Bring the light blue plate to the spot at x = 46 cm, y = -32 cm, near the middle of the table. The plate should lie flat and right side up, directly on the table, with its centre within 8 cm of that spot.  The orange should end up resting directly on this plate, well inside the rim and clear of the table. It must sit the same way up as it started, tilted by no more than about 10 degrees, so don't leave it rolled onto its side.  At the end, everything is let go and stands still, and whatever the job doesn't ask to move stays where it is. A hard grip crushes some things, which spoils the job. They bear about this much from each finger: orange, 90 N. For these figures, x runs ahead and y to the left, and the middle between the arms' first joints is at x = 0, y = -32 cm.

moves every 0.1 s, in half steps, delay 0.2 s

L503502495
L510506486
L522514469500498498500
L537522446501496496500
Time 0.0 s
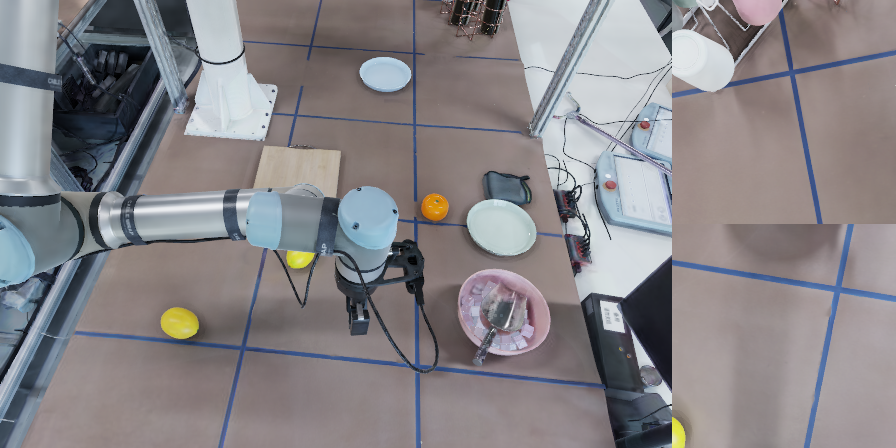C556 R510695334497600508509508401087 L548684730501600504473504404088

L551532422501494494500
L564544396501494494500
L572554368499492492500
L574566342495492493500
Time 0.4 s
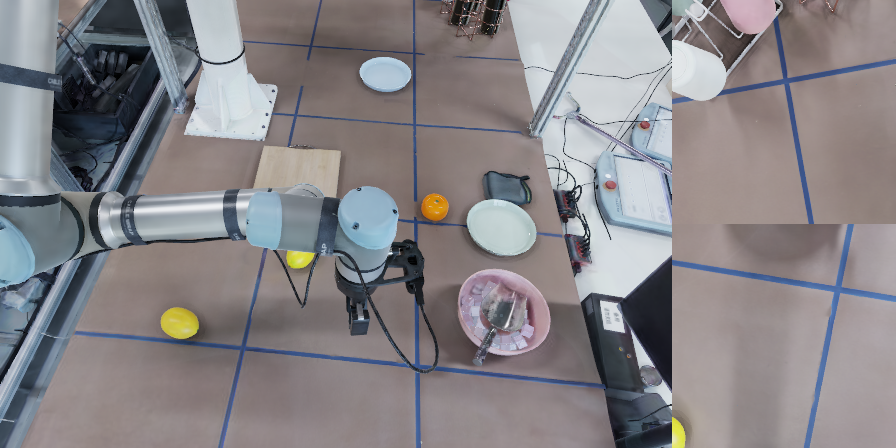C556 R510695334497600508509508401087 L552686725502600505474505404088

L572576316493490491500
L567584292489488492500
L556592270485488492500
L541598250481486493500
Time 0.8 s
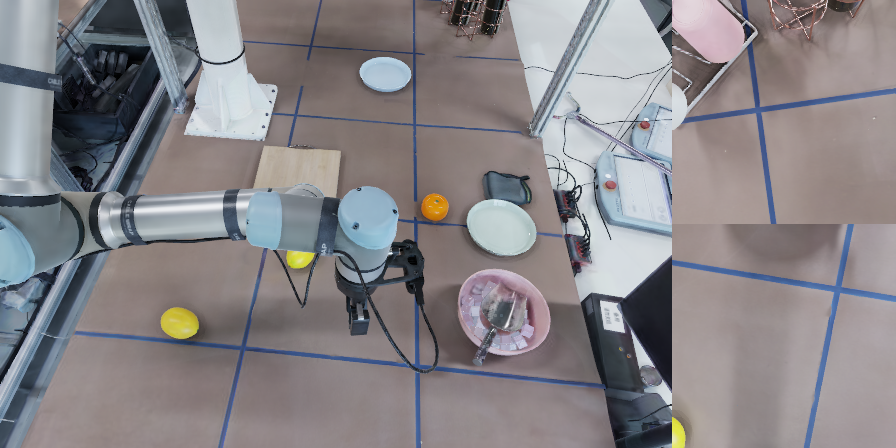C556 R510695334497600508509508401087 L560694707505600503478504403088

L524576303485490494500
L510578292481488497500
L495580281480488499500
L479588258474486502500
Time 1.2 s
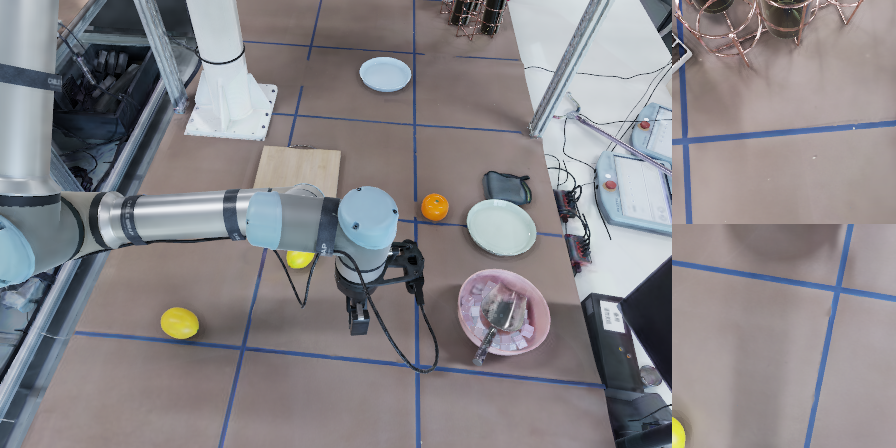C556 R510695334497600508509508401087 L566704680508600497483499402088

L478570305478488501500
L465570297476488503500
L450568293475488506500
L434570279473486510500
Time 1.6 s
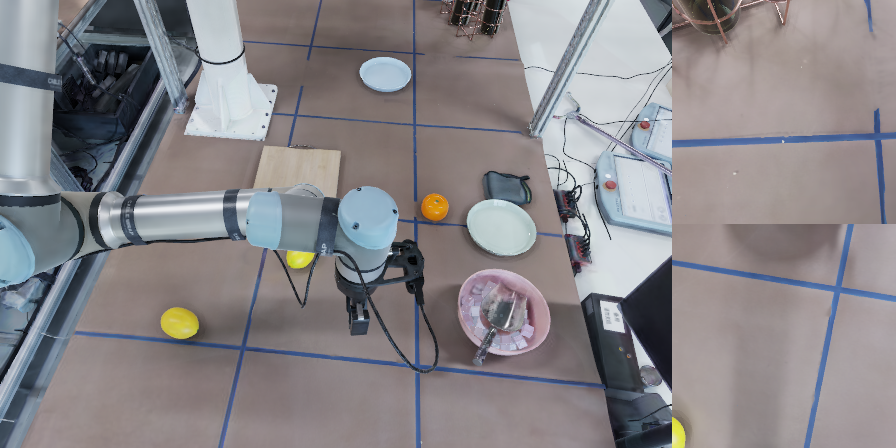C556 R510695334497600508509508401087 L565714655509599489488490401088

L421568275471486512500
L414562284472486514500
L411554305472486514500
L417544332476488514500
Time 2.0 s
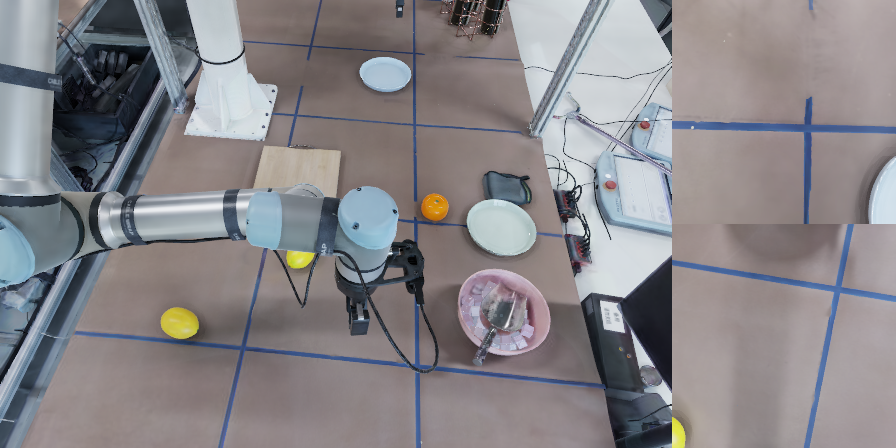C556 R510695334497600508509508401087 L558722630506598479494479402088

L428534365480490513500
L446524403485492510500
L465516438491496507500
L479508465495498505500
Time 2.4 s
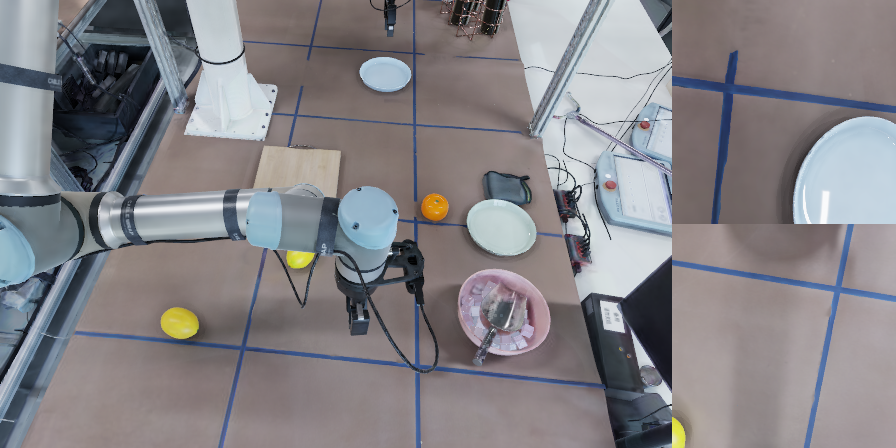C556 R510695334497600508509508401087 L548728609502595469500469405088

L489504481
L495502491
L497500494
L499500496
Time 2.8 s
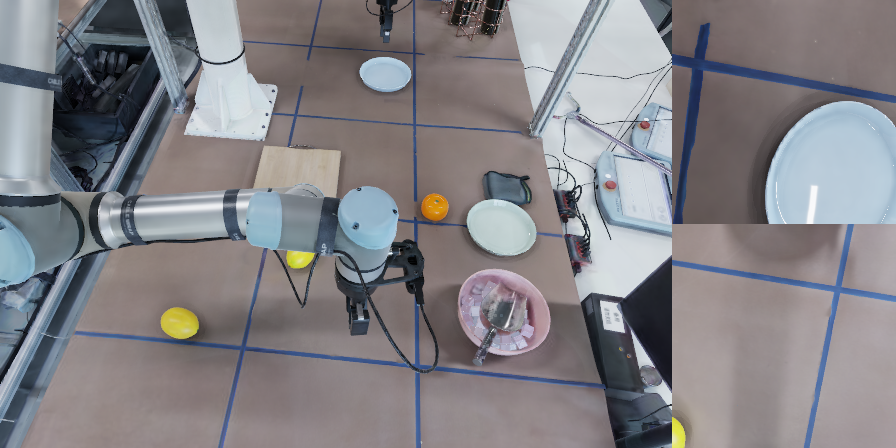C556 R510695334497600508509508401087 L545729603500594466502466406088

hold
hold
hold
hold
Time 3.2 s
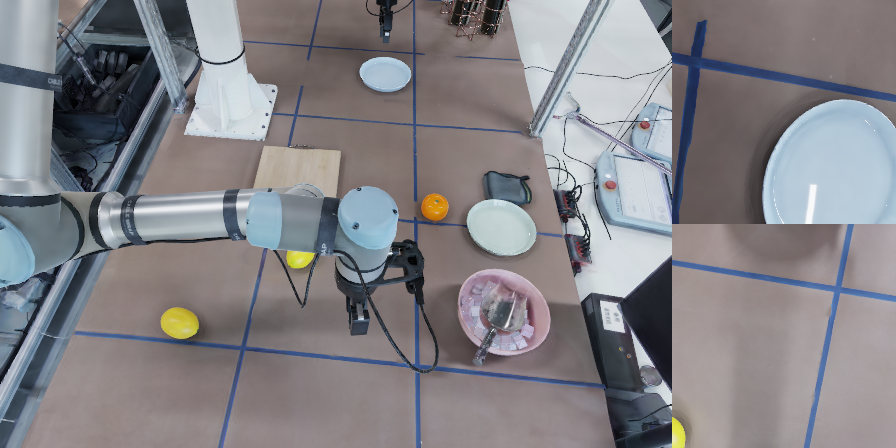C556 R510695334497600508509508401087 L545729603500594466502466406088

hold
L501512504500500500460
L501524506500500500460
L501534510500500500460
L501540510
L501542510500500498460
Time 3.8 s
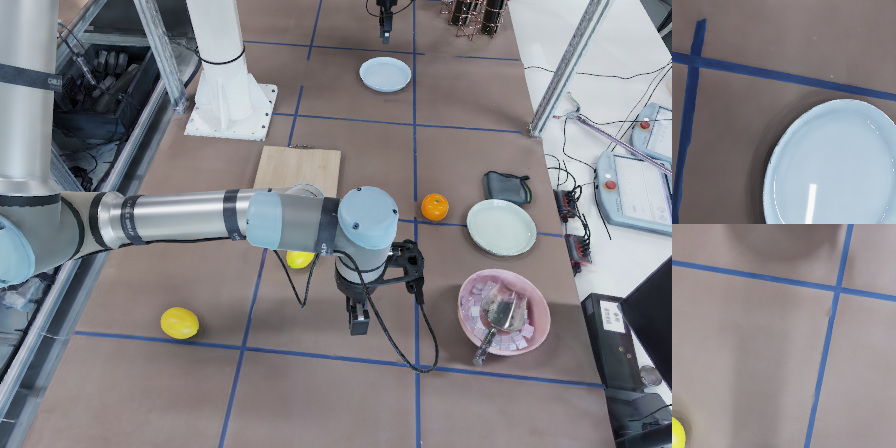C556 R510695334497600508509508401087 L545730603500594466502466406084

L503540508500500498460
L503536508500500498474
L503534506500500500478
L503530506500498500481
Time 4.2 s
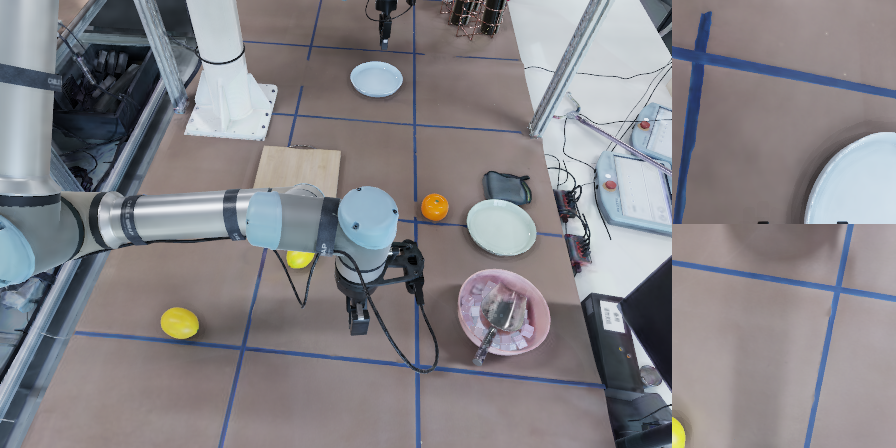C556 R510695334497600508509508401087 L545735604500594466502466406046

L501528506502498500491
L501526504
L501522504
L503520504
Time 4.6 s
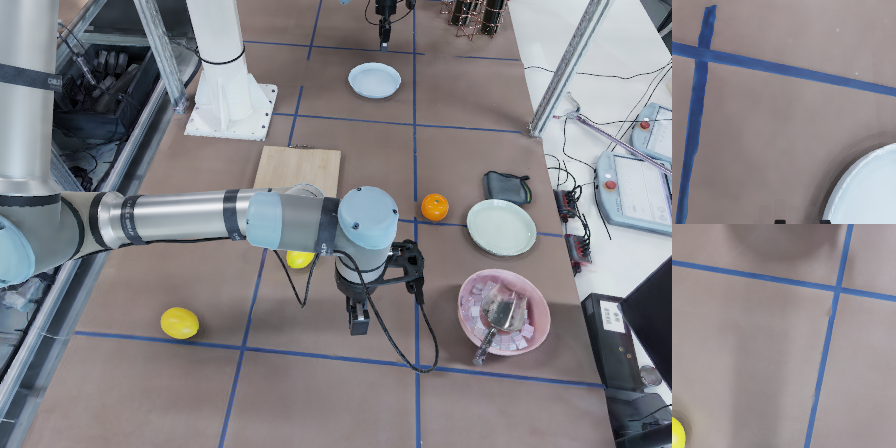C556 R510695334497600508509508401087 L545739605500594466502466406025

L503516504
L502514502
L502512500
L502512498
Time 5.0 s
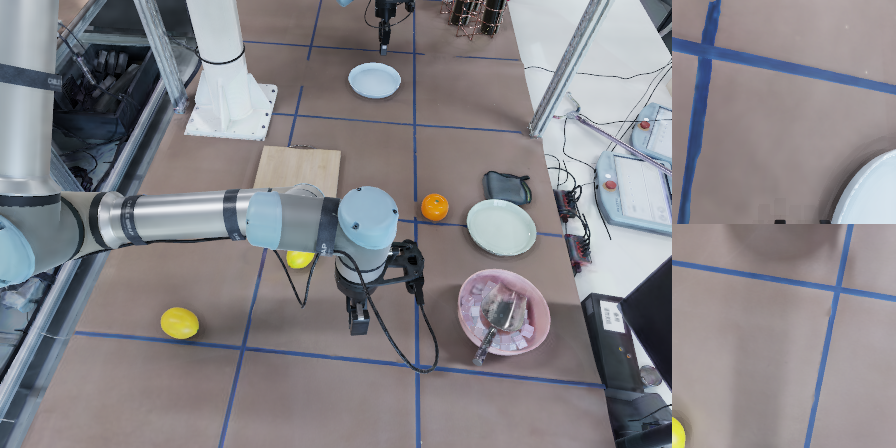C556 R510695334497600508509508401087 L545741605501594466503466406025

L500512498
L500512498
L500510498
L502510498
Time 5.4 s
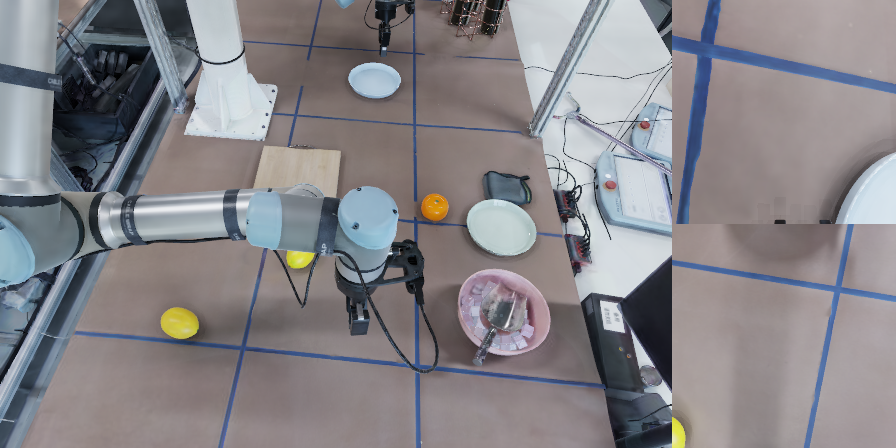C556 R510695334497600508509508401087 L545743605501594466503466406025

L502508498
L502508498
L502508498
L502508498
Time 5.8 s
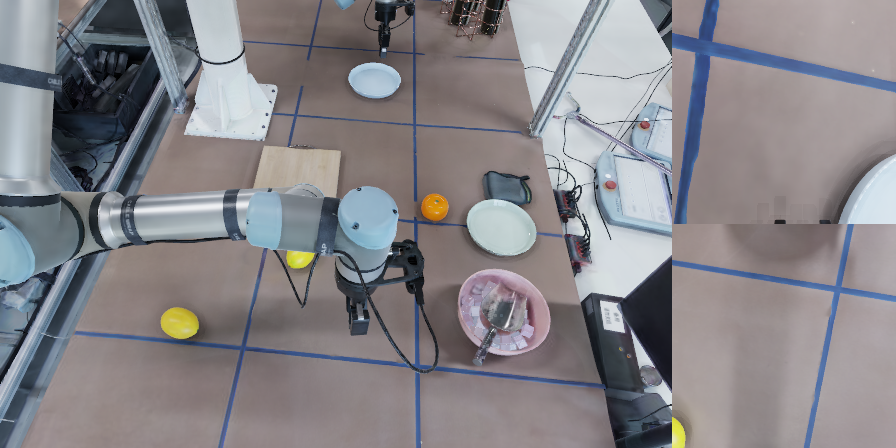C556 R510695334497600508509508401087 L545744605501594466503466406025

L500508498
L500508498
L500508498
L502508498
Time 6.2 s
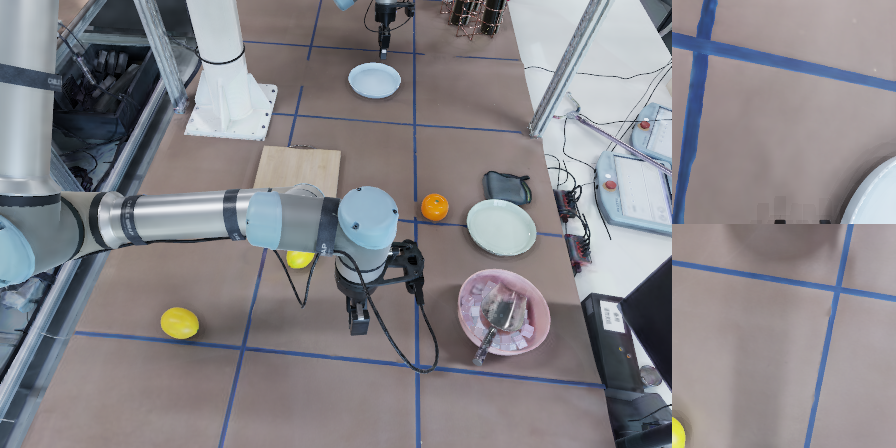C556 R510695334497600508509508401087 L545745604501594466503466406025

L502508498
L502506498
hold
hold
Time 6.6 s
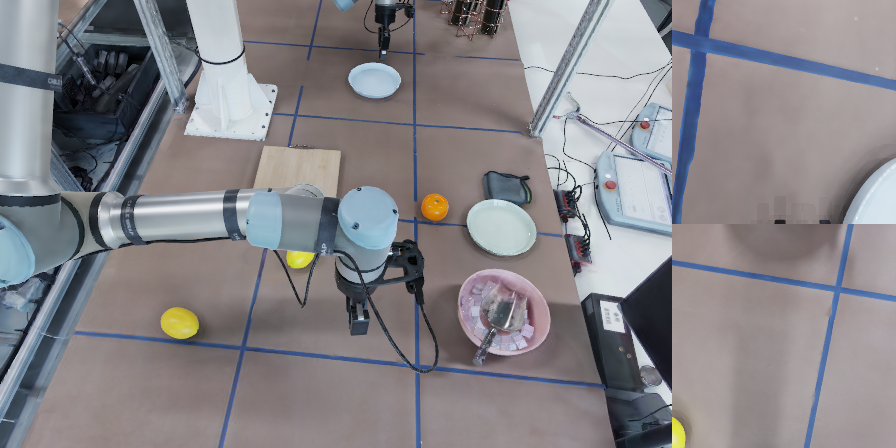C556 R510695334497600508509508401087 L545746604501594466503466406025

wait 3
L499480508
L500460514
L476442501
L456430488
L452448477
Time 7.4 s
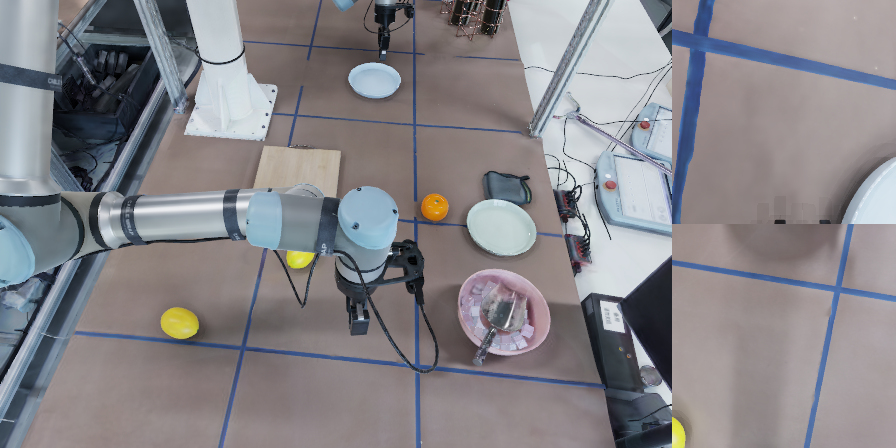C556 R510695334497600508509508401087 L545745604501594466503466406025

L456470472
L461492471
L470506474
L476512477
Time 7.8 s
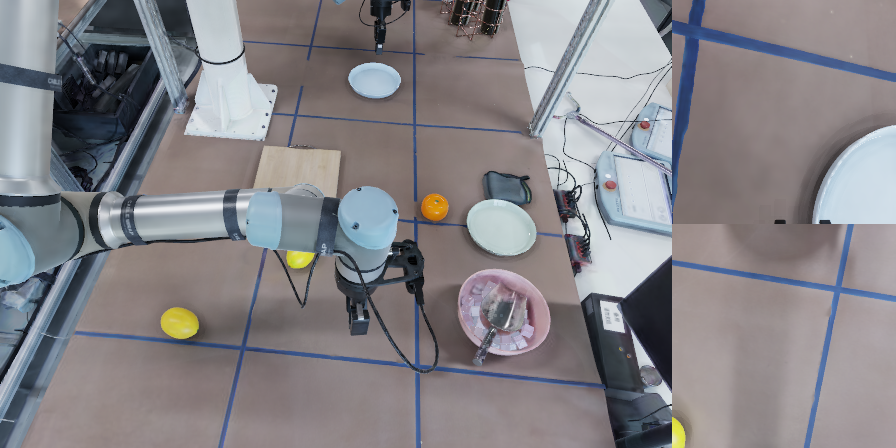C556 R510695334497600508509508401087 L540738602501594466503466406025

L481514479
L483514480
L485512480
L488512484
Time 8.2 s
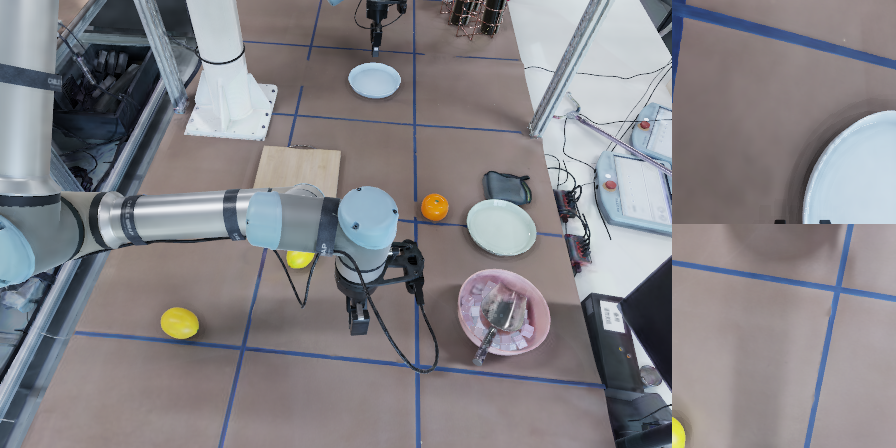C556 R510695334497600508509508401087 L537740599501594467503467406025

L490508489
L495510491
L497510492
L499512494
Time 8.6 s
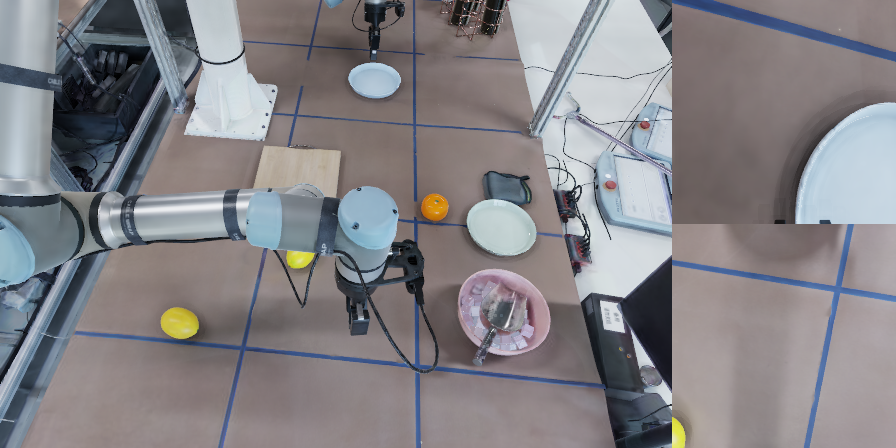C556 R510695334497600508509508401087 L536741597501594467503466406025

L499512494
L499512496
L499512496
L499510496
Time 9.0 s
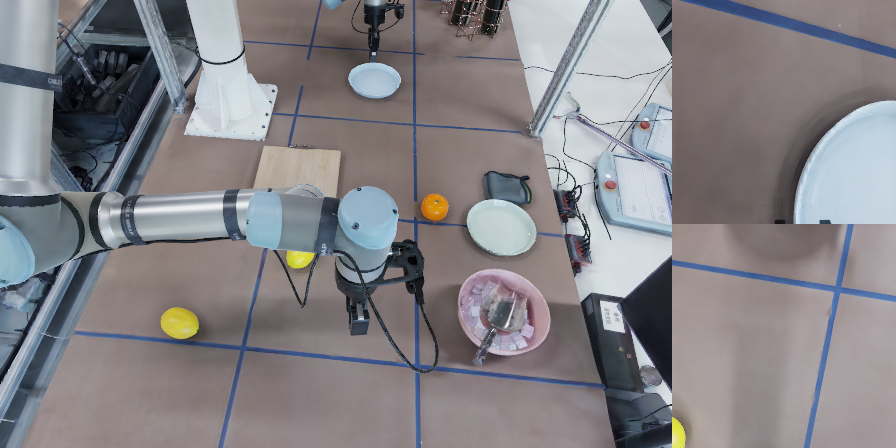C556 R510695334497600508509508401087 L535742596501594467503466406025

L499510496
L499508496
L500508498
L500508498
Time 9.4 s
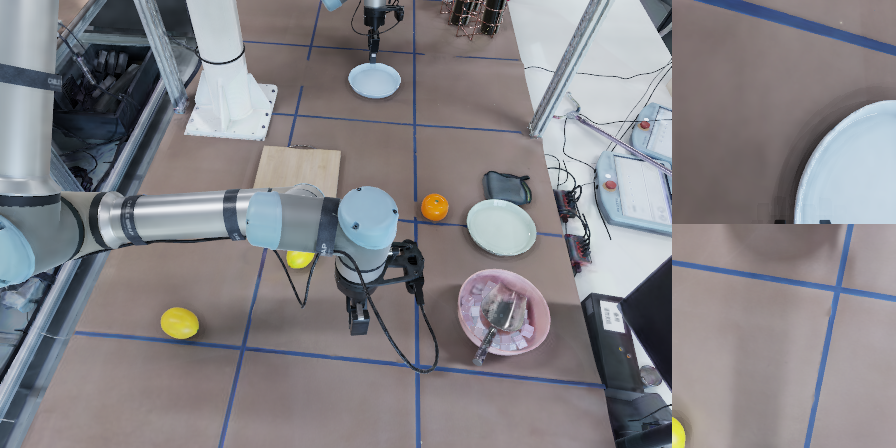C556 R510695334497600508509508401087 L535744596501594467503466406025

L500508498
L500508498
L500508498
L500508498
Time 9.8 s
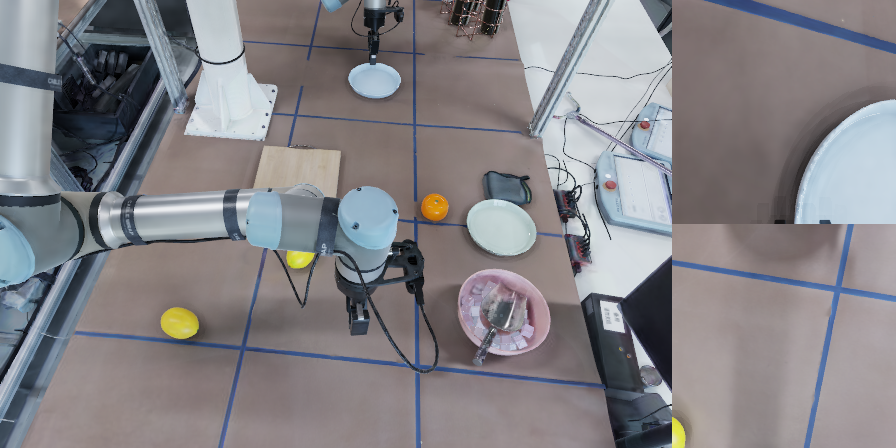C556 R510695334497600508509508401087 L535745596501594467503466406025

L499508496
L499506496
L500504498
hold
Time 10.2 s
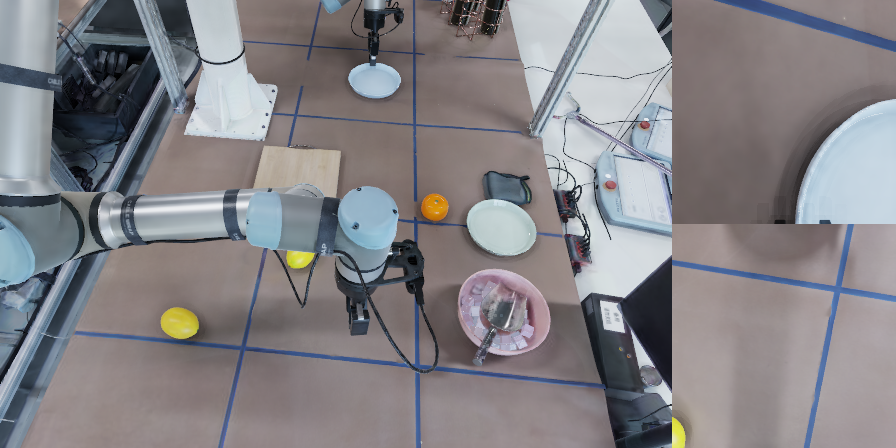C556 R510695334497600508509508401087 L535746595501594467503466406025

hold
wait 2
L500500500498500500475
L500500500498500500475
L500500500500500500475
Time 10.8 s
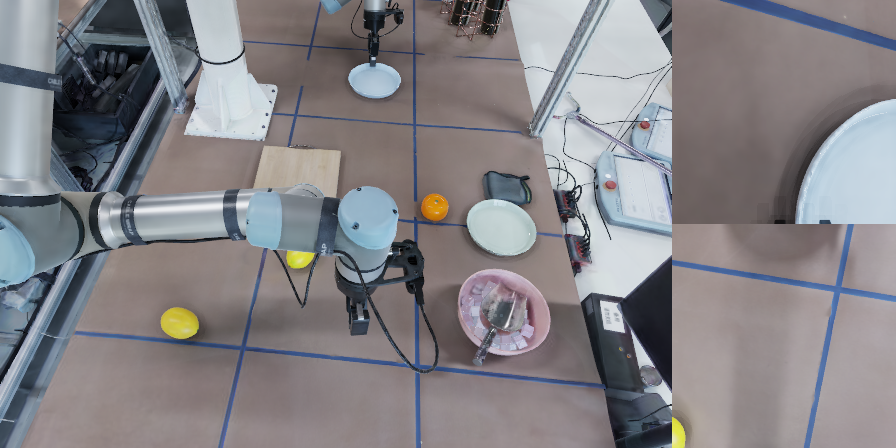C556 R510695334497600508509508401087 L535746595501594466503466406025

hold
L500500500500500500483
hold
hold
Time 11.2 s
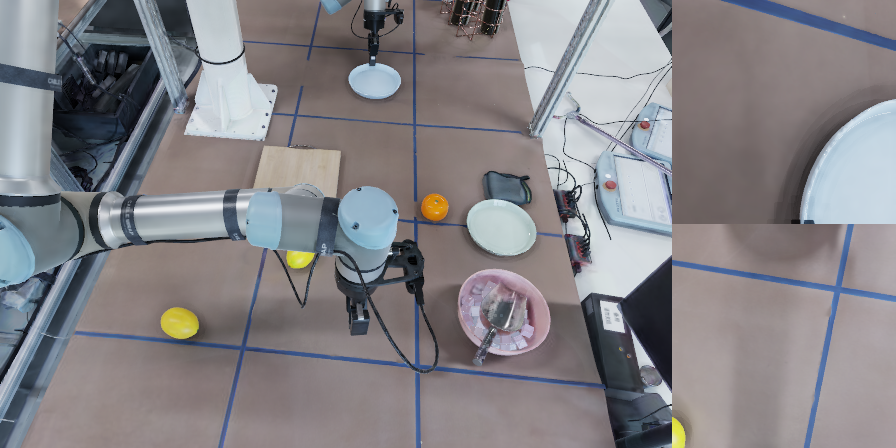C556 R510695334497600508509508401087 L535746595501594466503466406003

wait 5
L500486500496500501498
L500470500492500499498
L501448494488500500498
L502428488486500500498
L501426480488500500498
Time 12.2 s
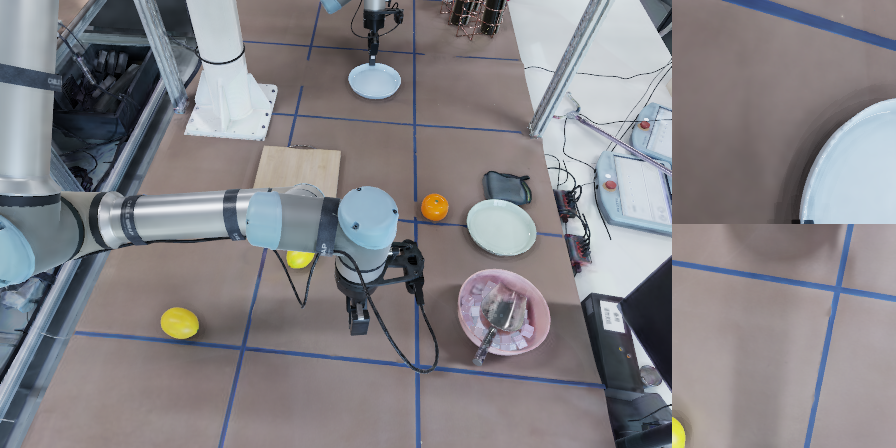C556 R510695334497600508509508401087 L535745595501594465503465406002

L500428472492500499498
L499448476
L500466484
L501480492
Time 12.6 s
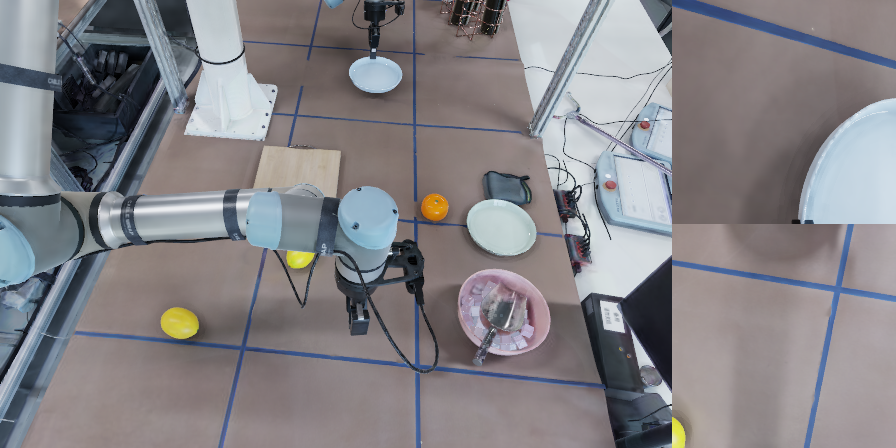C556 R510695334497600508509508401087 L535737593501592460502460408002

L501488496
L502494498
L502496498
hold
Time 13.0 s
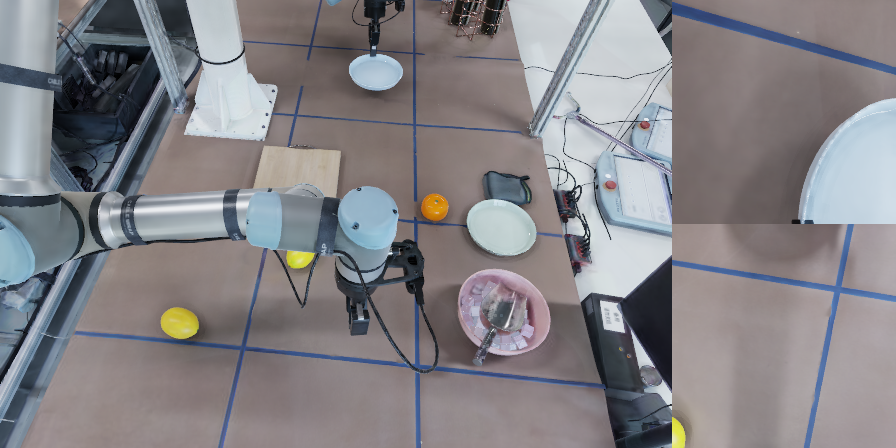C556 R510695334497600508509508401087 L535734591501592460502460408002

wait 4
L501506478
L502516413
L498524331
L485530256
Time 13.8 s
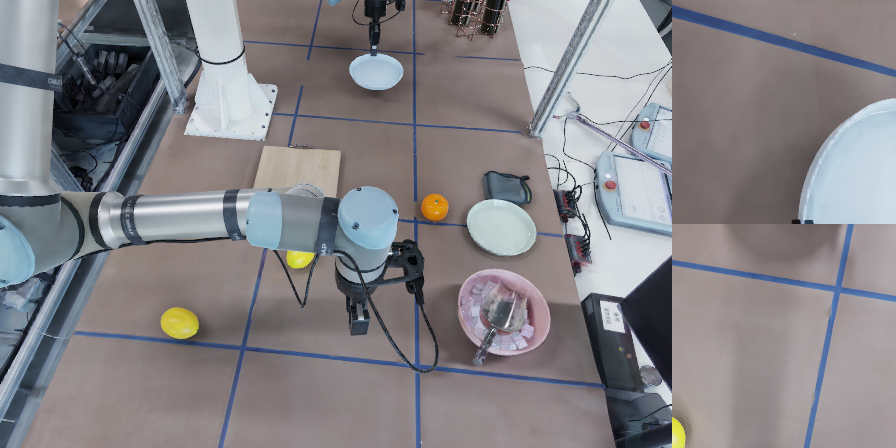C556 R510695334497600508509508401087 L535733590501591460503460409002

L483524286
L474516275
L471510312
L476506364
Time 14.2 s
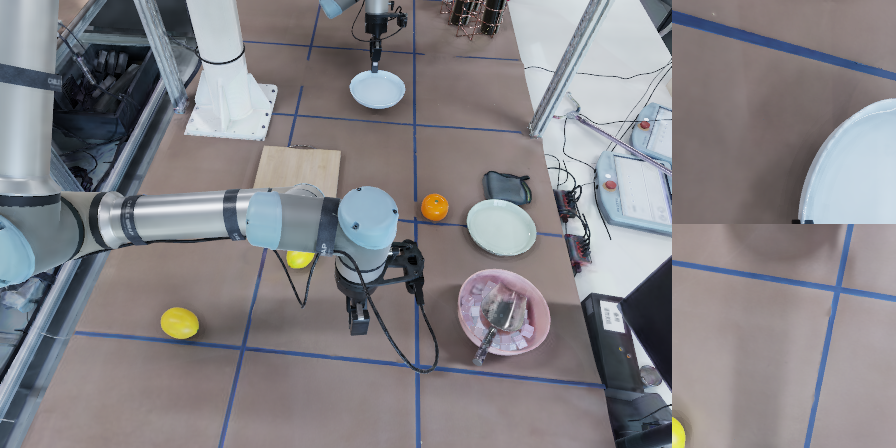C556 R510695334497600508509508401087 L535736567501591460503460409002

L483504411
L489504451
L492504475
L494504489
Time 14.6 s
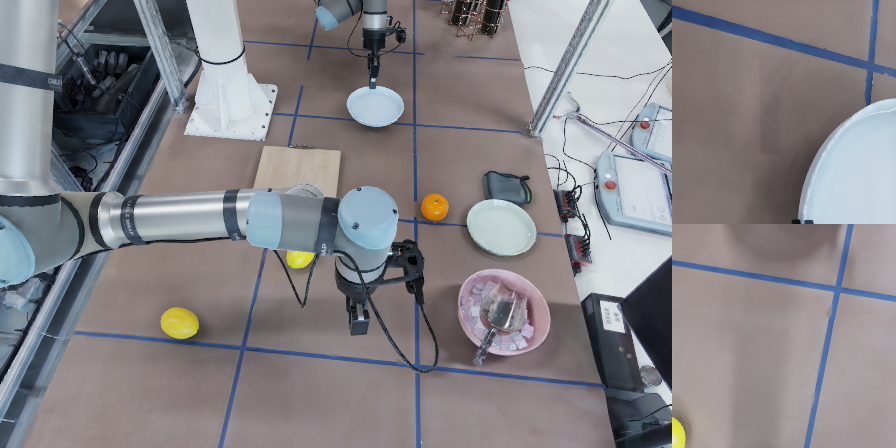C556 R510695334497600508509508401087 L533737549501591460503460409002

L495502495
L496502499
hold
hold
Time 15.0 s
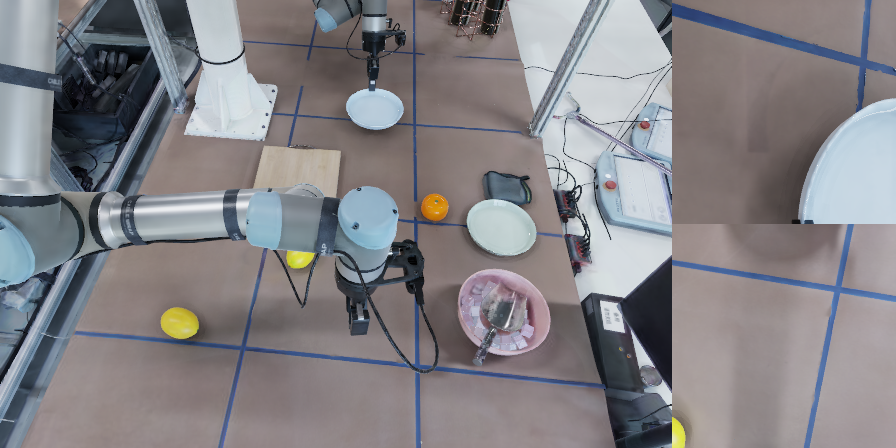C556 R510695334497600508509508401087 L532737547501591460503460409002

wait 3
L500506502
L500512500
L502518500
L502522500
L502522500
L502520498
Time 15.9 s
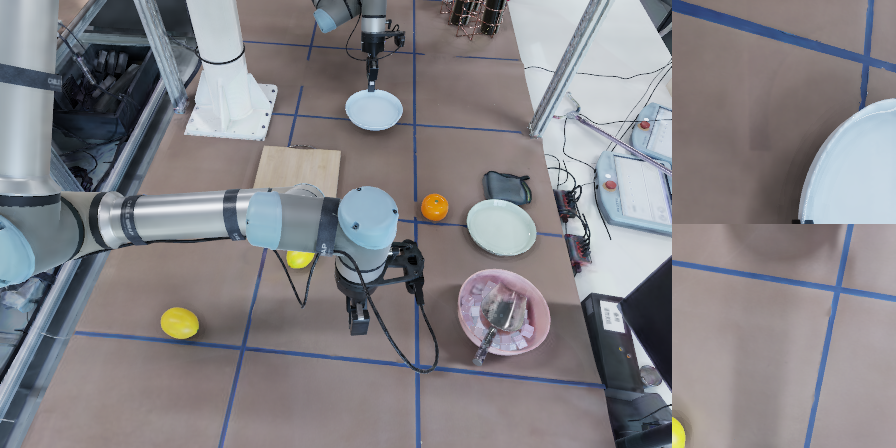C556 R510695334497600508509508401087 L532738547501592460503460408002

L500518498
L500516498
L500516498
L500514498
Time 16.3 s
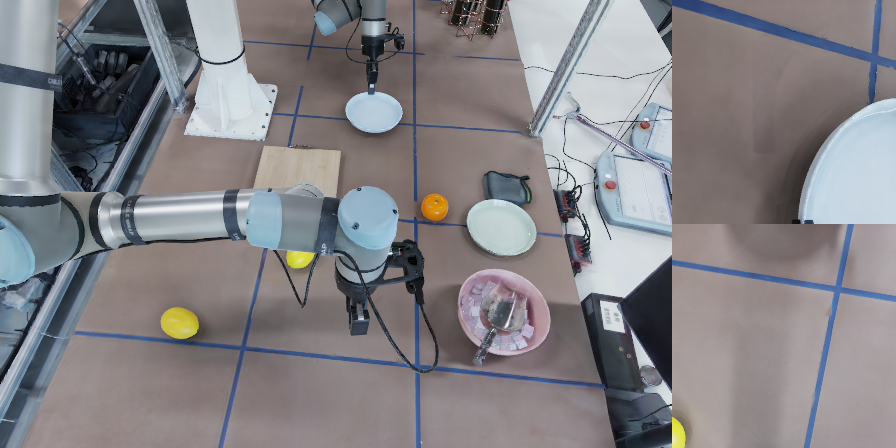C556 R510695334497600508509508401087 L532741547501592460503460408002

L500514498
L502512498
L502510498
L502510498
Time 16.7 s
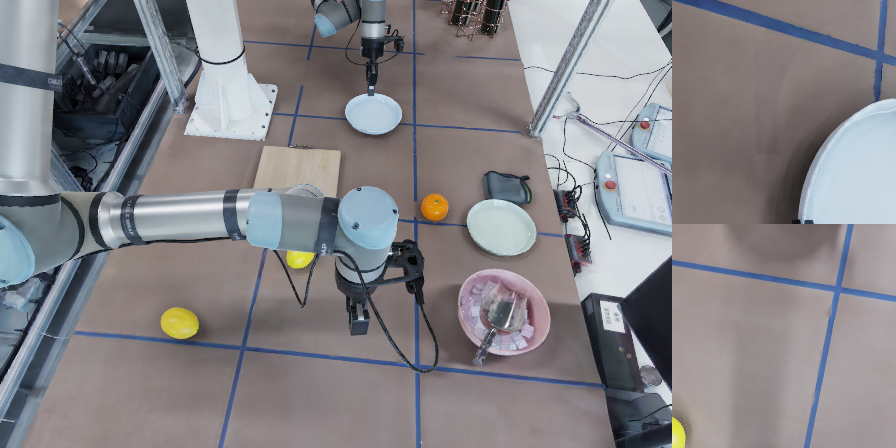C556 R510695334497600508509508401087 L532742547501592460503460408002

L502510498
L500510498
L500508498
L500508498
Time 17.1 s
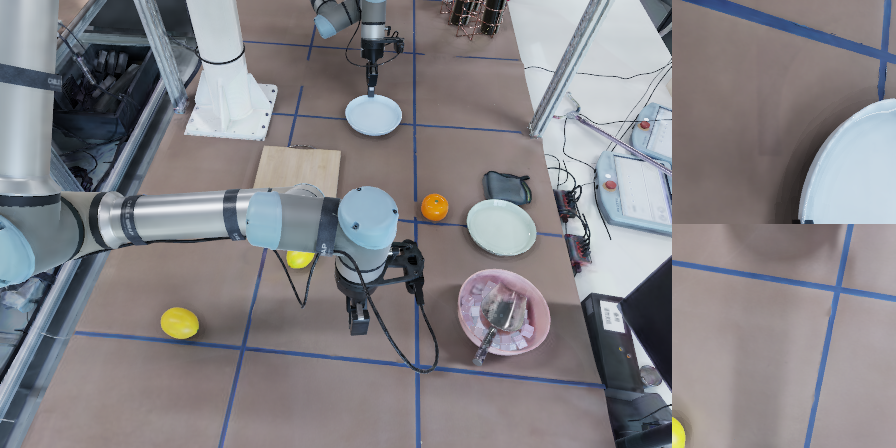C556 R510695334497600508509508401087 L532744547501592460503460408002

L500508498
L502508498
L502508498
L502510498
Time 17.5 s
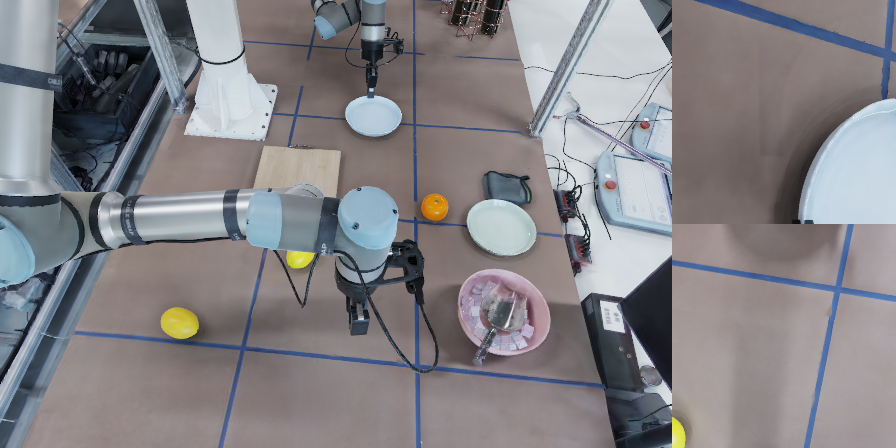C556 R510695334497600508509508401087 L532745548501592460503460408002

L500508498
L500506498
L500504498
hold
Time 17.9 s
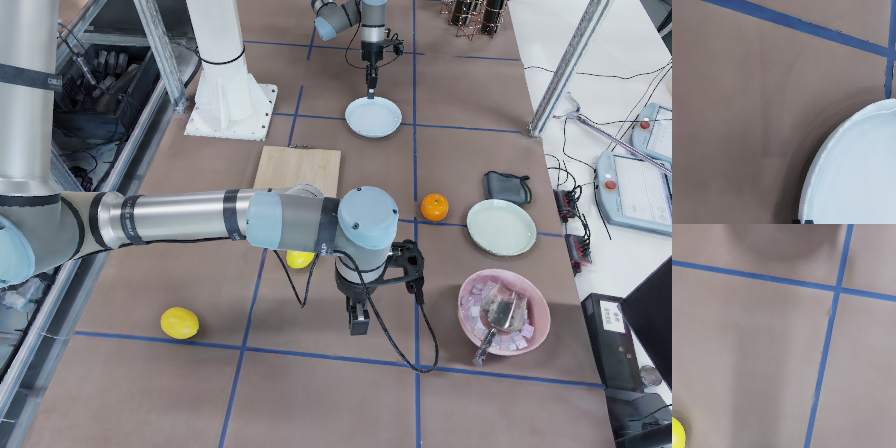C556 R510695334497600508509508401087 L532746548501592460503460408002

hold
L500502498500500500523
L500500498500500500523
L500500498500500500523
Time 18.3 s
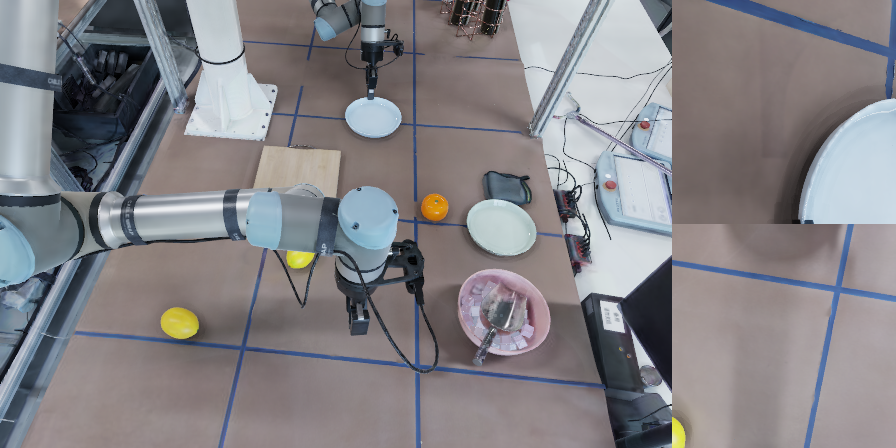C556 R510695334497600508509508401087 L532746547501592460503460409002

L500500498500500500523
L500500500500500500517
hold
hold
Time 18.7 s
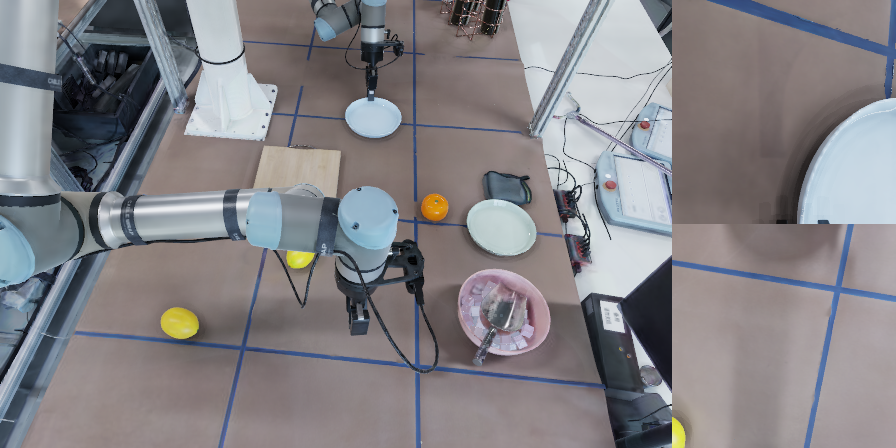C556 R510695334497600508509508401087 L532746547501592460503460409024

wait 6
L501478510
L501458518
L500428542
L501402564
L500384587
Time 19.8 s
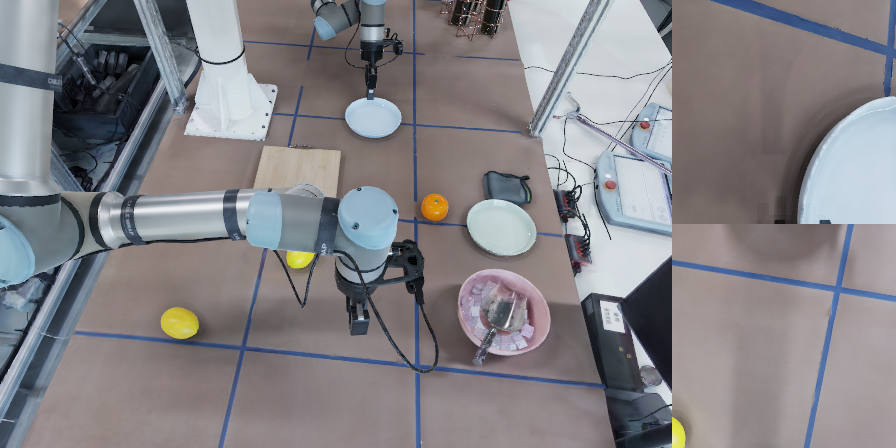C556 R510695334497600508509508401087 L531744548501592460503460409025

L499372603
L498364613
L499362619
L499392593
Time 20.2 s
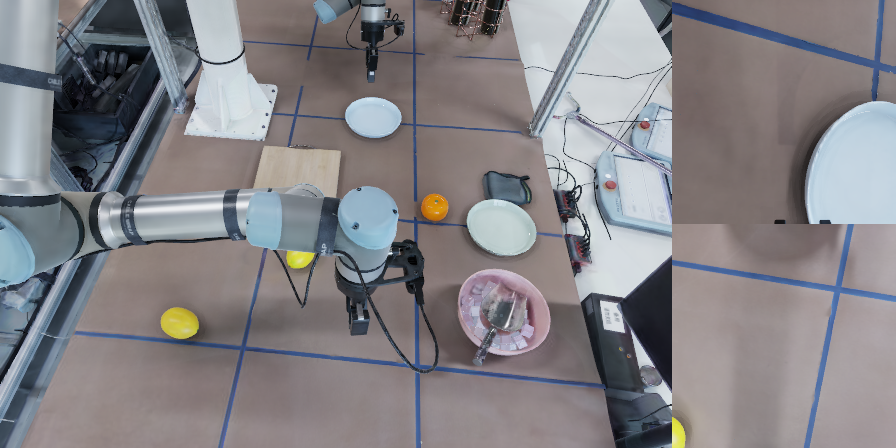C556 R510695334497600508509508401087 L531732557501592460503460408025

L499392593
L498390597
L499394593
L499400589
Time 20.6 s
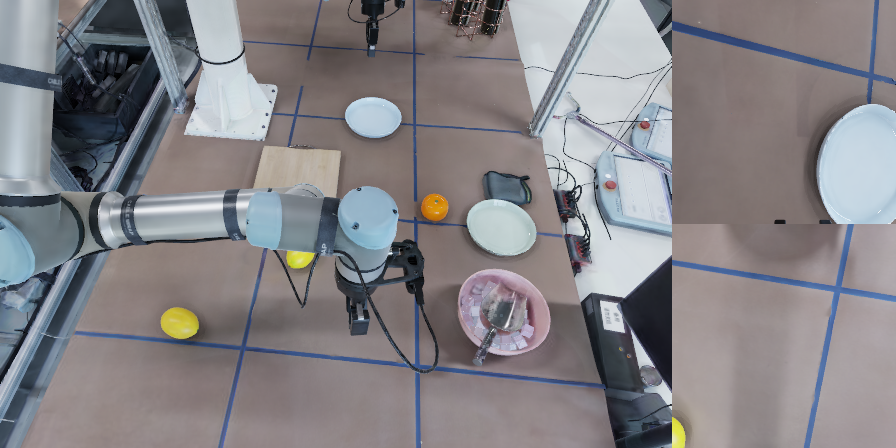C556 R510695334497600508509508401087 L531717570501592460503460408025

L499426565
L500452542
L501472522
L502486512
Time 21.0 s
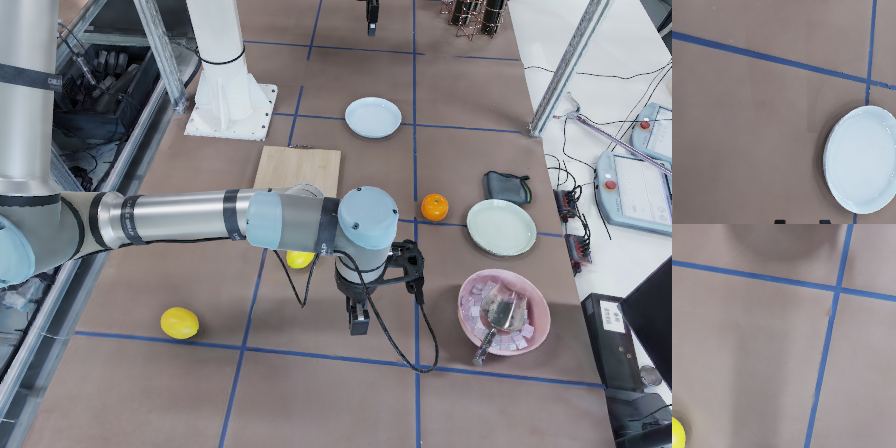C556 R510695334497600508509508401087 L531706580501592460503460409025

L501492506
L500496502
L502496502
hold
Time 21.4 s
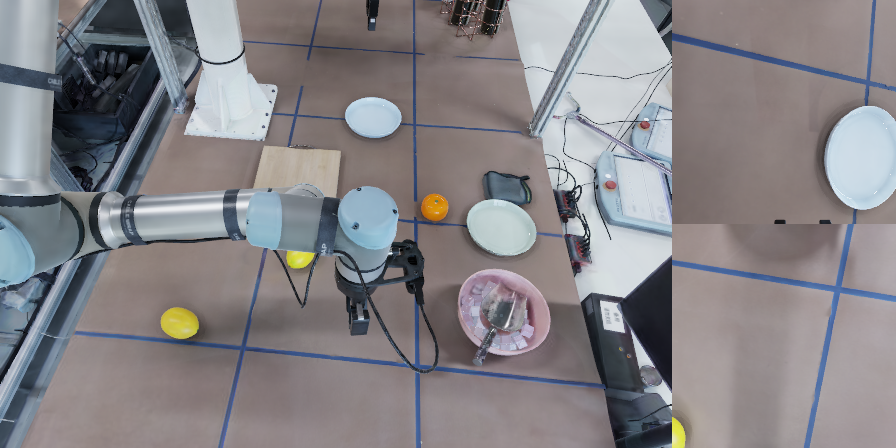C556 R510695334497600508509508401087 L531704582501592460503460409025

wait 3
R513504506
R550518527496500501500
R606538561492500503500
R670564613488498504500
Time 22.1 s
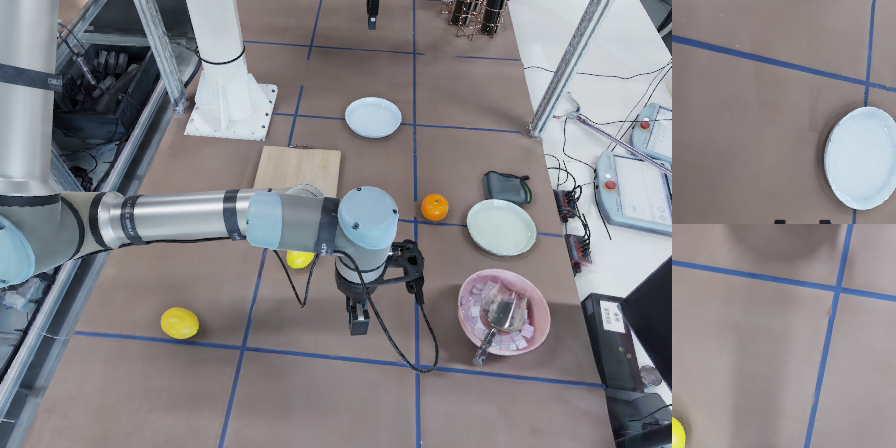C556 R510695334497600508508508401087 L531703582501592460503460409025

R721590676484498502500
R686578657488498502500
R705596715488498500500
R648574671492498499500
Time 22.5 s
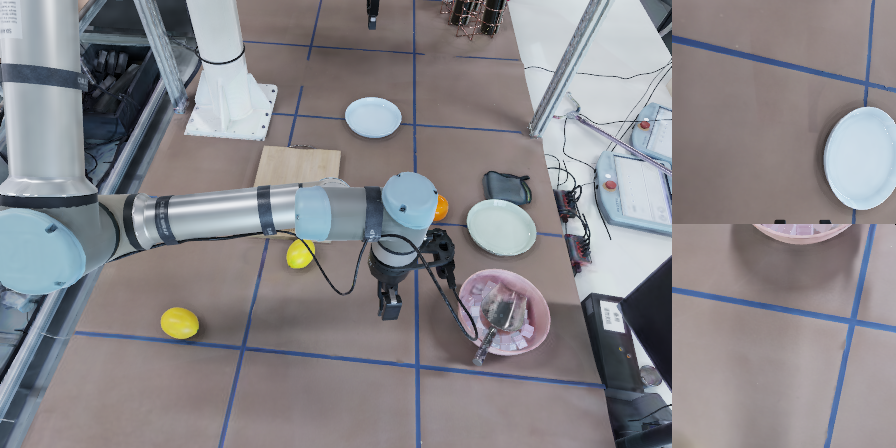C556 R527701344495600504509504400087 L531703582501592460503460409025

R665592733493498497500
R622572686
R633590751497500494500
R598568700
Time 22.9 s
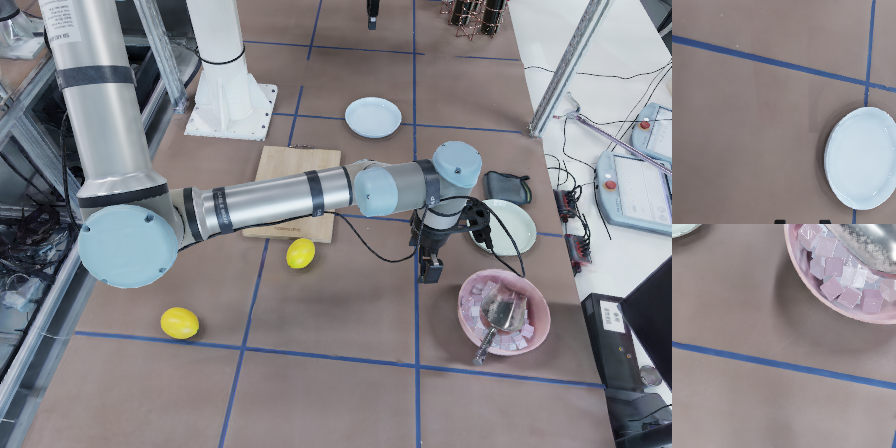C556 R548711367496600499510500400087 L531703582501592460503460409025

R602582758501500494500
R571562700
R569570739
R556568745503502495500
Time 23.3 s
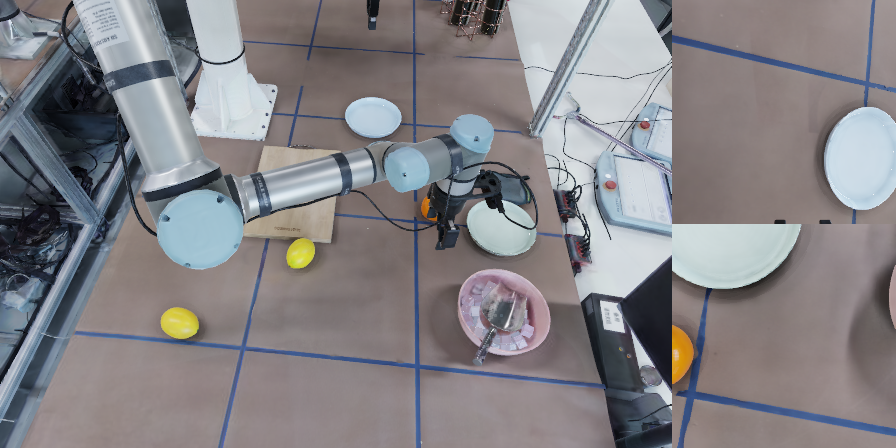C556 R562720393498600499510499400087 L531703582501592460503460409025

R540554694
R529542661
R515526605
R509516563
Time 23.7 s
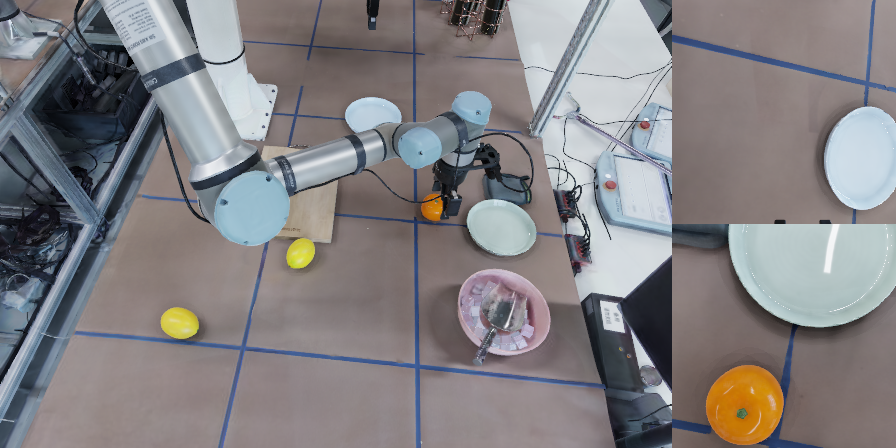C556 R569728420499600500509500400087 L531703582501592460503460409025

R505508536
R503504520
R501502510
R501502506
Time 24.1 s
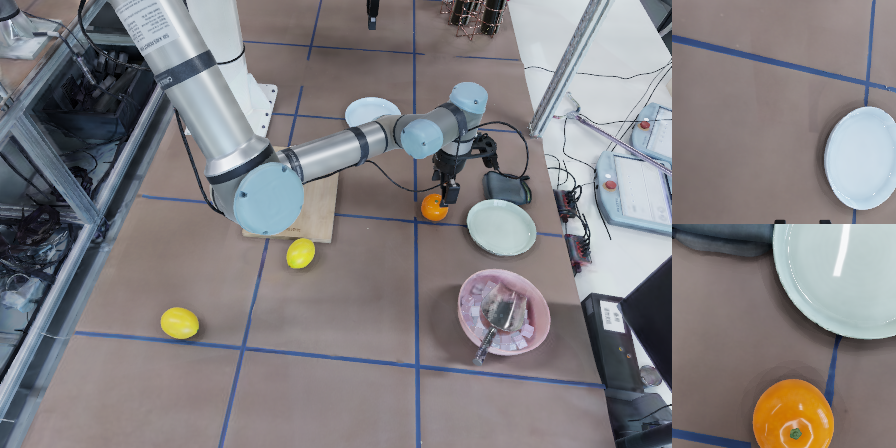C556 R570730429500600500509500400087 L531703582501592460503460409025

R501502504
hold
hold
hold
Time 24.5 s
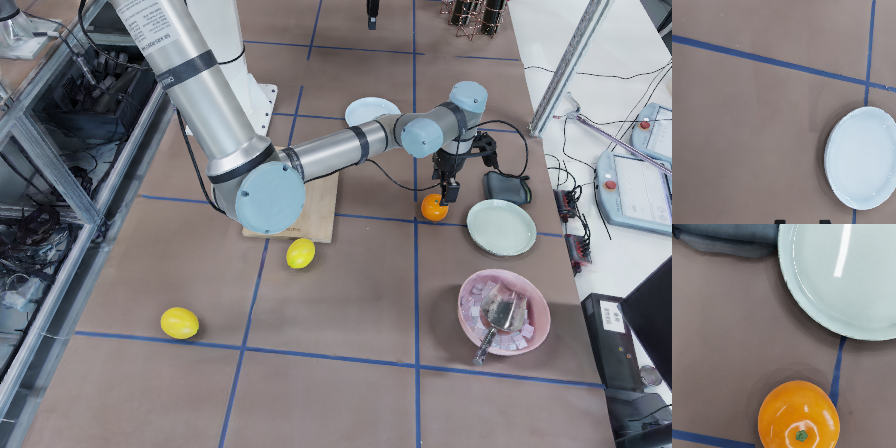C556 R571731430500600500509500400087 L531703582501592460503460409025

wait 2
R502510498
R504522497
R506532497
R504528499
R504530499
R502532500
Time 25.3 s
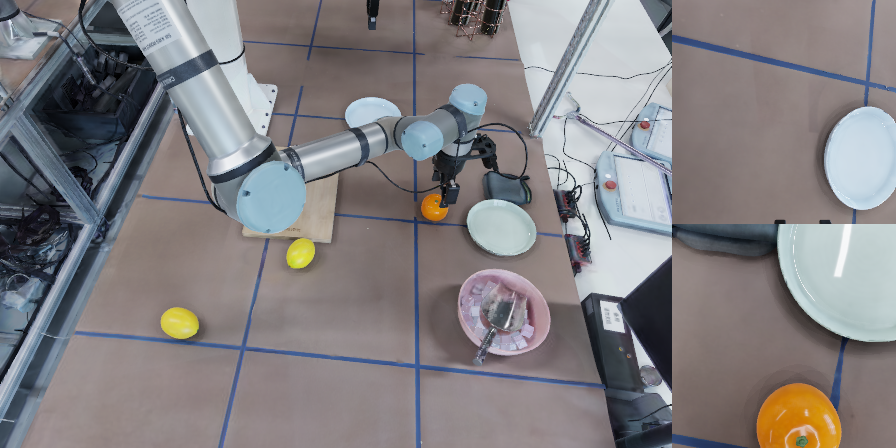C556 R571733430500600500509500400087 L531703582501592460503460409025

R502532500
R500532500
R500530500
R500528500
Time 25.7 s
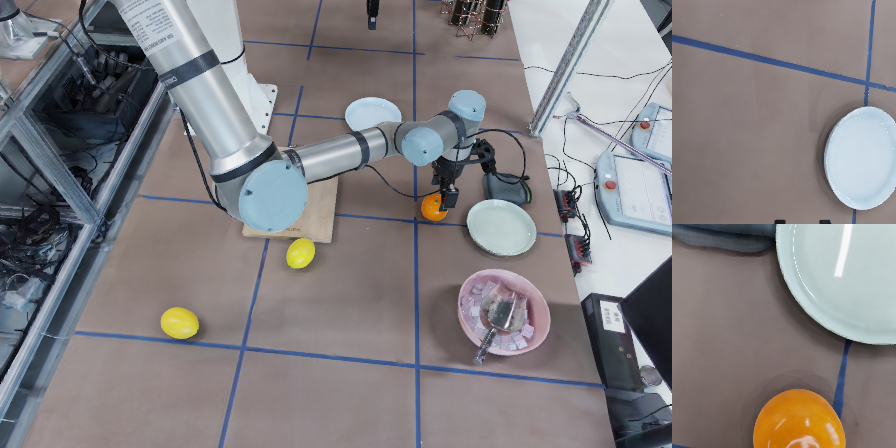C556 R571737430500600500509500400087 L531703582501592460503460409025

R500526502
R500524502
R502522502
R502518500
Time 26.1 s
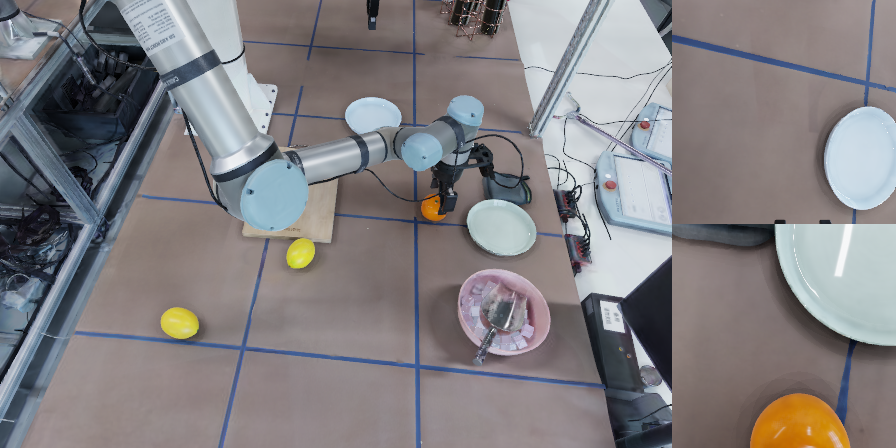C556 R571740430500600500509500400087 L531703582501592460503460409025

R500516500
R500514500
R500514500
R500512500
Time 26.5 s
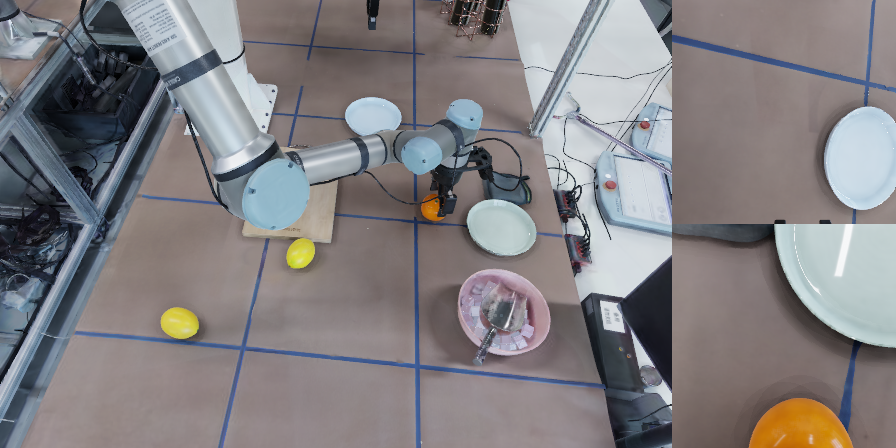C556 R572742430500600500509500400087 L531703582501592460503460409025

R500512500
R500510500
R500510500
R500508500
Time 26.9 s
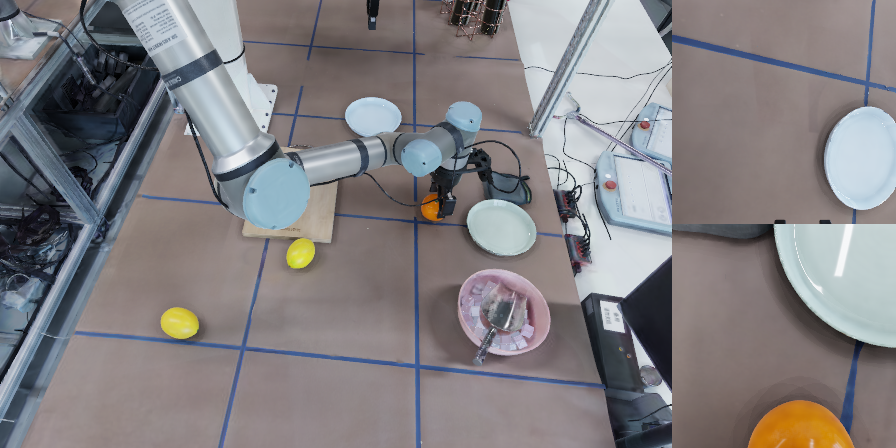C556 R571744430500600500509500400087 L531703582501592460503460409025

R500508502
R500508502
R500508502
R500508500
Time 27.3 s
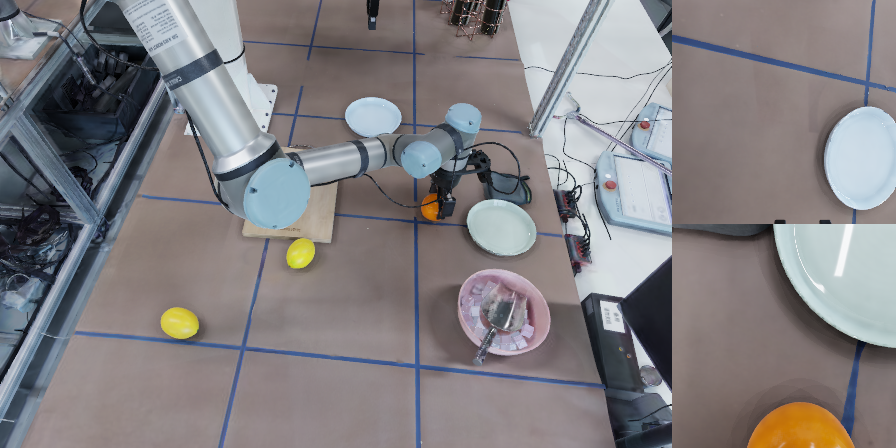C556 R571745430500600500509500400087 L531703582501592460503460409025

R500508500
R500508500
R500508500
R500508500
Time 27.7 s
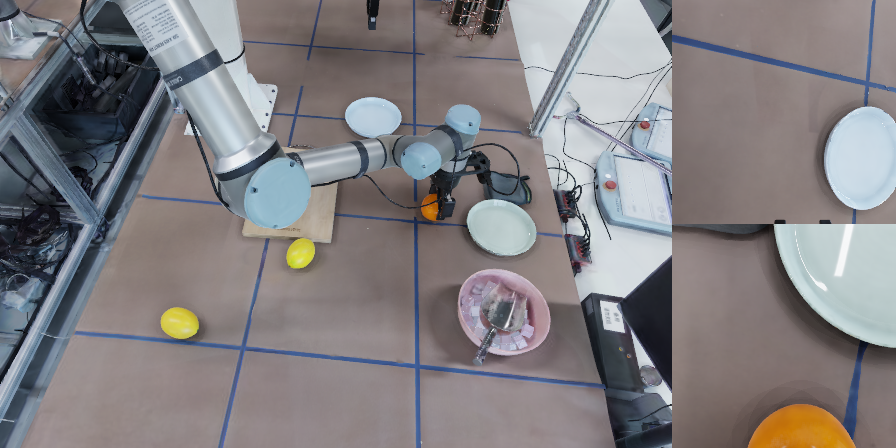C556 R571746430500600500509500400087 L531703582501592460503460409025

R500506500
hold
hold
hold
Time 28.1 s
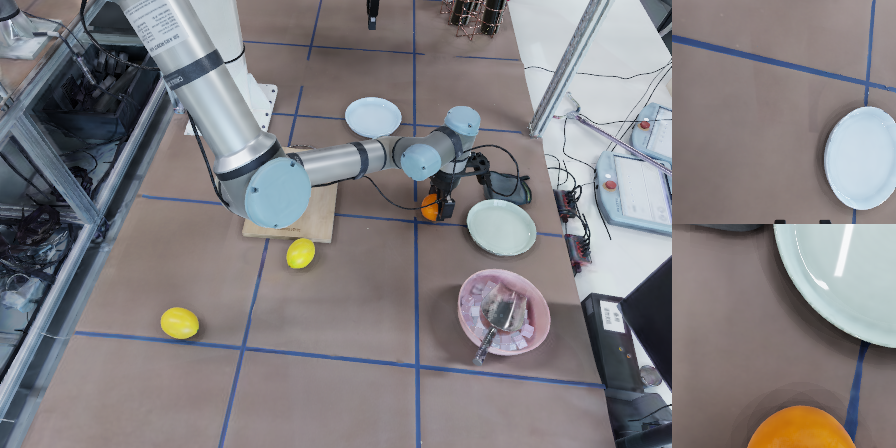C556 R571747430500600500509500400087 L531703582501592460503460409025

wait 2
R500498500500500500460
R500498500500500500460
R500498500500500500460
hold
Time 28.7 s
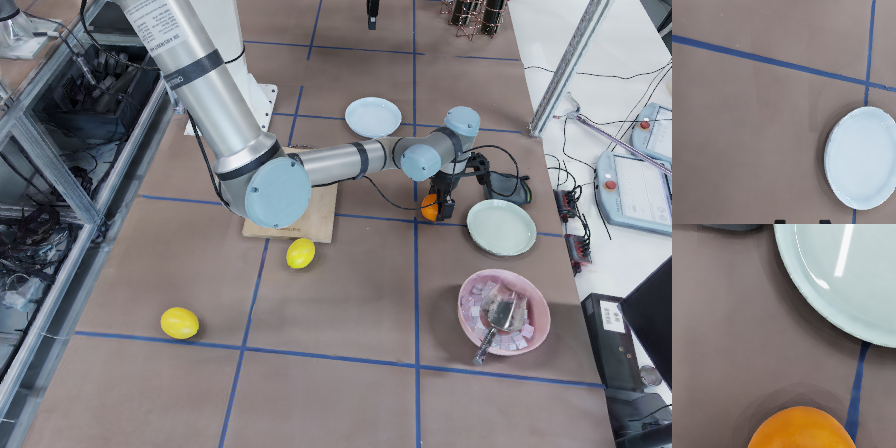C556 R571747430500600500509500400087 L531703582501592460503460409025

R500498500500500500460
R500500500502500500460
R500500500502500500460
R500500500502500500460
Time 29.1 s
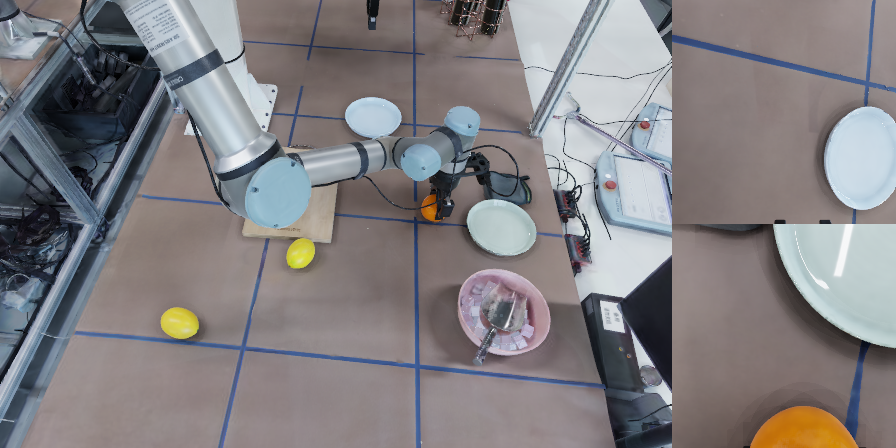C556 R572747430500600500509500400068 L531703582501592460503460409025

hold
hold
hold
R499500496
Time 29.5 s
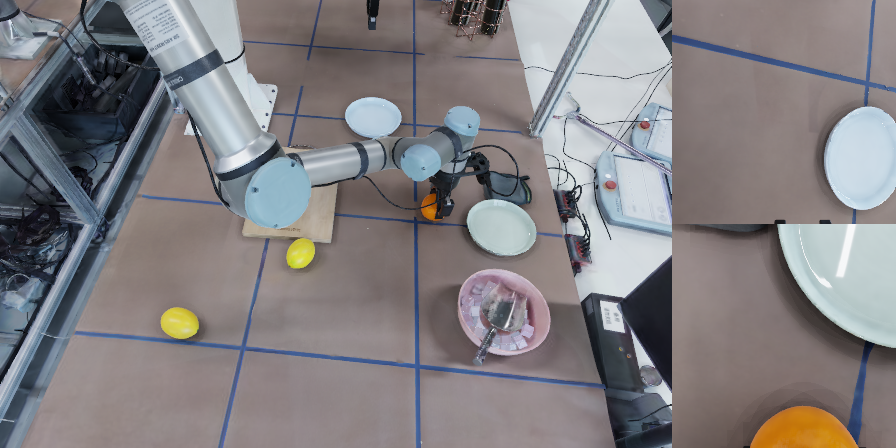C556 R571747431500600501509501400068 L531703582501592460503460409025

R499480496
R499460496
R498426502
R496396513
R495390519
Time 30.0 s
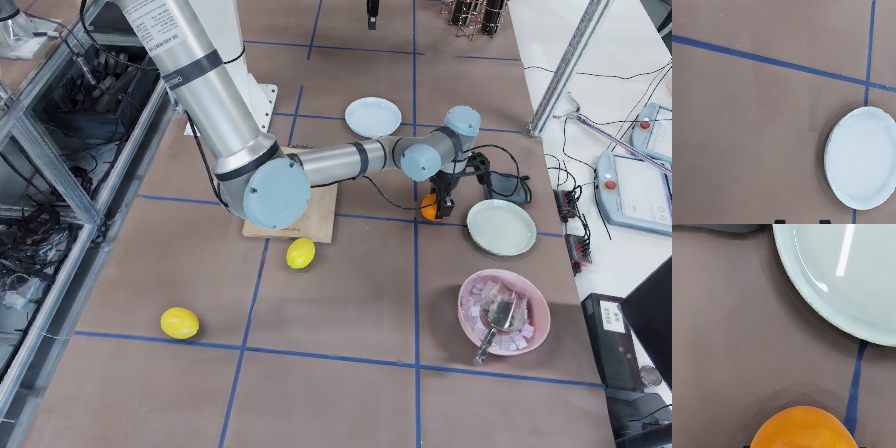C556 R571745430500600501508501400068 L531703582501592460503460409025

R493394521
R495422519
R496448513
R497470508
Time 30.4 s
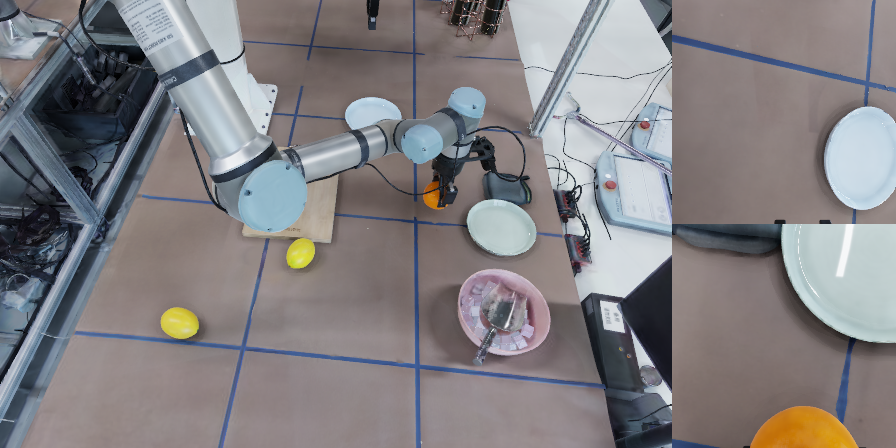C556 R571733432500600501508501400068 L531703582501592460503460409025

R499484506
R499492504
R501494504
R500496502
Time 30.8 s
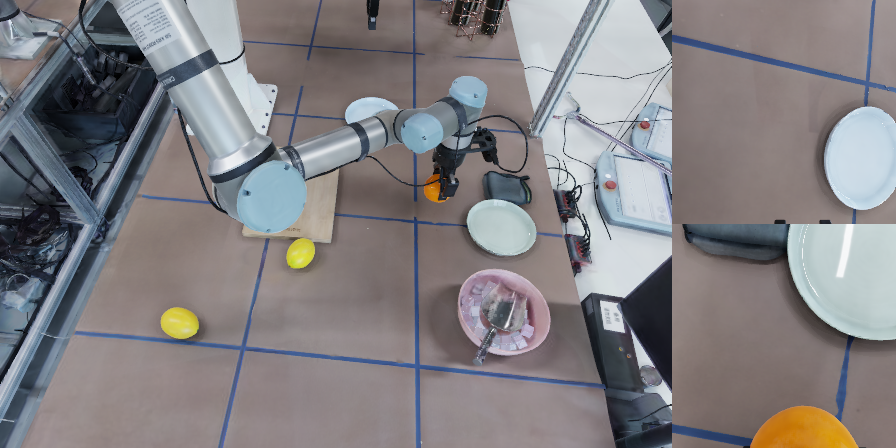C556 R570729433500600501508501400068 L531703582501592460503460409025

hold
hold
hold
hold
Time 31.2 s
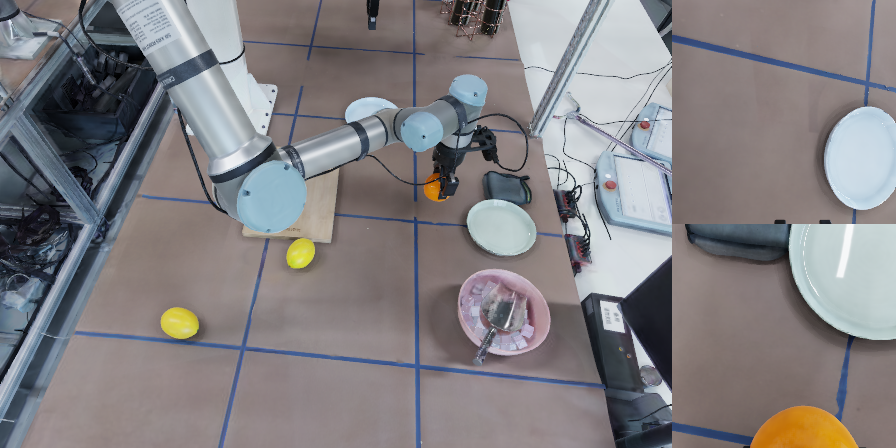C556 R570728433500600501509501400068 L531703582501592460503460409025

R494508543
R471528650496498501490
R426548798
R428546781
R438534725
R390534799
R408524734
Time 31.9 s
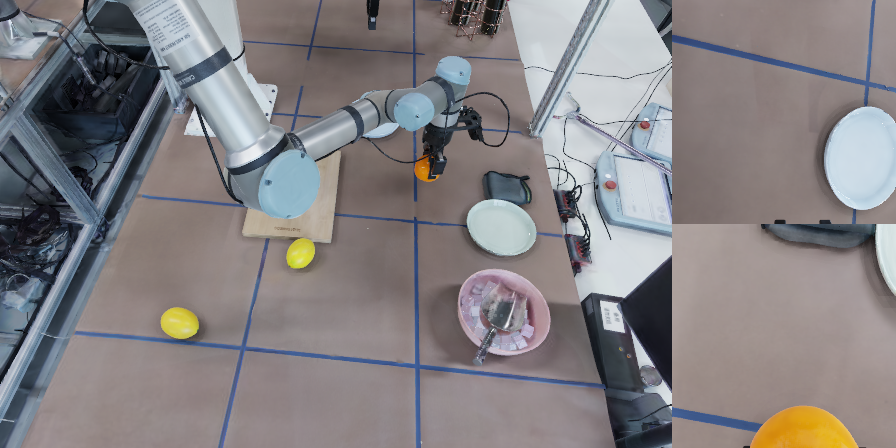C556 R565732457500600499509499400068 L531703582501592460503460409025

R424518687
R374514763
R394510705
R351504768502500500490
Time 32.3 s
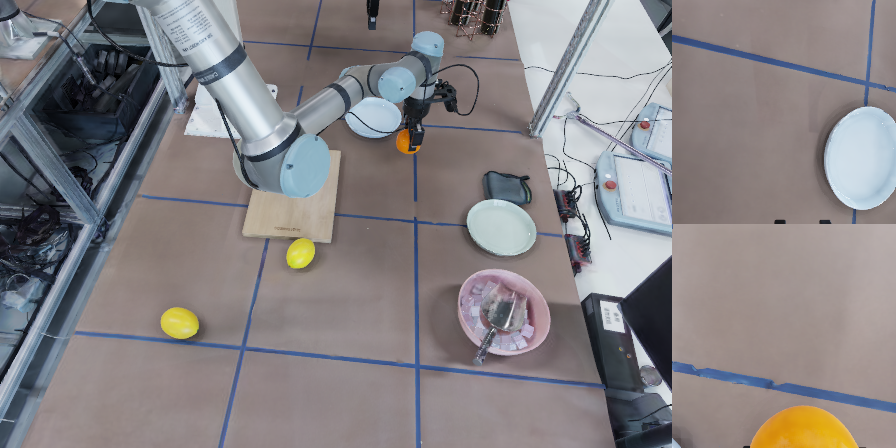C556 R556735485500600499509499400068 L531703582501592460503460409025

R378502708
R382498691
R416496631
R444498585
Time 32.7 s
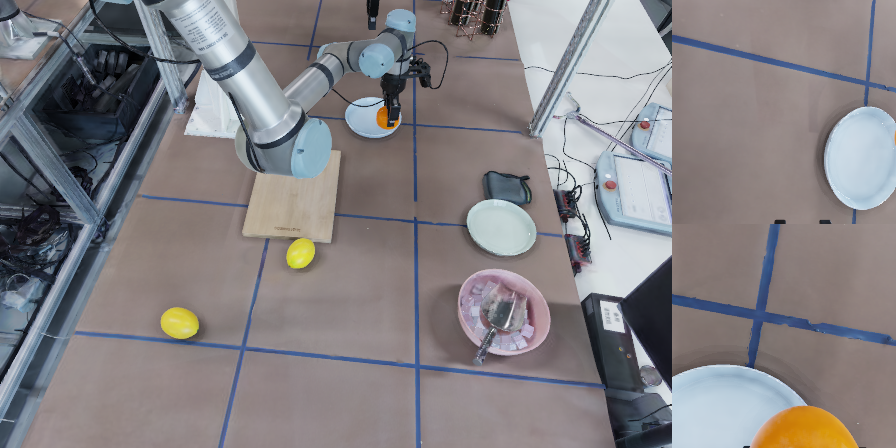C556 R541736512500600499509499400068 L531703582501592460503460409025

R466498547
R481500525
R490500514
R493500509
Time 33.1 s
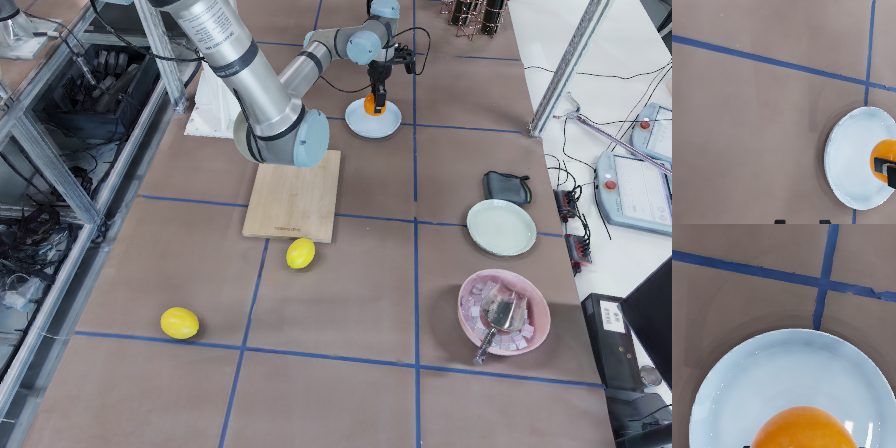C556 R534736524500600500509500400068 L531703582501592460503460409025

R495500505
R496502503
hold
hold
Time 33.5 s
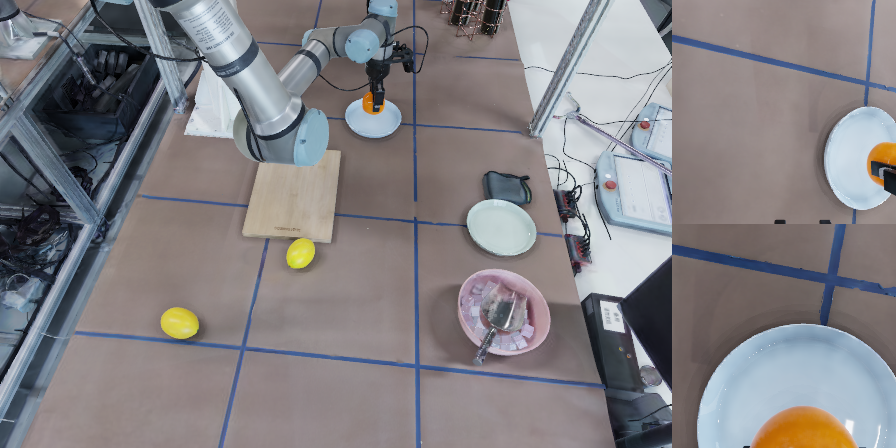C556 R533736526500600500509500400068 L531703582501592460503460409025

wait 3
R502508498
R502514498
R502520498
R501526496
R499528496
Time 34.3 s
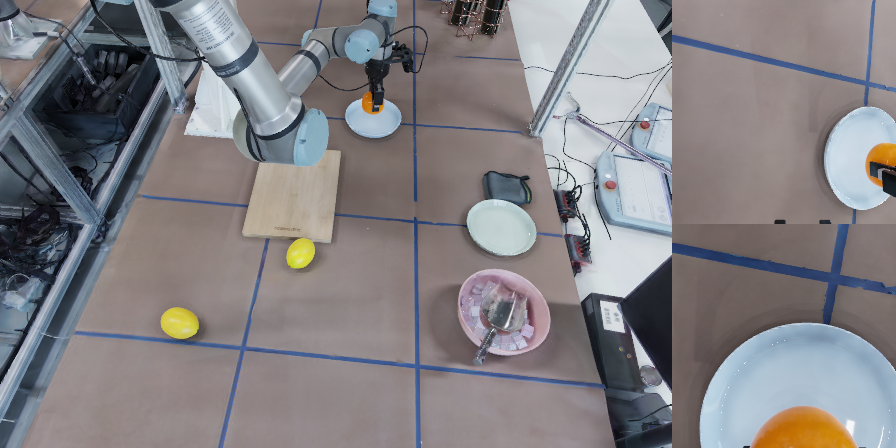C556 R532736526500600500510500400068 L531703582501592460503460409025

R499526496
R499524496
R499522496
R497520496
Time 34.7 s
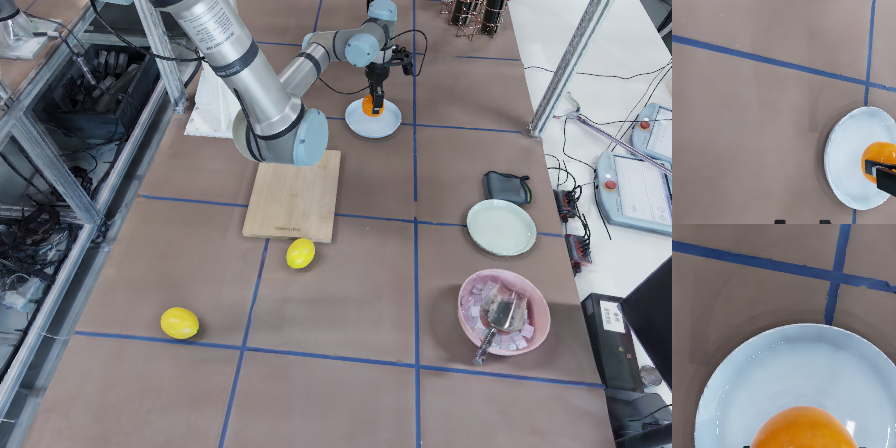C556 R533739526500600500510500400068 L531703582501592460503460409025

R497520496
R497518496
R499518496
R499516496
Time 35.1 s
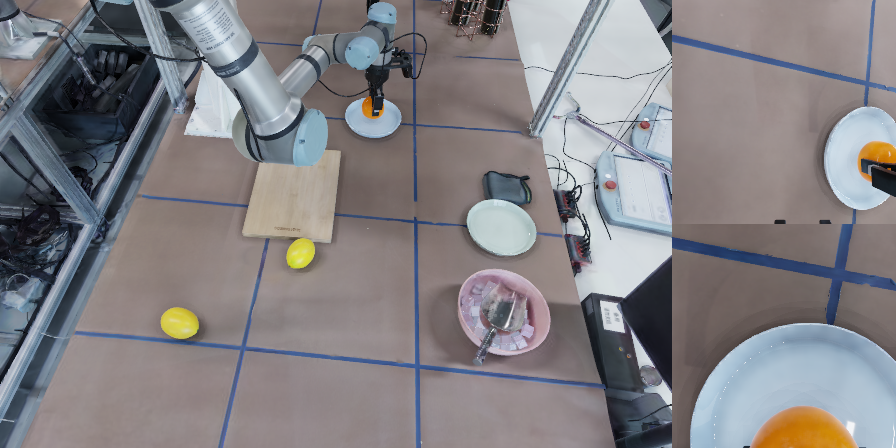C556 R533741526500600500510500400068 L531703582501592460503460409025

R499514496
R499514496
R499514496
R499514496
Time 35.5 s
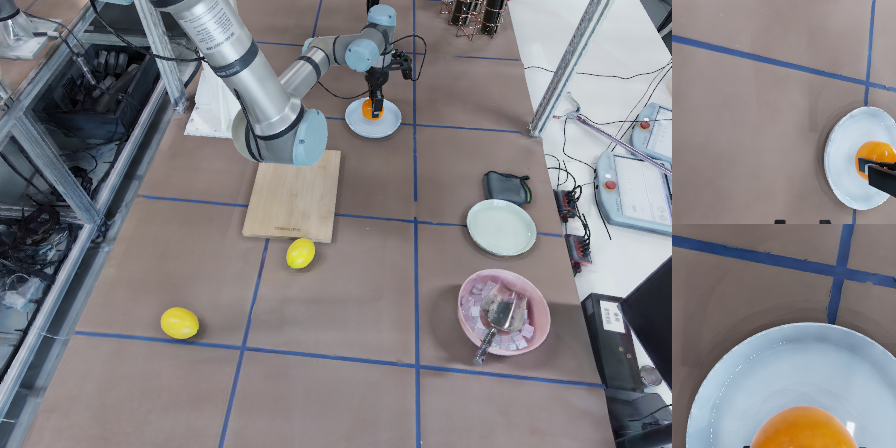C556 R533742526500600500510500400068 L531703582501592460503460409025

R497512496
R497512496
R497512496
R499512496
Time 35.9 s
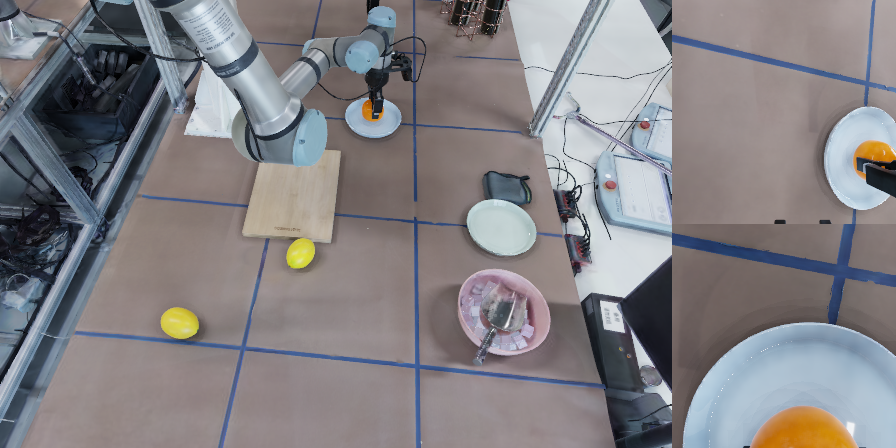C556 R533743526500600500510500400068 L531703582501592460503460409025

R499514496
R499514496
R500512498
R500508498
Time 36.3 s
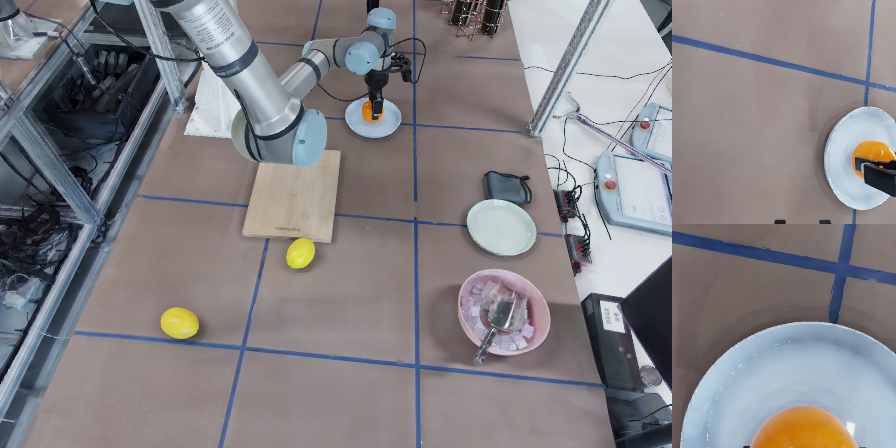C556 R533744526500600500510500400068 L531703582501592460503460409025

R500506498
R498504498
hold
hold
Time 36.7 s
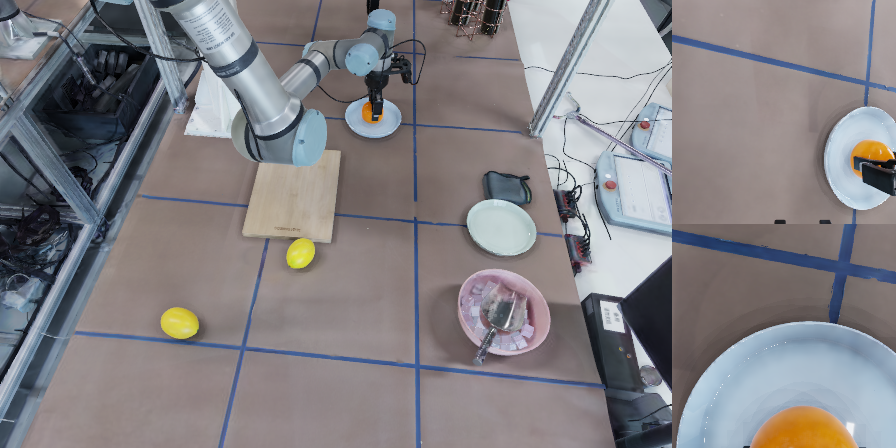C556 R533745526500600500510500400068 L531703582501592460503460409025

hold
R500502498502502500519
R500502498502502500519
R500502498502502500519
R500500498500500500519
R500500498500500500519
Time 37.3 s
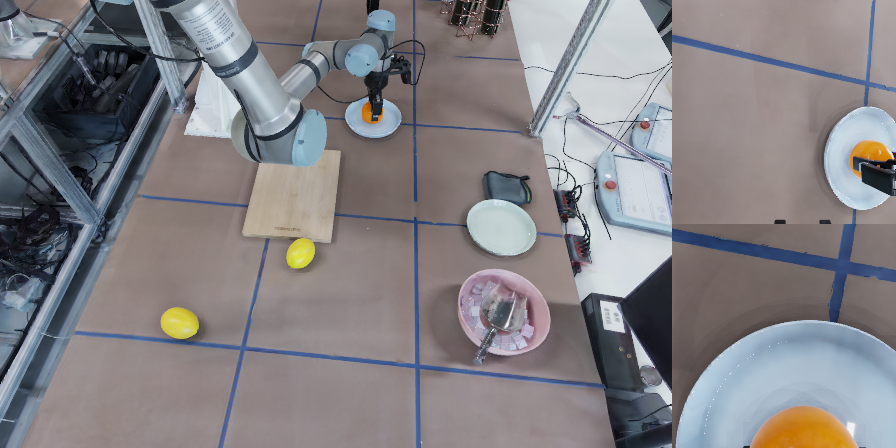C556 R532745526500600500509500400068 L531703582501592460503460409025

R500498502500500500507
R500498502
hold
hold
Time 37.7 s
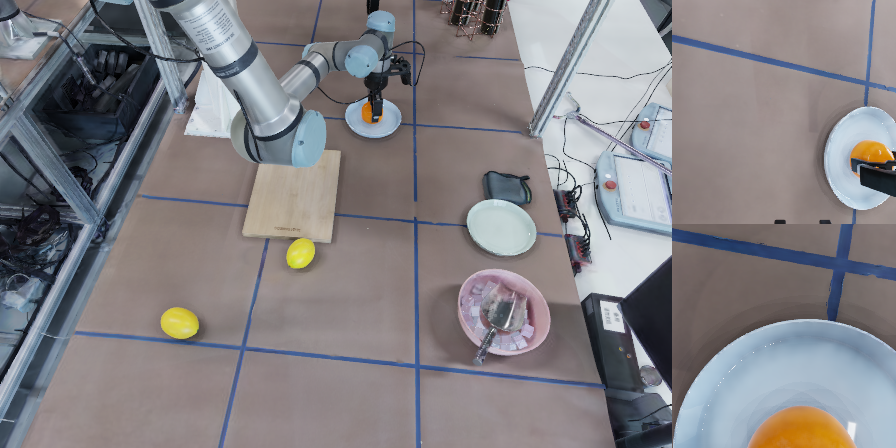C556 R532746525500600500509500400087 L531703582501592460503460409025

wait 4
R502474502
R502452500
R499416496
R499386492
R486368474
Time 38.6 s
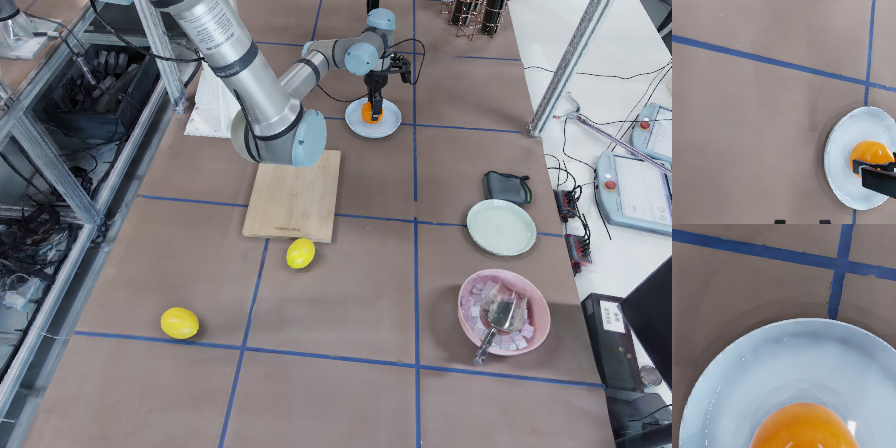C556 R532743526500600500509500400087 L531703582501592460503460409025

R471358456
R458356433
R446358417
R448374419
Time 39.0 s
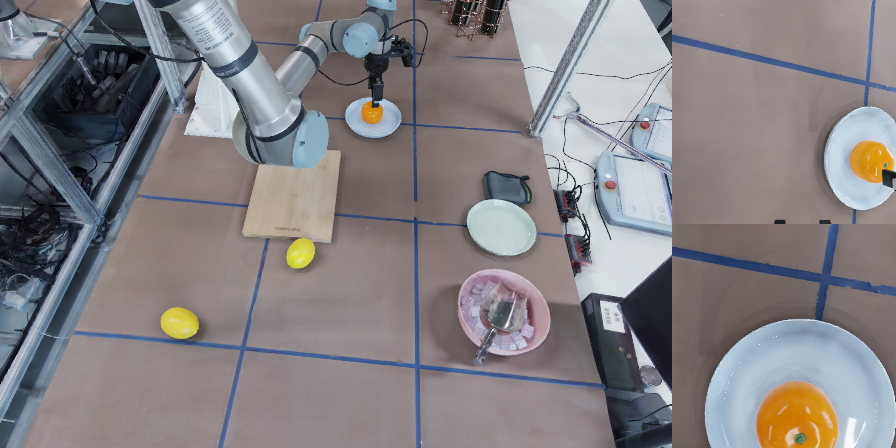C556 R531728524500600501509501400087 L531703582501592460503460409025

R450390422
R463422443
R476452461
R488474475
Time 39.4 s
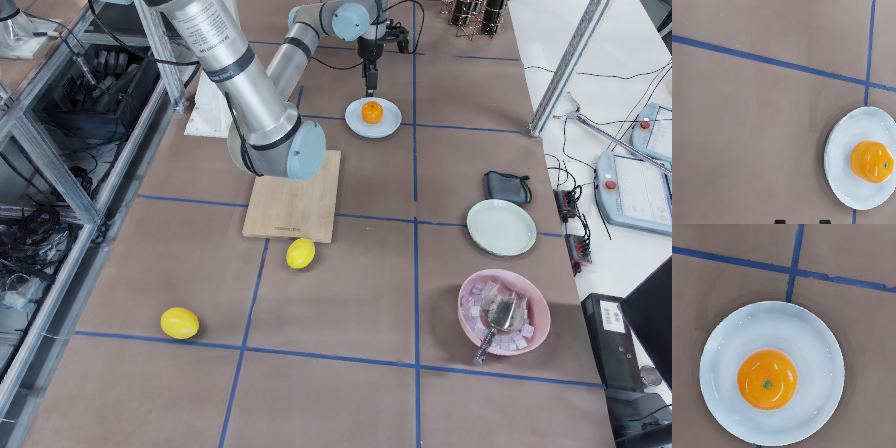C556 R525713516500600501509501400087 L531703582501592460503460409025

R494488485
R499496490
R501498494
R501500494
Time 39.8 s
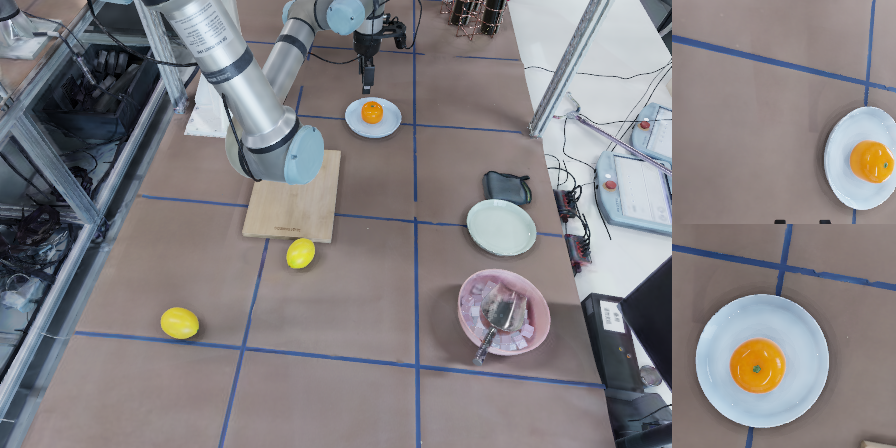C556 R522708512500600501509501400087 L531703582501592460503460409025

hold
hold
hold
hold
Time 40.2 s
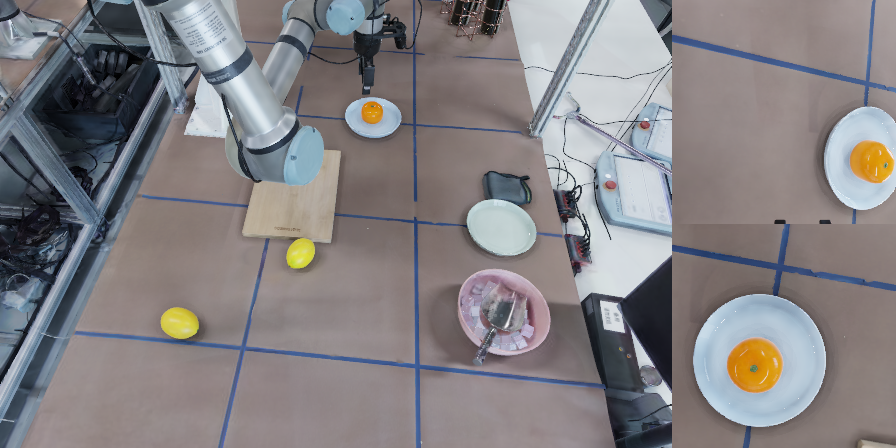C556 R522708512500600500509500400087 L531703582501592460503460409025

hold
hold
hold
hold
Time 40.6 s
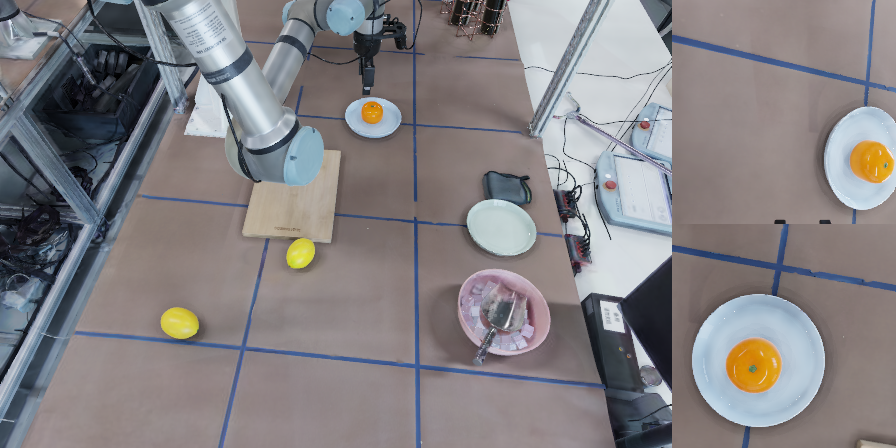C556 R522708511500600500509500400087 L531703582501592460503460409025

hold
hold
hold
hold
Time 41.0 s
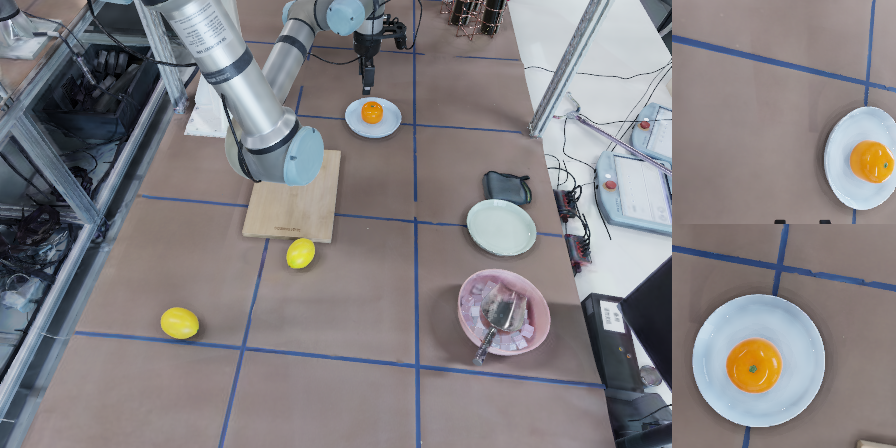C556 R522708511500600500509500400087 L531703582501592460503460409025

hold
hold
hold
hold
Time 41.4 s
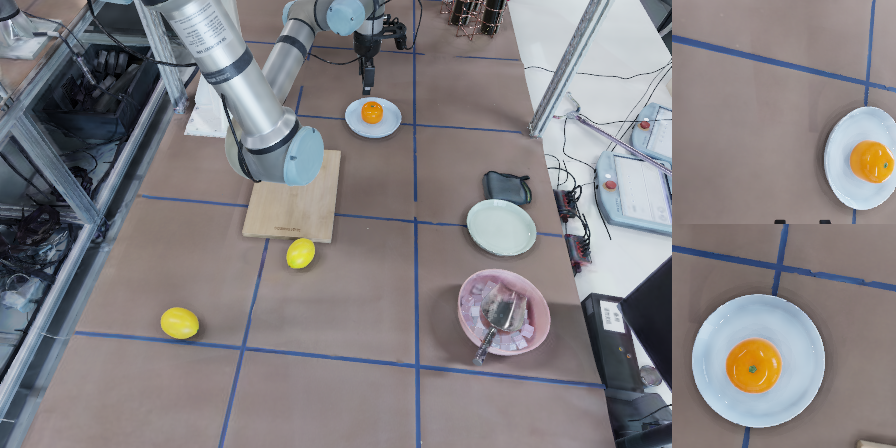C556 R522708511500600500509500400087 L531703582501592460503460409025

done
